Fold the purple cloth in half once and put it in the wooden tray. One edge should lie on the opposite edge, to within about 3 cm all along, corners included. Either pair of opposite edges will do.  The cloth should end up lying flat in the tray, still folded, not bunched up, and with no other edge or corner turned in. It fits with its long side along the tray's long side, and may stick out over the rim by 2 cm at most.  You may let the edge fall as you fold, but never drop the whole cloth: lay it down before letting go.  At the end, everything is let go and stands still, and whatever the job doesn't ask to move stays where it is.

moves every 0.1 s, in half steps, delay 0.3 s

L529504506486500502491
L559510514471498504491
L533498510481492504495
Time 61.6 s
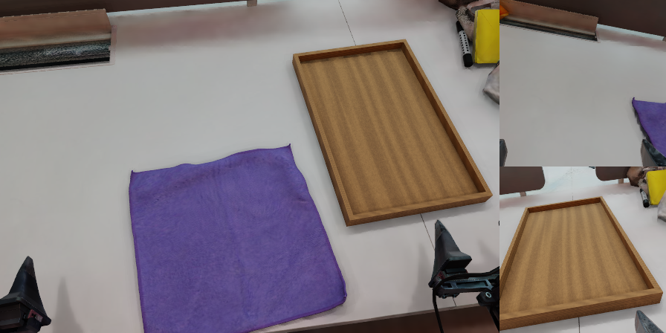C559 R573625302488522597599509510089 L423626284491523597597479514089

L527492512483488504491
L549498514473492503491
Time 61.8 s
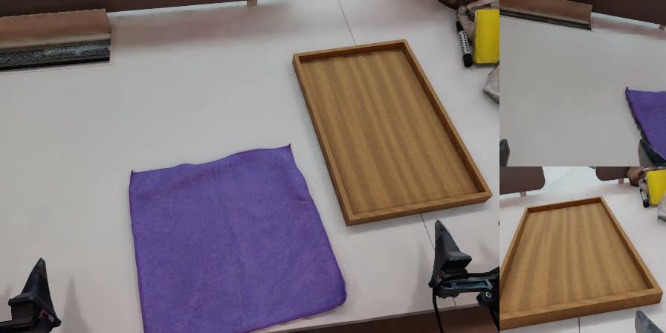C559 R573625302488522597599509510089 L429628284494532595598482512083

L537500511482494502495
L533504508482492502490
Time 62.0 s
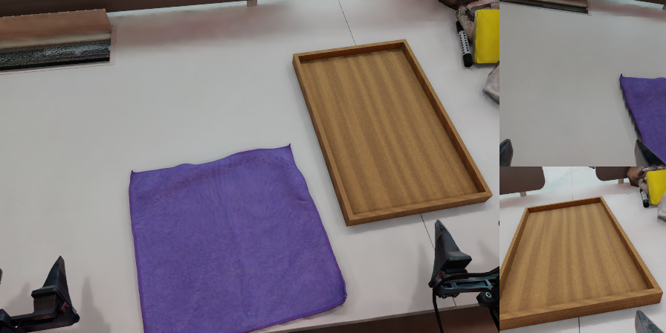C559 R573625302488522597599509510089 L432628285493537593598484514081

L551506511471492504490
L537502509480494501495
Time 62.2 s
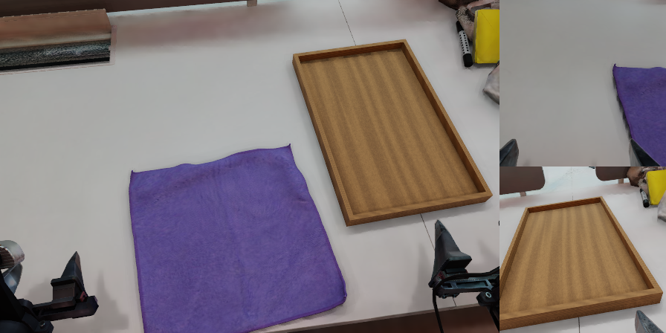C559 R573625302488522597599509510089 L438628287492547588598488516073

L529504506482492502490
L533506506479494505491
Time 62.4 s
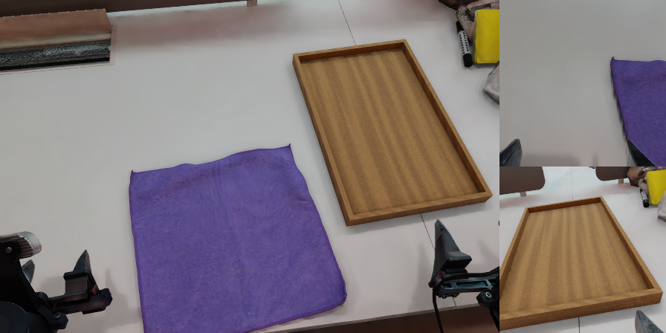C559 R573625302488522597599509510089 L442629288490553584598490518066

L539506507477496503495
L518502502488494502500
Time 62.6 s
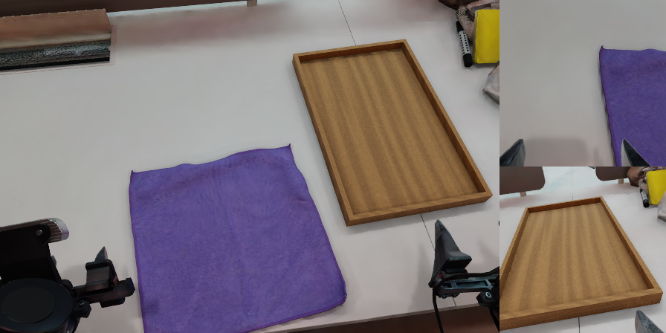C559 R573625302488522597599509510089 L447629288489560580598492519062

L514502502490496503491
L516502502490496503491
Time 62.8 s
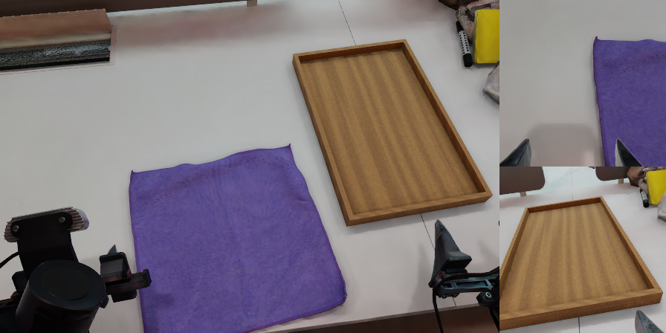C559 R573625302488522597599509510089 L450629289488564576598494520056

L518500502490498503495
L514502502490498503500
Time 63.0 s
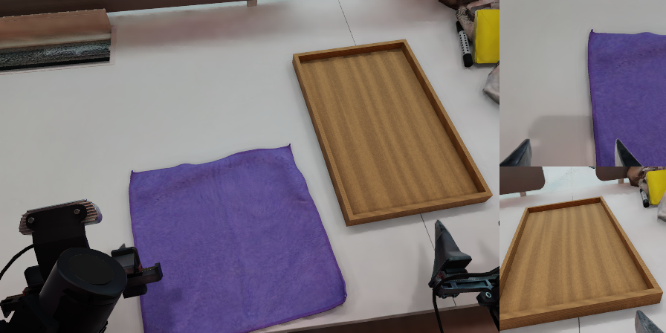C559 R573625302488522597599509510089 L453630290487569572598496522053

L512502500492498503500
L512502500492498501500
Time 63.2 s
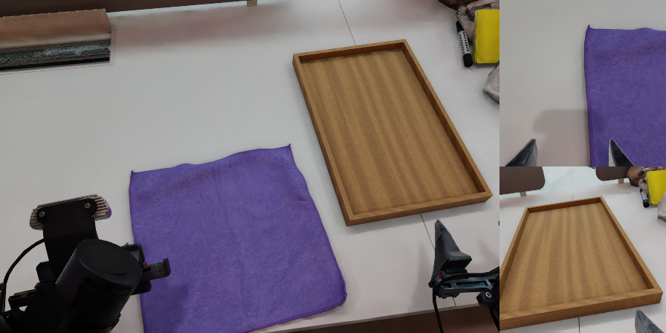C559 R573625302488522597599509510089 L455630290486571569597498522047

L512500500492498501500
L512500500492500501500
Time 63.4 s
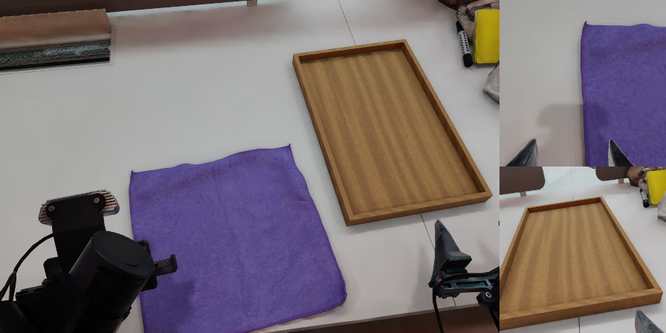C559 R573625302488522597599509510089 L457630291485573567597499523047

L506500499494500501500
hold
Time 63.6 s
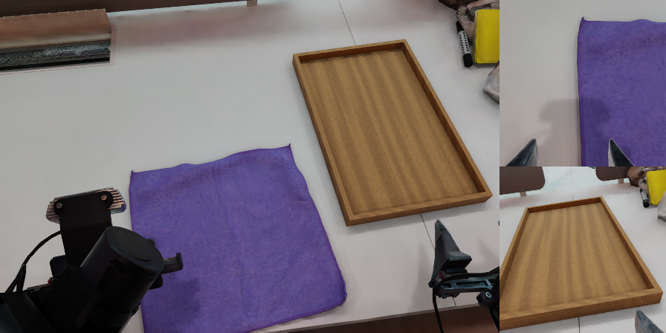C559 R573625302488522597599509510089 L458630291484574565597500523047

hold
hold
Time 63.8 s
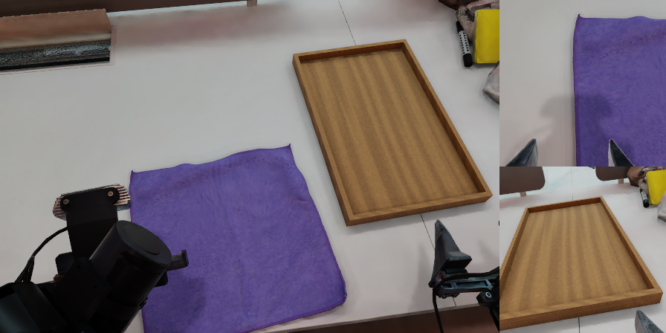C559 R573625302488522597599509510089 L459631291484576563597501523047

hold
hold
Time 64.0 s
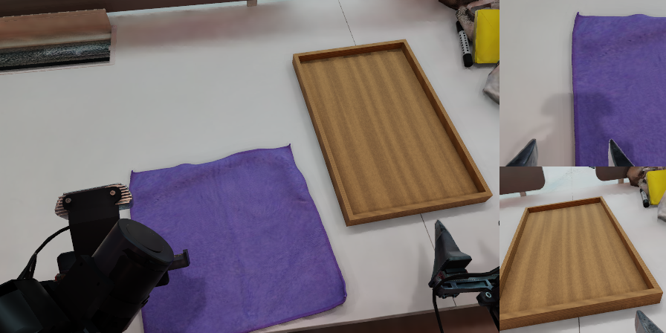C559 R573625302488522597599509510089 L460631291484576563597501523047

hold
L499530496496498499500
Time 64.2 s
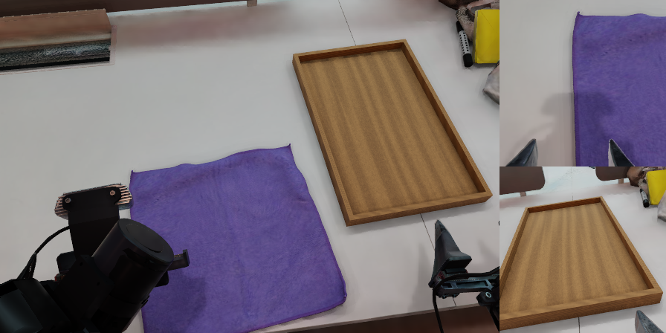C559 R573625302488522597599509510089 L460631291484576562597501523047

L499560492490498499500
L499552492490498499500
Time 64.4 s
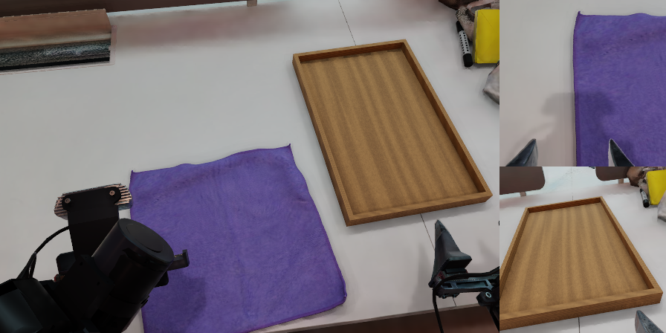C559 R573625302488522597599509510089 L459631291484577562597501523047

L503548496493498495500
L502558498493498495500
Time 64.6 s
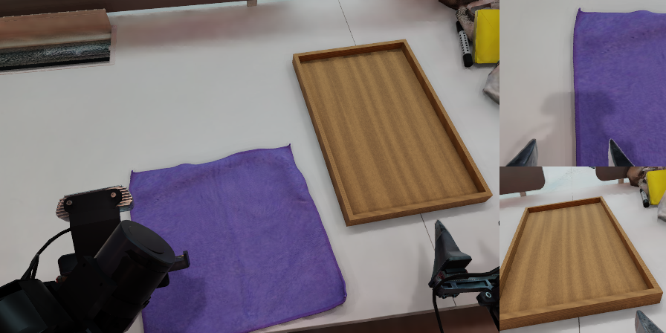C559 R573625302488522597599509510089 L459632291484577562597501524047

L501568496490500497500
L502558500
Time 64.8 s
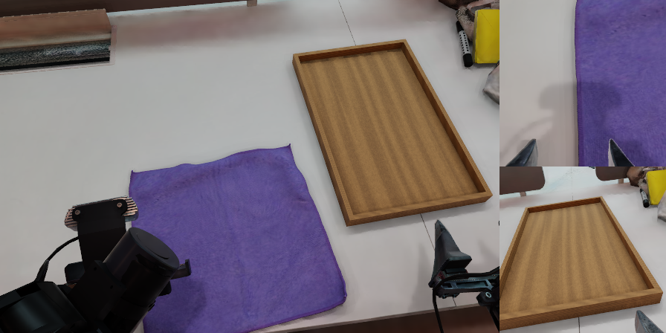C559 R573625302488522597599509510089 L459639290483580558597503524047

L504544503
L502536502
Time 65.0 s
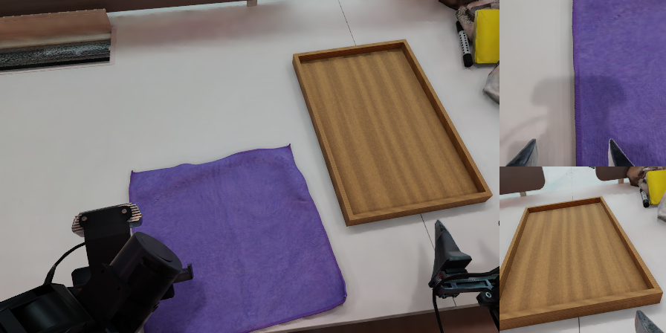C559 R573625302488522597599509510089 L459645289484582555597503524047

L502520502
L499516494
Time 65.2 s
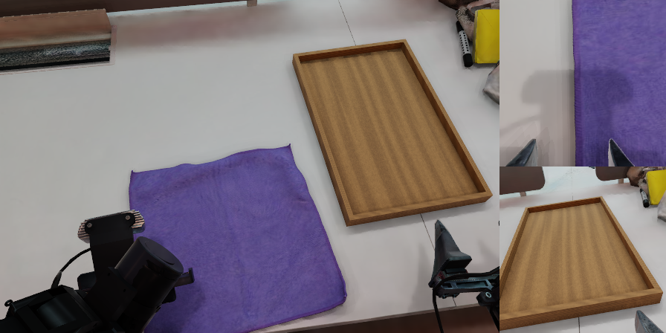C559 R573625302488522597599509510089 L459650289484583554597503525047

L497514490494502501460
L495514489494502501460
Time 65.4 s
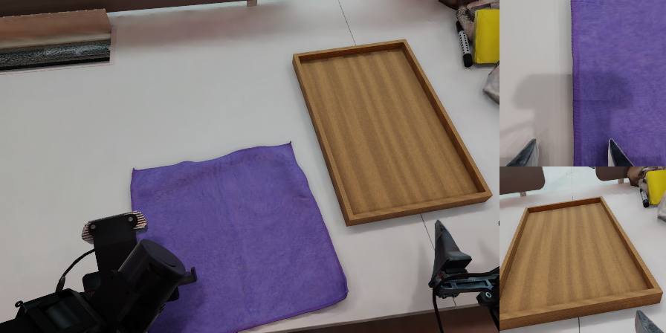C559 R573625302488522597599509510089 L460651290485581556597500526046

L492514485492502503469
L494516483492502503488
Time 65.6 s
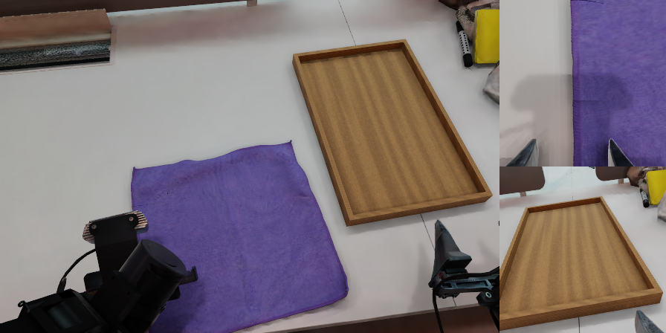C559 R573625302488522597599509510089 L460652291485581557597500526039

L496516485492502503492
L496514485492502503492
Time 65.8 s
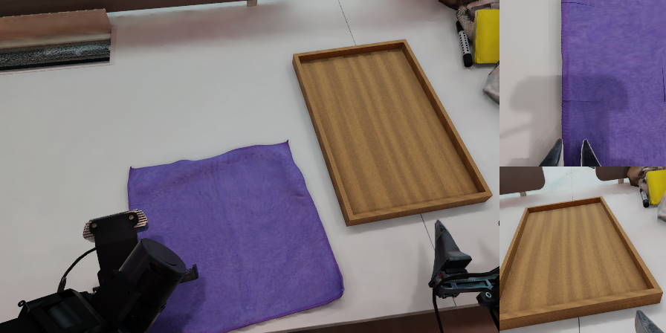C559 R573625302488522597599509510089 L460651291485581557597499526011

L496514485492502501492
L484488484492504501493
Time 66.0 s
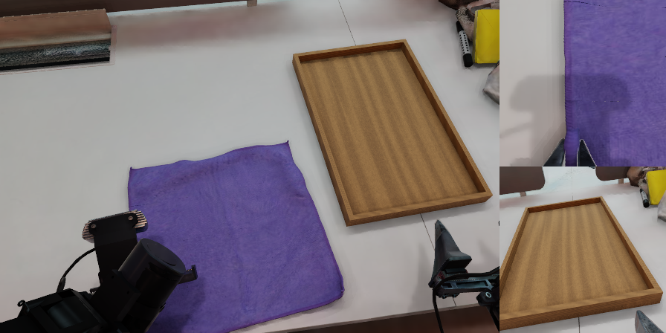C559 R573625302488522597599509510089 L460652291485581557597500526009

L472464480492504501492
L480436485496502503492
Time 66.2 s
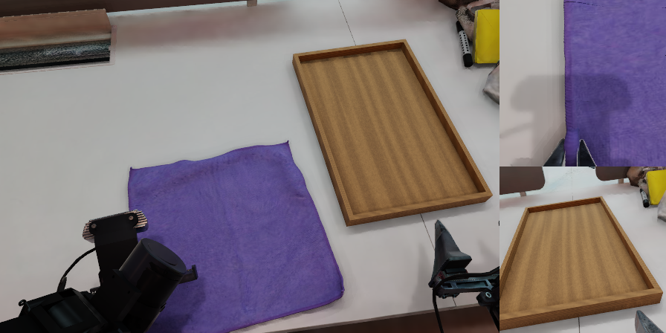C559 R573625302488522597599509510089 L460652291485581557597500526009

L495422493
L512418500
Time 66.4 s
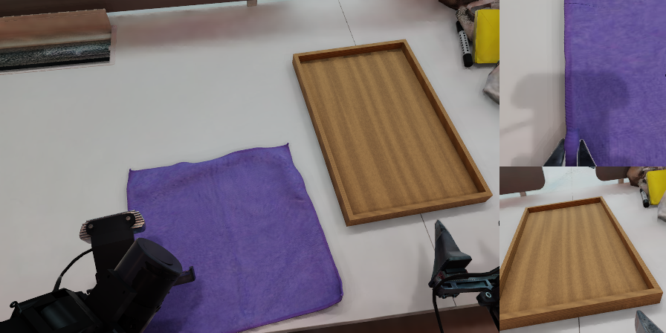C559 R573625302488522597599509510089 L459650290485582555597500526009

L520422501
L512454500
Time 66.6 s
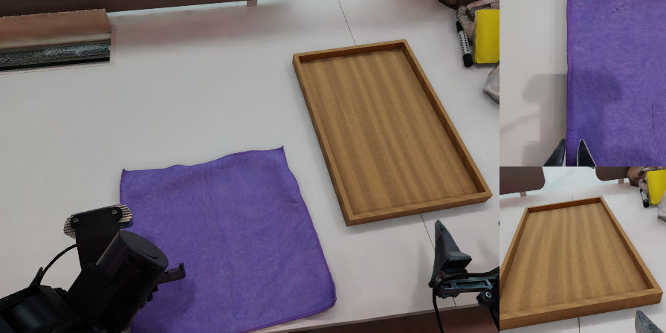C559 R573625302488522597599509510089 L457642289486582555597500525009

L497488496
L491504495
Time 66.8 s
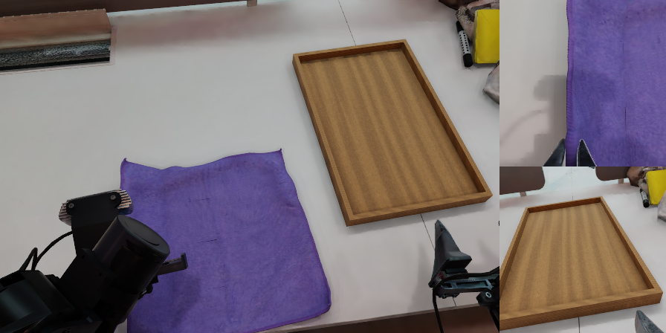C559 R573625302488522597599509510089 L460634290487582555597500524009

L494502499
L496500499
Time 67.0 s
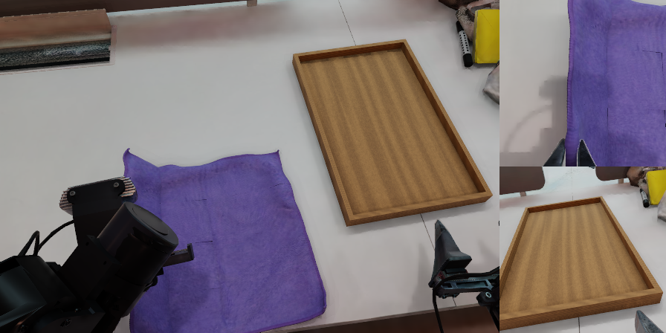C559 R573625302488522597599509510089 L462630290487582555597499524009

L496500499
L496502501
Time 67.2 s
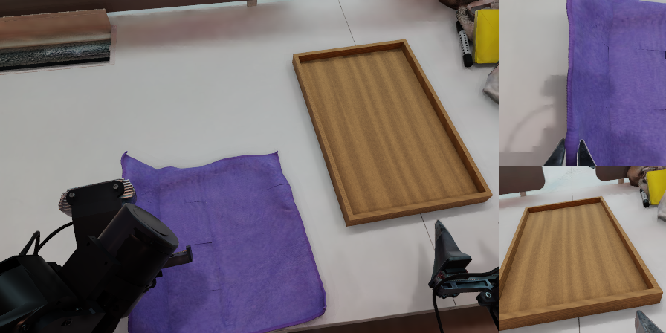C559 R573625302488522597599509510089 L461630290486583554597501524009

L496500501
L496500501
L496500501
L496500501
L496500501
L496500501
L496500501
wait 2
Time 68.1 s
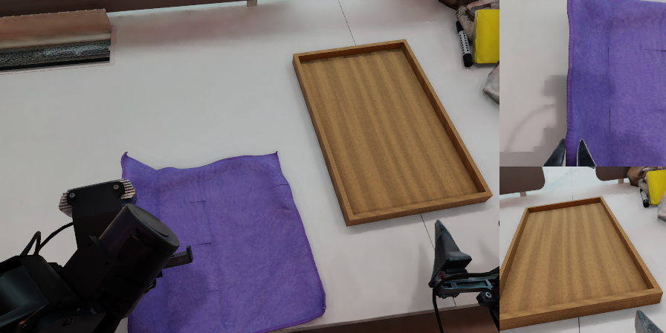C559 R573625302488522597599509510089 L461630290485583554597501525009

hold
L518478504
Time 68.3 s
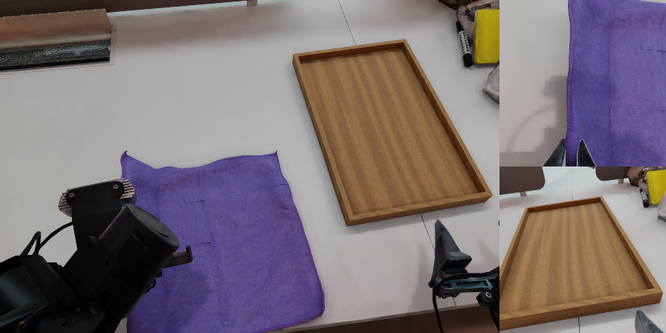C559 R573625302488522597599509510089 L461630290485583554597502525009

L537454509
L541448509
L541458509
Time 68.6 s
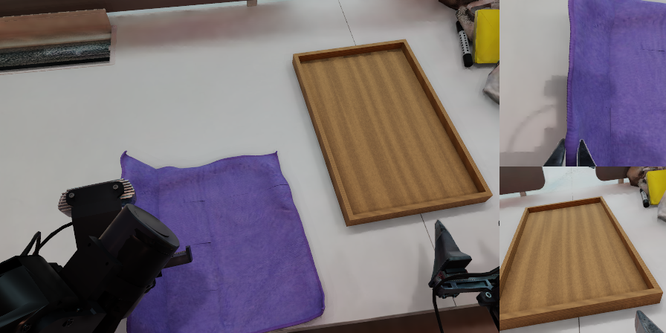C559 R573625302488522597599509510089 L461630290484583554597502525009

L549462508
L549466508
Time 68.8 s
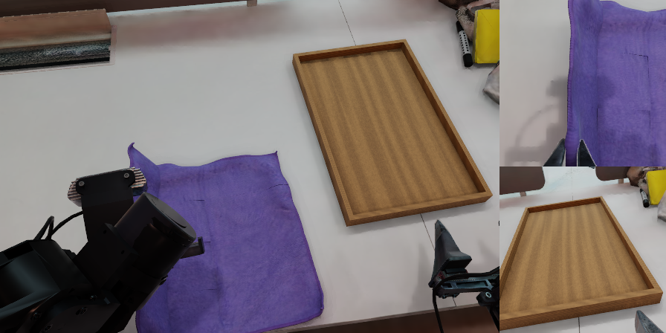C559 R573625302488522597599509510089 L466625291485582555597501524009

L553472511
L559478512
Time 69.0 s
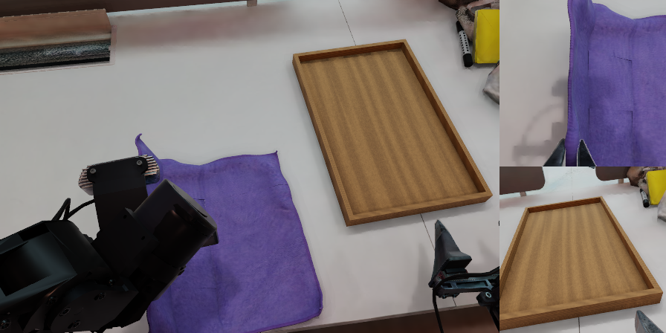C559 R573625302488522597599509510089 L470621293485582555597502524009

L557484512
L557492512
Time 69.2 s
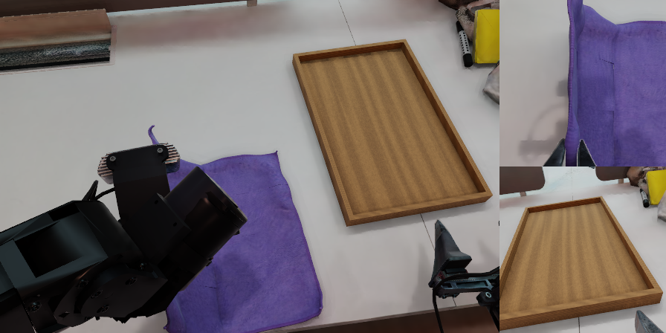C559 R573625302488522597599509510089 L476618294485582555597502524009

L563498512
L561500510
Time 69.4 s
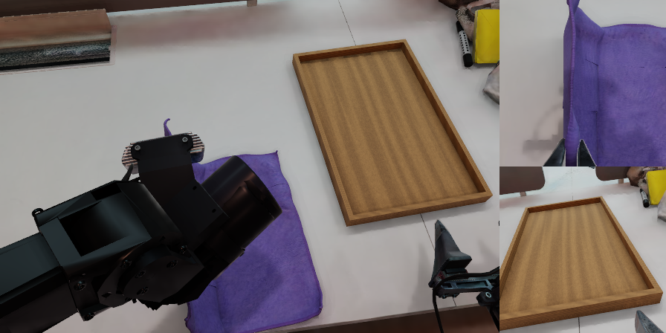C559 R573625302488522597599509510089 L482616296485582555597502524009

L559506512
L563512514
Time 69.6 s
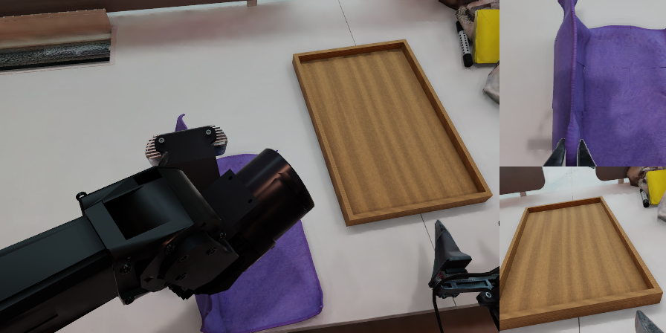C559 R573625302488522597599509510089 L488615297484582554597502524009

L557514512
L553522509
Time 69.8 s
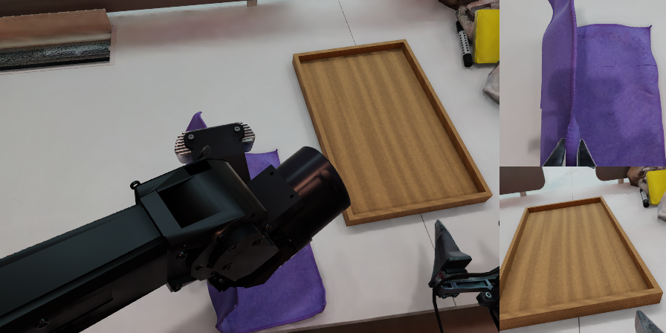C559 R573625302488522597599509510089 L494616299484583554597502524009

L555532511
L547534508
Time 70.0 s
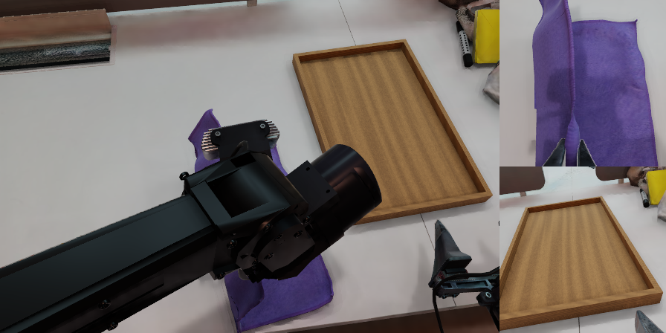C559 R573625302488522597599509510089 L501617300484582554597502525009

L544544506
L550544506
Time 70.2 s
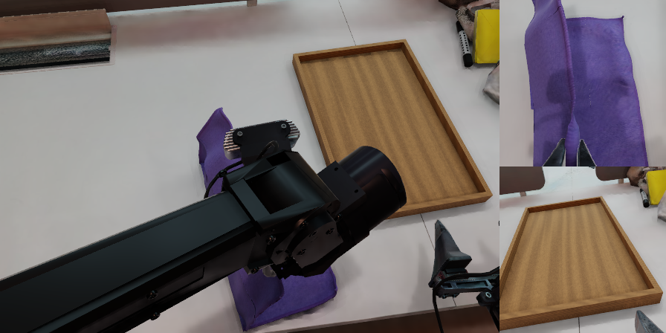C559 R573625302488522597599509510089 L506619302484582555597502525009

L538532503
L532530504
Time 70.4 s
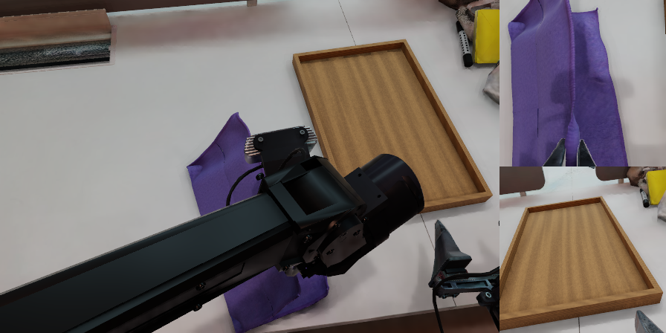C559 R573625302488522597599509510089 L511624303483582555597503525009

L535532507
L526524503
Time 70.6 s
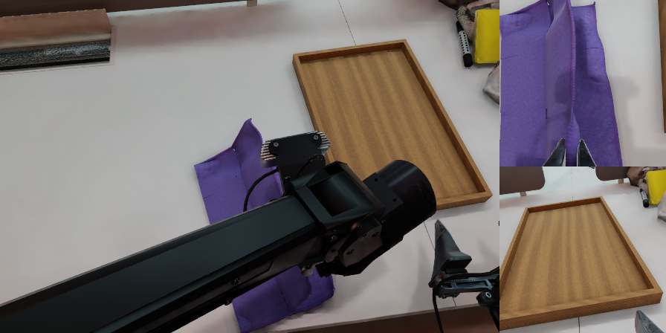C559 R573625302488522597599509510089 L515628304483582554597504525009

L512510498
L504494499501500496522
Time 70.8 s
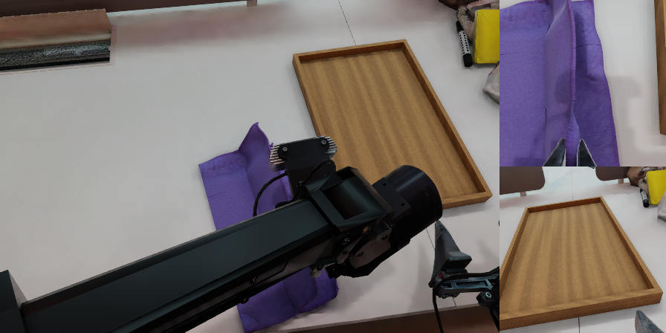C559 R573625302488522597599509510089 L517631305483582554597503525009

L502494498498500498523
L502496498498500498516
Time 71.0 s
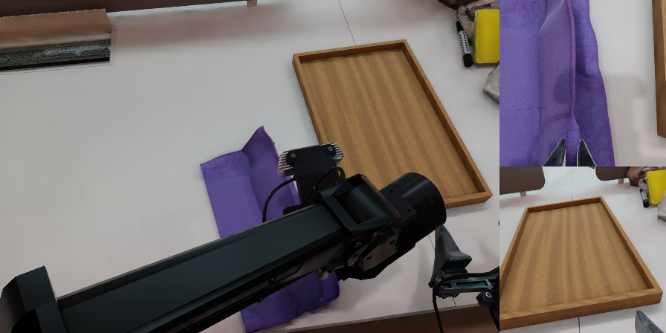C559 R573625302488522597599509510089 L519634305483582554597504525009

L503496496
L501498496
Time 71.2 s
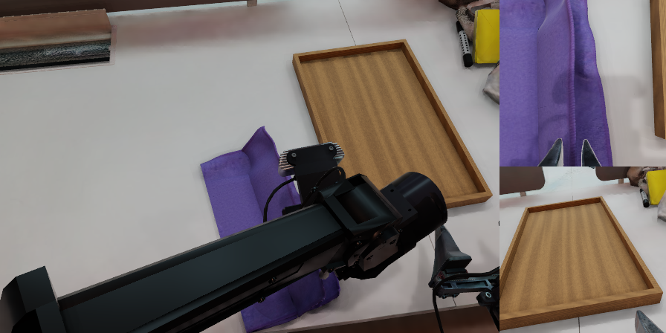C559 R573625302488522597599509510089 L520634305483582554597503525021

L501498496
L501498496
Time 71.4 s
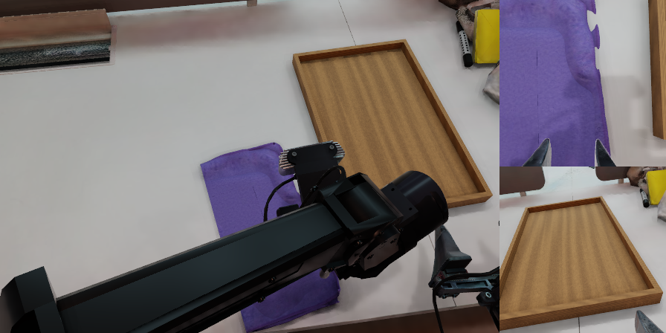C559 R573625302488522597599509510089 L520633305483582554597503525029

L479476491498500500509
L459456487498500500509
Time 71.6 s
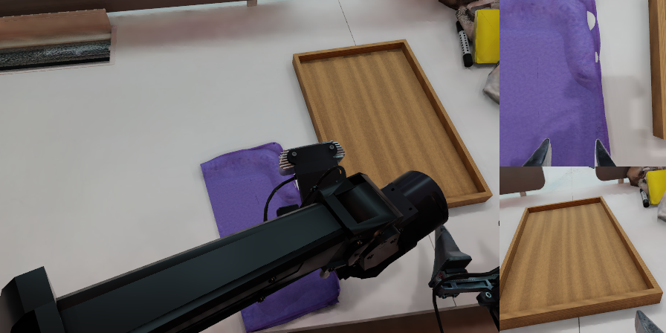C559 R573625302488522597599509510089 L520633305483582554597503525029

L461454489500500498505
R473504507490496497490 L455464488500500498507
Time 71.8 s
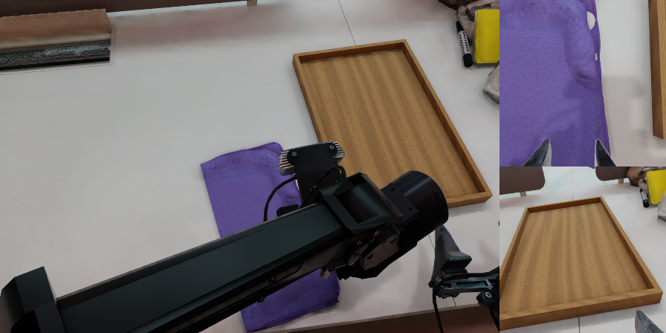C559 R573625302488522597599509510089 L520633305483582554597503525029

R446506513481492493490 L442474482498502500506
R443494517483494492494 L439472486
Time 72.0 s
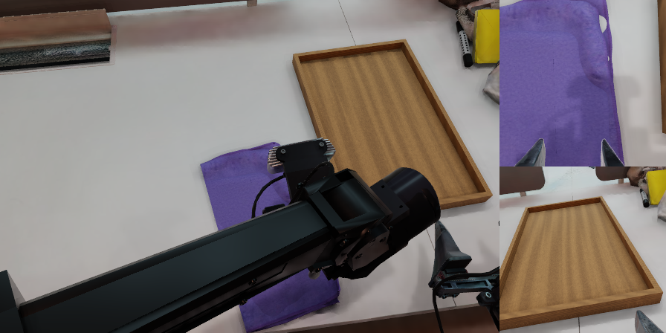C559 R573625302488522597599509510089 L515629304483582554597503526038

R447488519487496494489 L441472486501502496505
R443494519483496494490 L438478482500502498505
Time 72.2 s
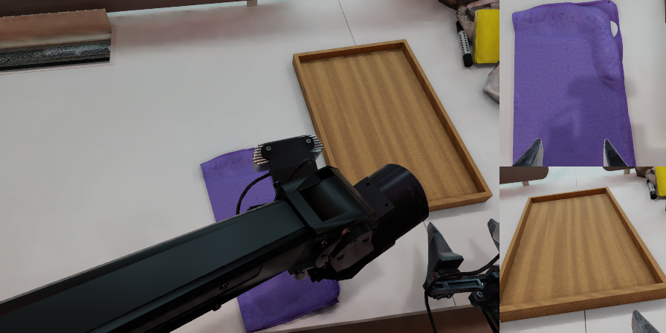C559 R568628302485529595599508513082 L510627302483582554597503526042

R441494519482496496494 L440482482
R441494519482496496489 L440482484500504498505
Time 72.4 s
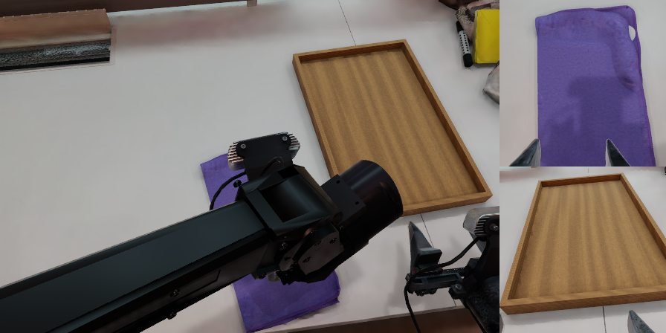C559 R563628303484536592599505516077 L504624301483582554596503526044

R439498518481494493489 L436482483500506498505
R442502515479494493494 L440482484
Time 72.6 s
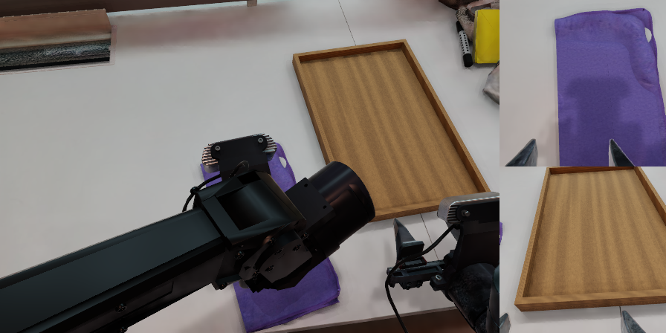C559 R557628305482543589598503518070 L497622299483582554596503526047

R442504513479494493489 L440484484504508501505
R444506513477494491490 L440486482506510501500
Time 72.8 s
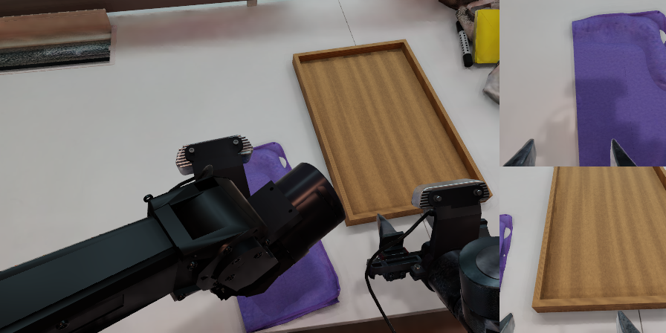C559 R550629307481549585598502520063 L491620297483582555597503526050

R448506511479494491495 L443484487506508501500
R467504506486496496500 L467488494504506501500
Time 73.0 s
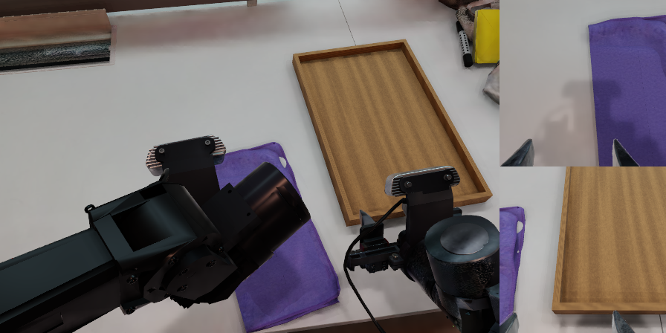C559 R546629308480554582597501523060 L486619296484582555597502525052

R471504502488496496489 L472492494504506501505
R471504504488496496489 L473494492504506501500
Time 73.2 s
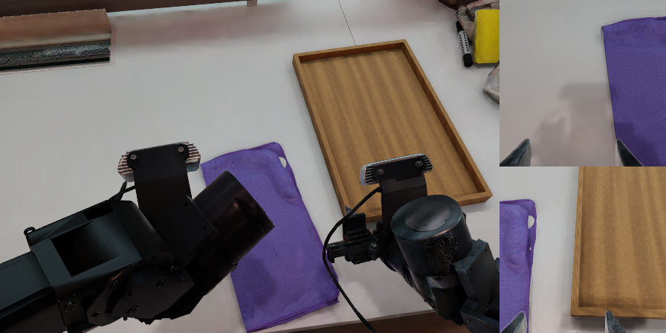C559 R539629310480562576597500525050 L478617294485581557597502522056

R471502504488496496494 L472492494504506501500
R477502503490496497500 L478494497
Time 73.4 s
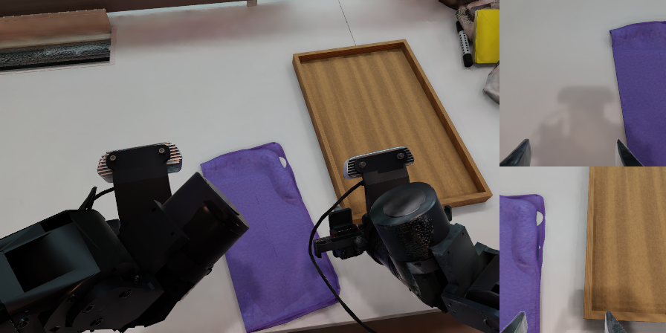C559 R536630310480566573596499527048 L474616293486580559598502521057

R482502502490496497500 L484496496
R484502500492498499500 L488496496500504498500
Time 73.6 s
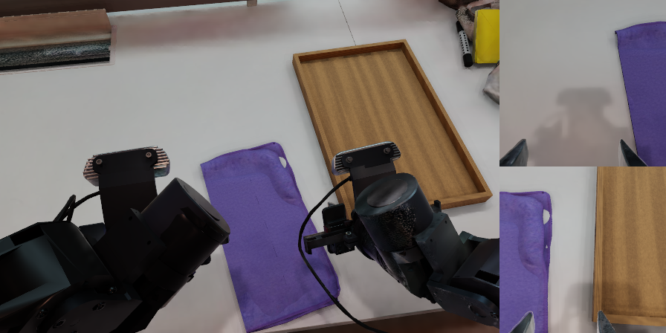C559 R533630311480568570596499528040 L471615292486579560598502520060

R486500498494498499500 L488498496
R486500500494498497500 L490498497500504498500
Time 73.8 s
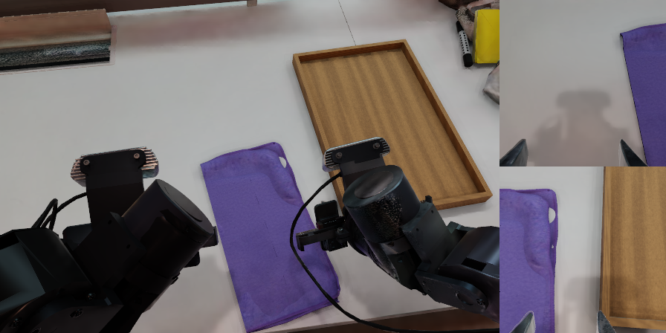C559 R531630312480571568596499529040 L469615292486578561598502519060

R486500500494498497500 L490498497502504500500
R488500500494498499500 L492498497
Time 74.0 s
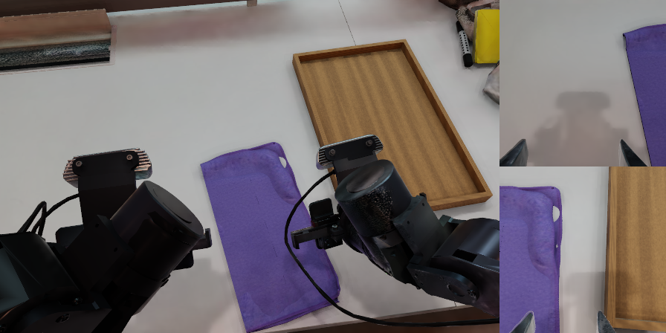C559 R529631312480572566595499530040 L467615292487578561598502519060

R494500499
hold
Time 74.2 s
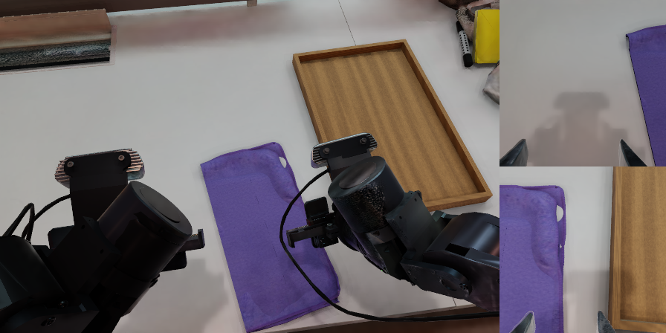C559 R528631312480573566595499530040 L466614291487578561598502519060

hold
hold
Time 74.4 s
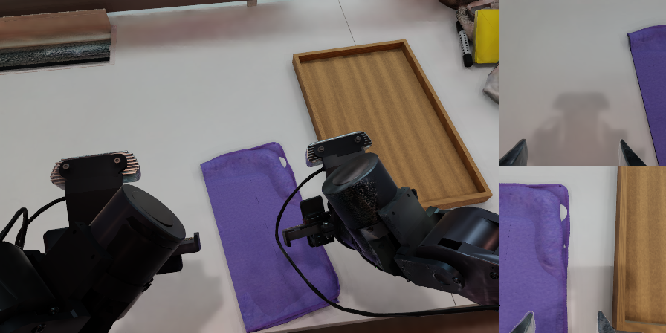C559 R527631312480574564595499531040 L465614291487577562598502518060

hold
hold
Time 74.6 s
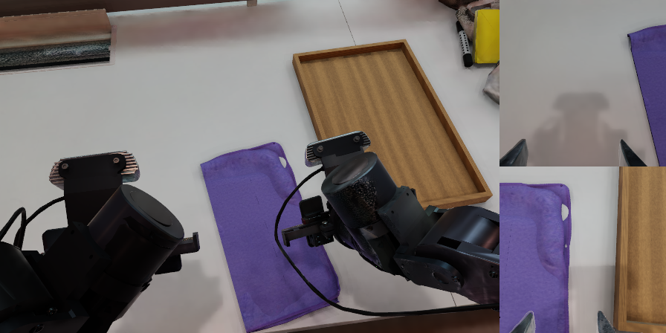C559 R527631312480574564595499531040 L465614291487577562598502517060

R494530501494500497500
R487558504490498497500
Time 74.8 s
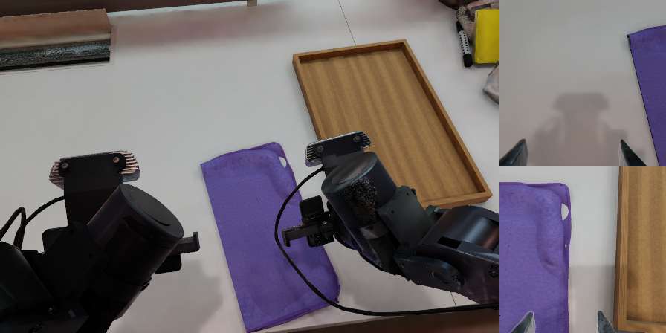C559 R527631312480574564595499531040 L465614291487577562598502517060

R490550503492498499500
R492548503494498499500
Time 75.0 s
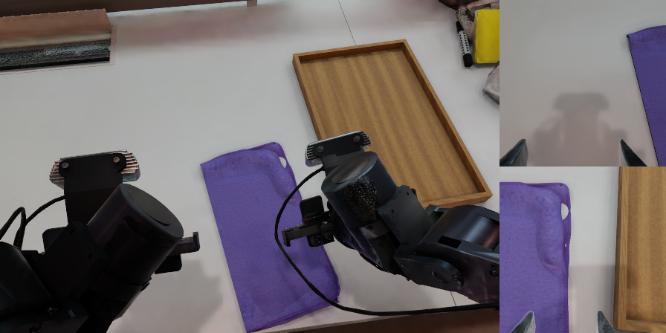C559 R527632312480575563595499531040 L465614291488577562599502517060

R491556505492498499500
R494566501492498499500
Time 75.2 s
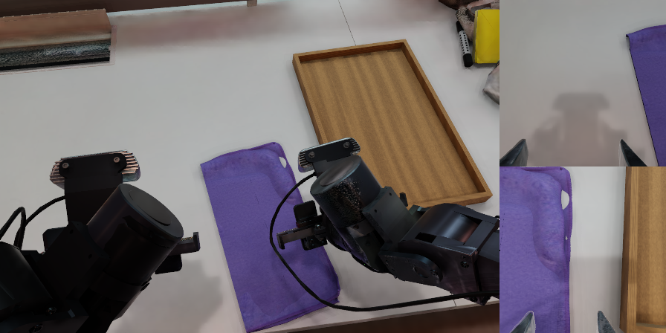C559 R526638312481578560595498532040 L465614291488577562599502517060

R496560499496498499500
R498544502
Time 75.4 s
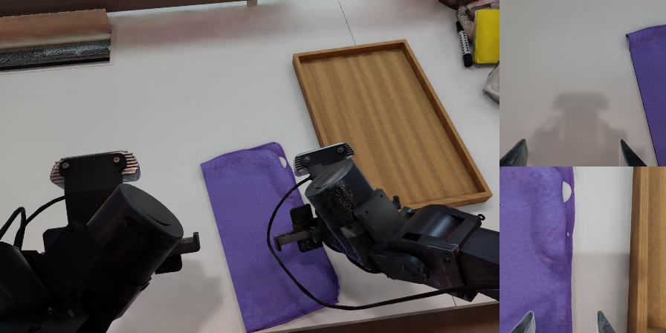C559 R525642313481579558595499532040 L465614291488577562599502517060

R498534502
R503526496
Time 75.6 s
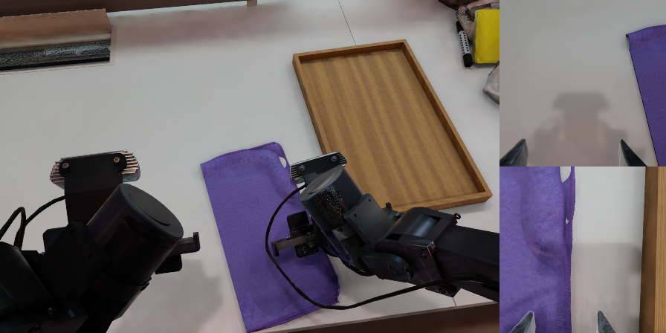C559 R525649313482581555595499533040 L465614291488577562599502517060

R507522491495498495500
R512520485493498493460
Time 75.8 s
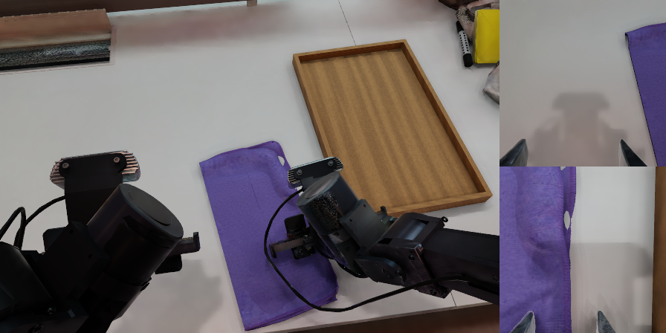C559 R524651314480580557595500532040 L465614291488577562599502517060

R512520485493498493460
R518520486493500491476
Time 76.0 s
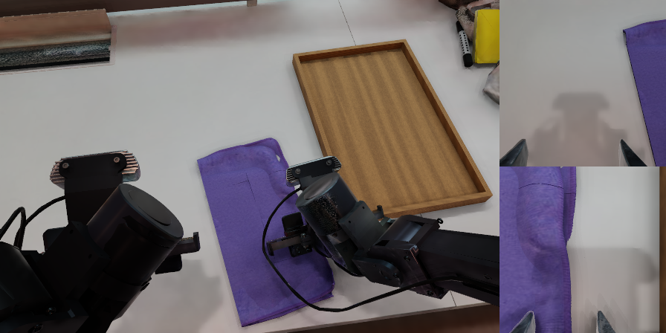C559 R523652315479579558595501532040 L465614291488577562599502517060

R514520484493498493491
R512520483493498493491
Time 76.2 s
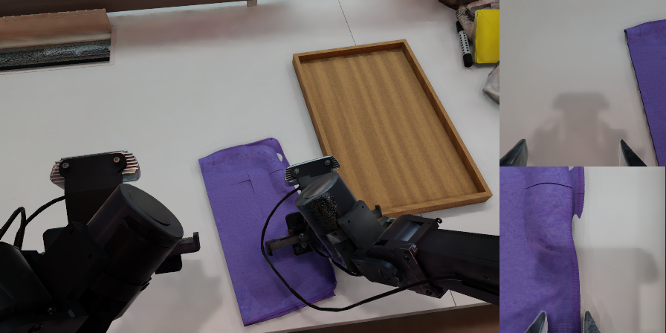C559 R522652315479579558595502532017 L465614291488577562599502517060

R512520483493498493491
R512496483493498493491
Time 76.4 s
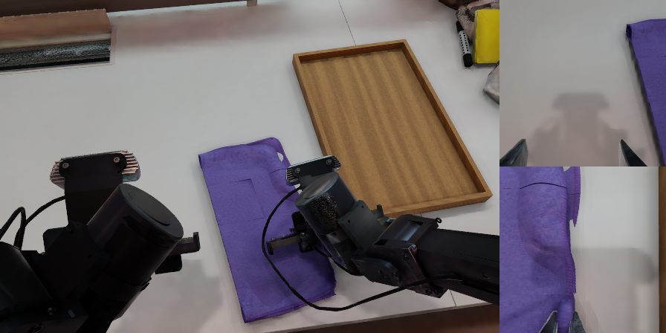C559 R523652315480578559595501532009 L465614291488577562599502517060

R512474483493498495491
R510452485493498495491
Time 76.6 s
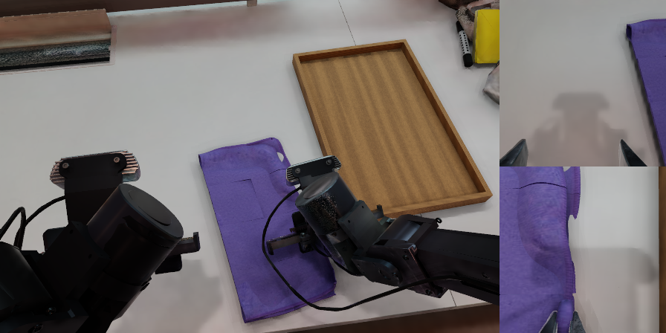C559 R523652315480579558595501532009 L465614291488577562599502517060

R503438494
R500430500
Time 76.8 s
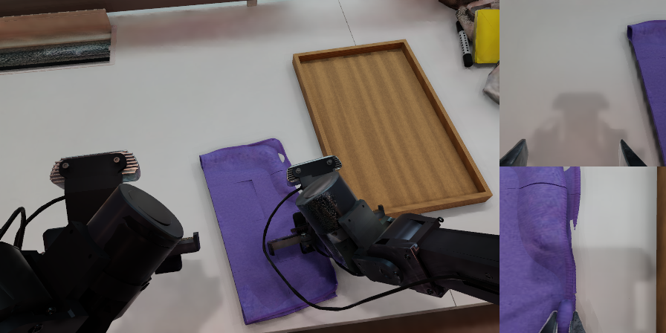C559 R524651314481580557595500532009 L465614291488577562599502517060

R502428502
R502456500
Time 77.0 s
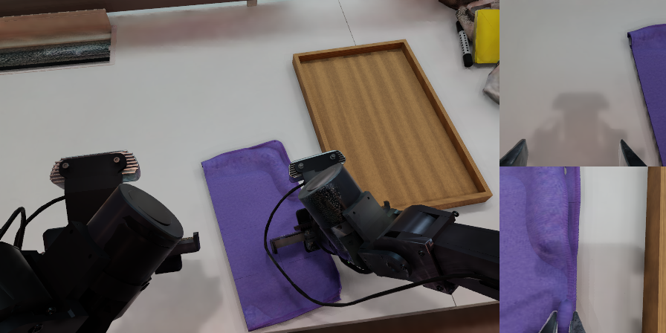C559 R524645314481581556595500532009 L465614291488577562599502517060

R504486499
R505502495
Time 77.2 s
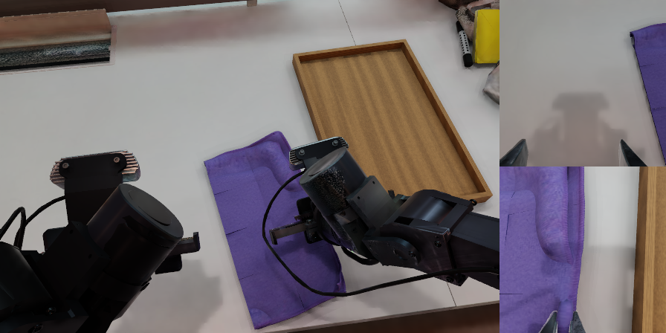C559 R524640314481581556595500532009 L465614291488577562599502517060

hold
hold
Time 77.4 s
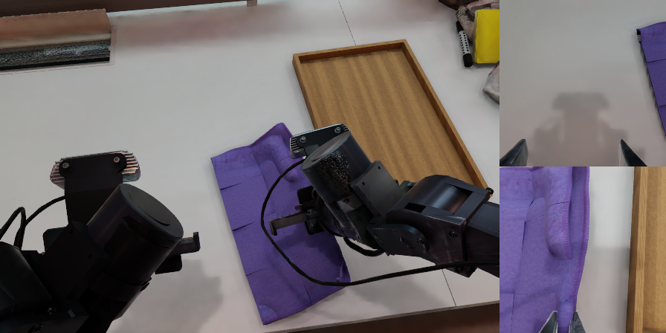C559 R523634315481581555595500532009 L465614291488577562599502517060

hold
R497454506
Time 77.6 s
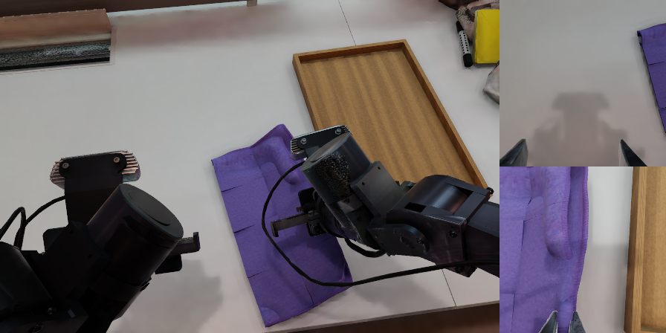C559 R524635314482582555595500532009 L465614291488577562599502517060

R494410511
R496388530
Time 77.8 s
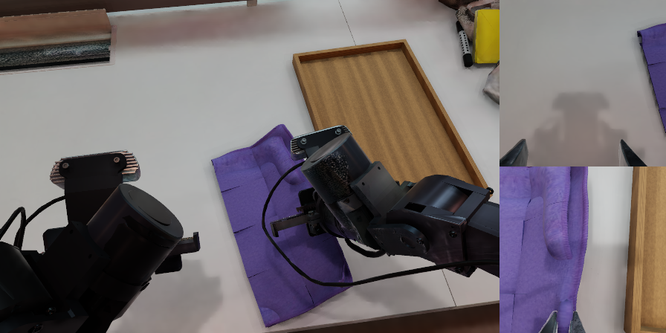C559 R524635314482582555595500532009 L465614291488577562599502517060

R503396539500502498491
R514422562499506496491
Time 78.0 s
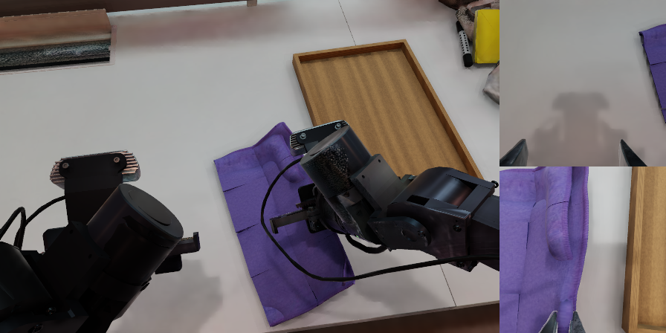C559 R523629315481582555595500533009 L465614291488577562599502517060

R520444579497508496491
R530476579496506497491
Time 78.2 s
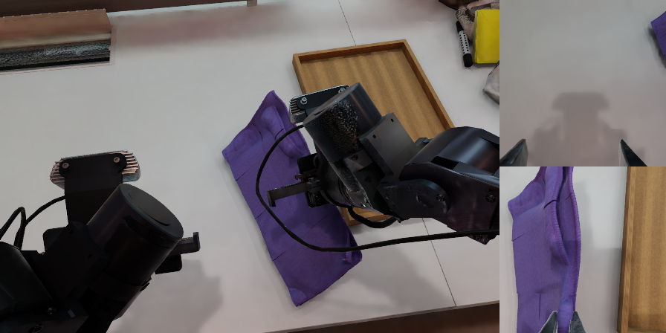C559 R522617319480580556595501532009 L465614291488577562599502517060

R533496569496504497491
R532504563498502498491
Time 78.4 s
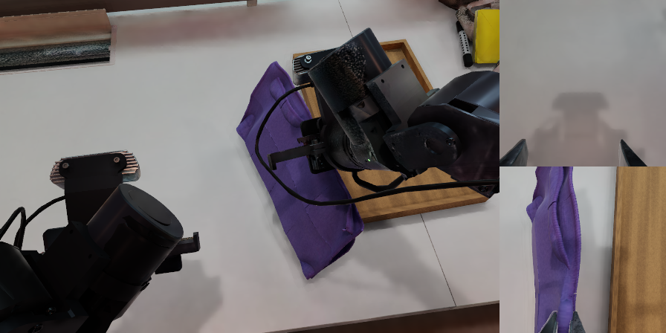C559 R523609326482580557596500530009 L465614291488577562599502517060

R519502543
R525500542500502500491
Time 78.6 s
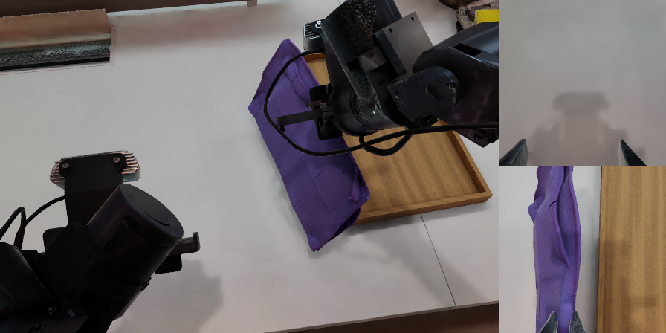C559 R526607334485581557596500527009 L465614291488577562599502517060

R534498551502504502491
R549502559502506500491
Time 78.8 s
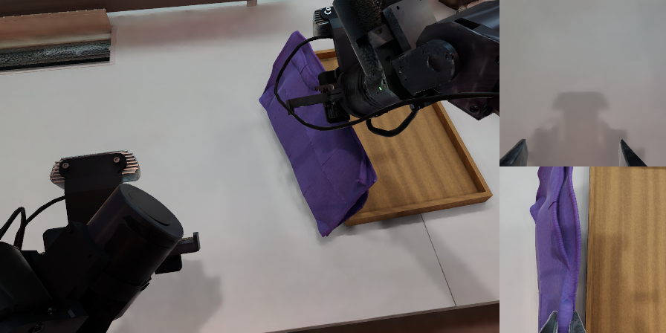C559 R530608340486582556597499525009 L465614291488577562599502517060

R531500540
R530508532
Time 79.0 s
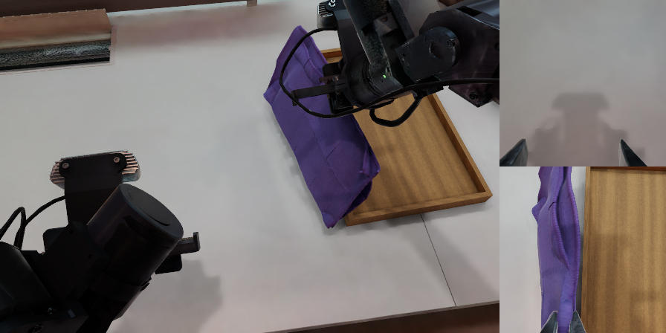C559 R532608343486582556597500525009 L465614291488577562599502517060

R542520534
R557530542502500500491
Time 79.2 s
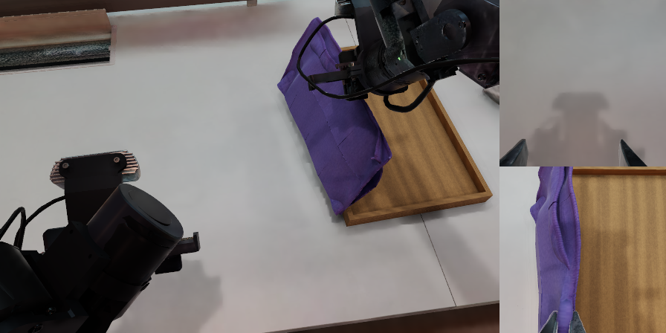C559 R537609348489582556598499521009 L465614291488577562599502517060

R556540534
R549546527
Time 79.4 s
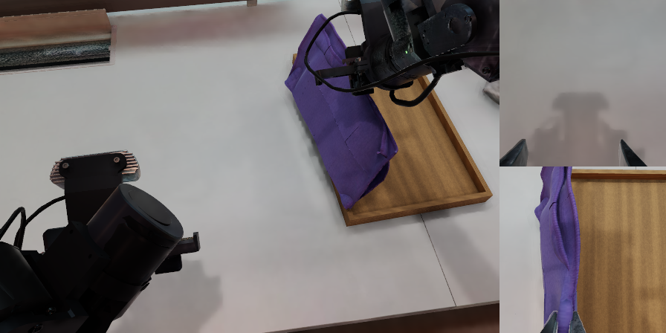C559 R540610351487582557598500522009 L465614291488577562599502517060

R546550522
R550548521
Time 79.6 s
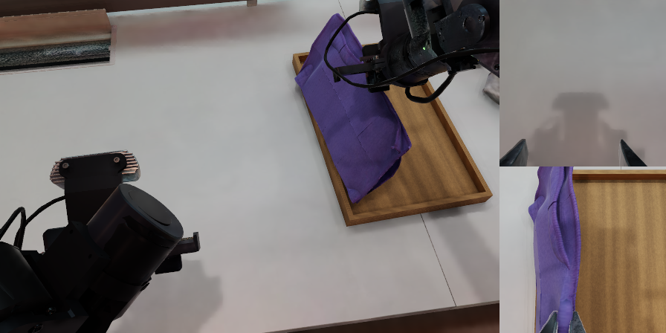C559 R547613355489582557598499520009 L465614291488577562599502517060

R552546519
R548540516
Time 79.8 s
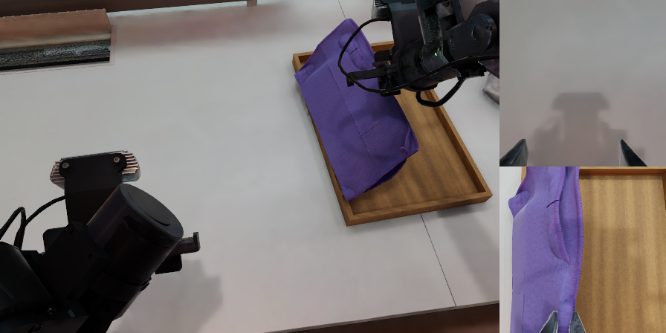C559 R552618356489582556598499520009 L465614291488577562599502517060

R547544514
R547548514
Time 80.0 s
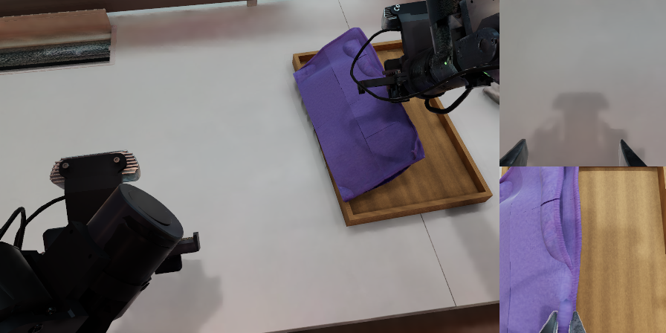C559 R557623358489582556598499521009 L465614291488577562599502517060

R537542513
R535546513
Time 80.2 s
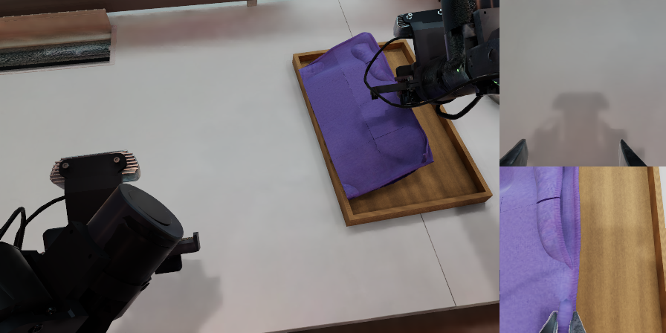C559 R563627359489582556598499520009 L465614291488577562599502517060

R533552512
R523542509
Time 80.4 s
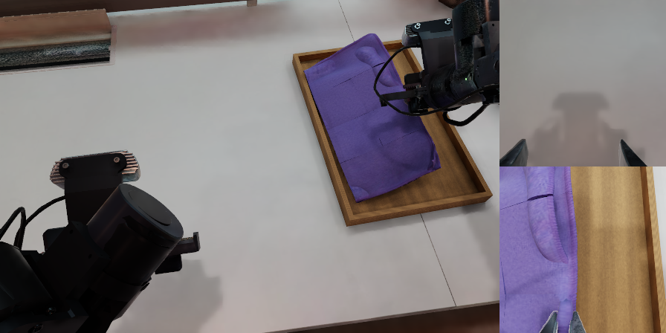C559 R566631359489582556598499521009 L465614291488577562599502517060

R521540509
R519544511
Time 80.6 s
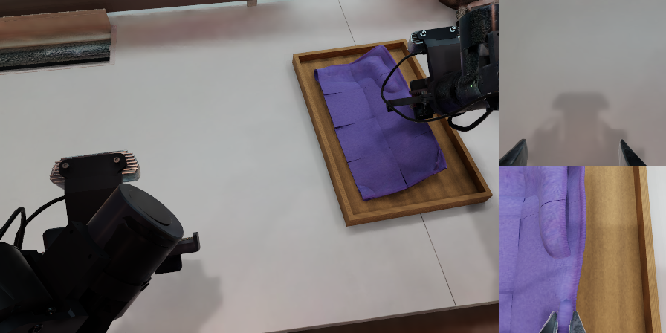C559 R571636360489582556598500521009 L465614291488577562599502517060

R519554507
R519550507
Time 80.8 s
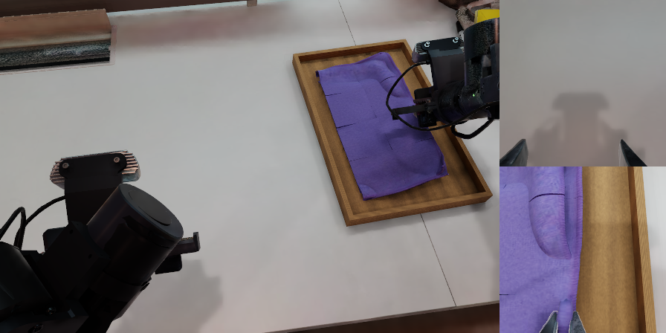C559 R573641361489582556598499521009 L465614291488577562599502517060

R509526505
R504512501
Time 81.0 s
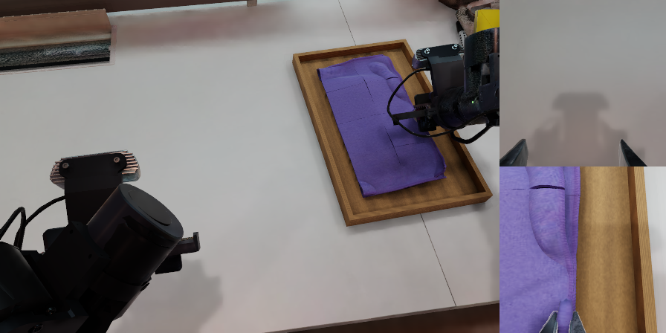C559 R575646361488582556598500521009 L465614291488577562599502517060

R501510496498500500519
R501510496498500500519
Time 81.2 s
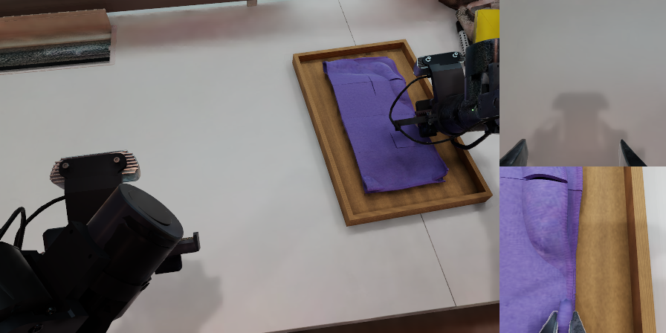C559 R577649362488581557598500521009 L465614291488577562599502517060

R501508496498500500514
R501508496
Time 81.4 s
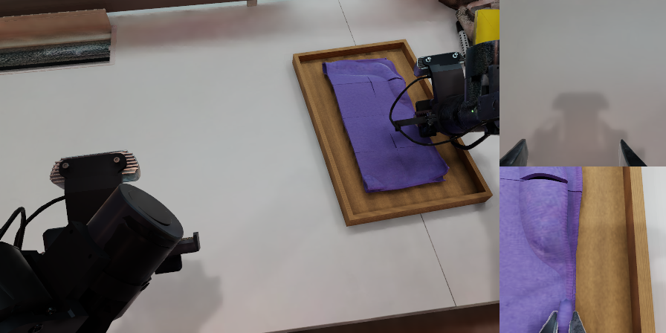C559 R577649363488581558598500521011 L465614291488577562599502517060

R499508496
R499508494
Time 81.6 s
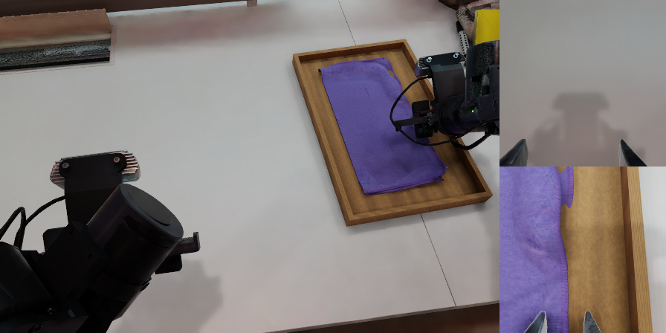C559 R577649363488581558598500521026 L465614291488577562599502517060

R499508494
R497472490
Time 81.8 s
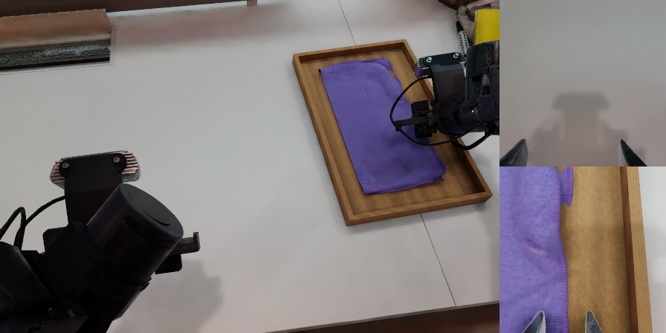C559 R577649363488581558598500521027 L465614291488577562599502517060

R496434485
R491402475502500502518
R490390468508500503518
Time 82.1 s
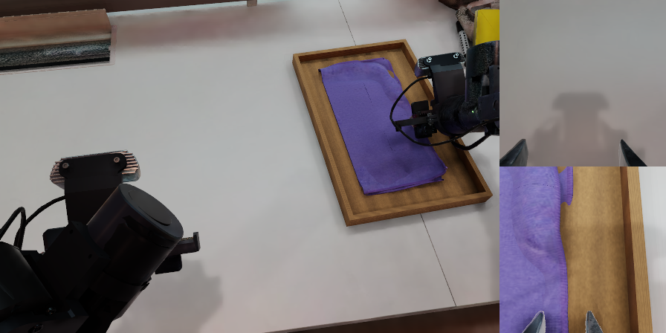C559 R577649362488581557598500521027 L465614291488577562599502517060

R486400450508500503525
R484406439508498503517
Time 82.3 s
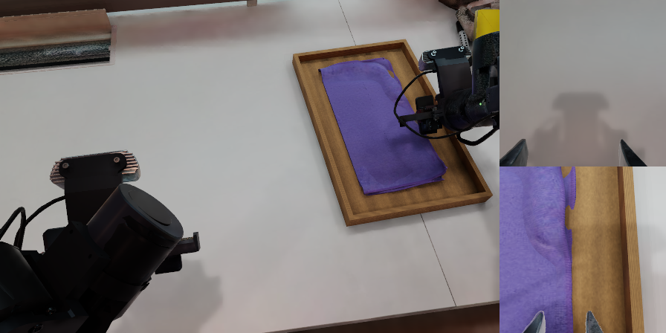C559 R577642361488581557598500521031 L465614291488577562599502517060

R481418427506498503523
R482428419506500503516
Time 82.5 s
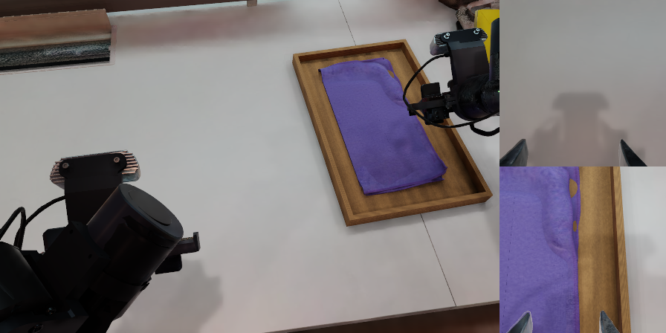C559 R576631358488579560598499521048 L465614291488577562599502517060

R481438411506500503521
R482440407506500503514
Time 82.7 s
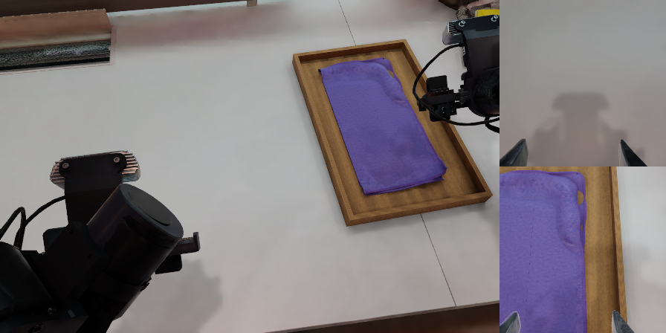C559 R575623354487577562598499521059 L465614291488577562599502517060

R489468442502502502507
R497494477
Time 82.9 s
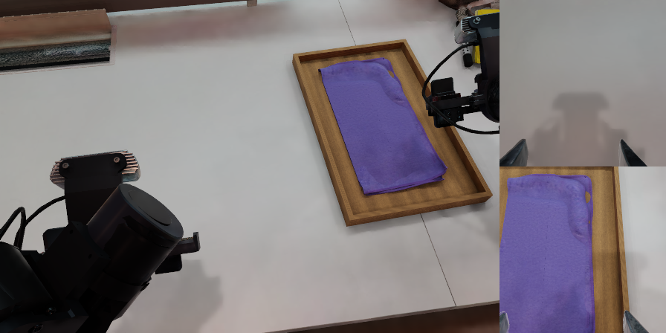C559 R573614344486575565598499522077 L465614291488577562599502517060

R501512496
R500508498
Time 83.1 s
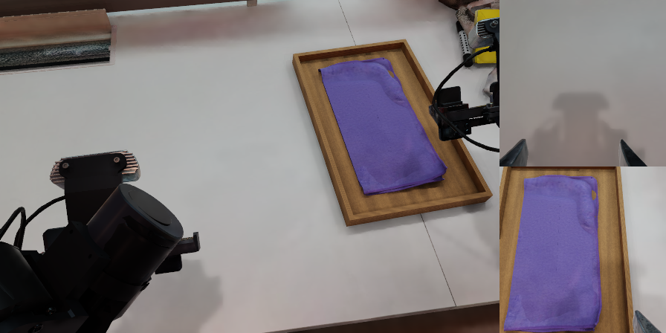C559 R572607336486573567598499522086 L465614291488577562599502517060

R500506500
R500506500
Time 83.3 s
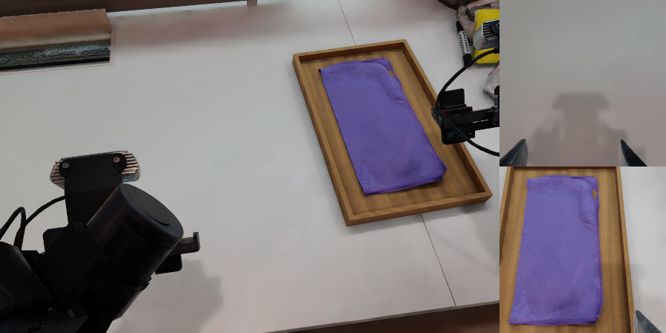C559 R572607335486573567598499521087 L465614291488577562599502517060

R500504500
R500504500
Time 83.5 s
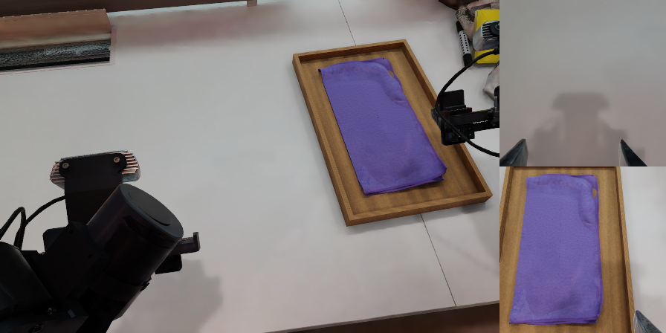C559 R572607335486573567598499521087 L465614291488577562599502517060

R500504500
R500504500
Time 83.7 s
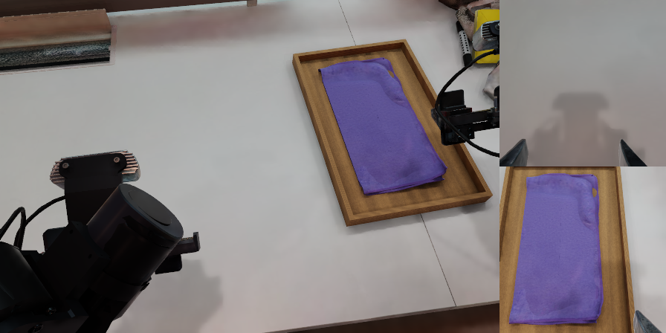C559 R572607335486573567598499521087 L465614291488577562599502517060

R500504500
hold
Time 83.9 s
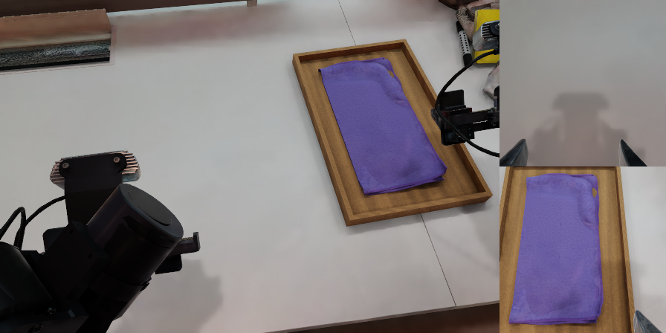C559 R572607335486573567598499521087 L465614291488577562599502517060

hold
hold
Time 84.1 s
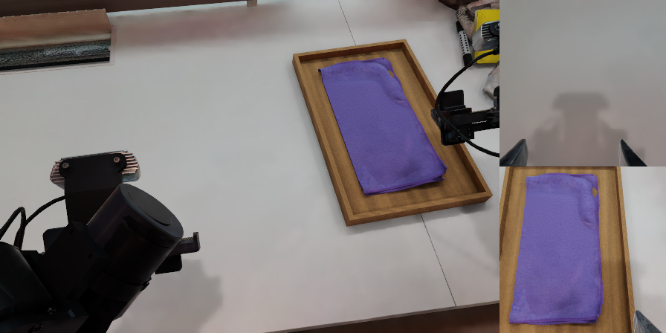C559 R572607335486573567598499521087 L465614291488577562599502517060

hold
hold
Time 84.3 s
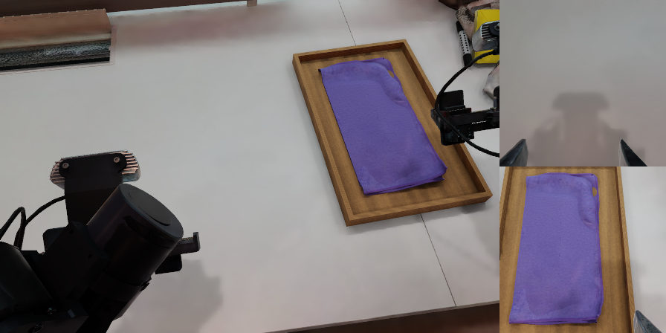C559 R572607335486573566598500521087 L465614291488577562599502517060

hold
hold
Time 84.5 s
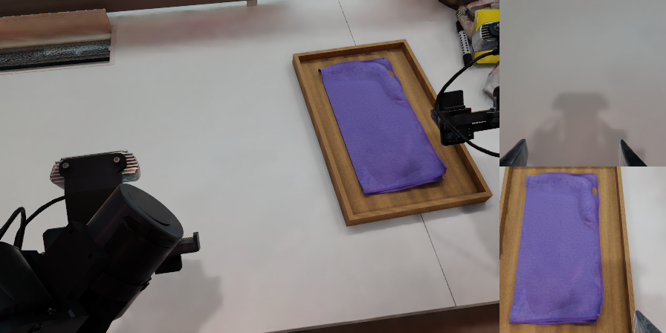C559 R572607335486574566598500521087 L465614291488577562599502517060

done
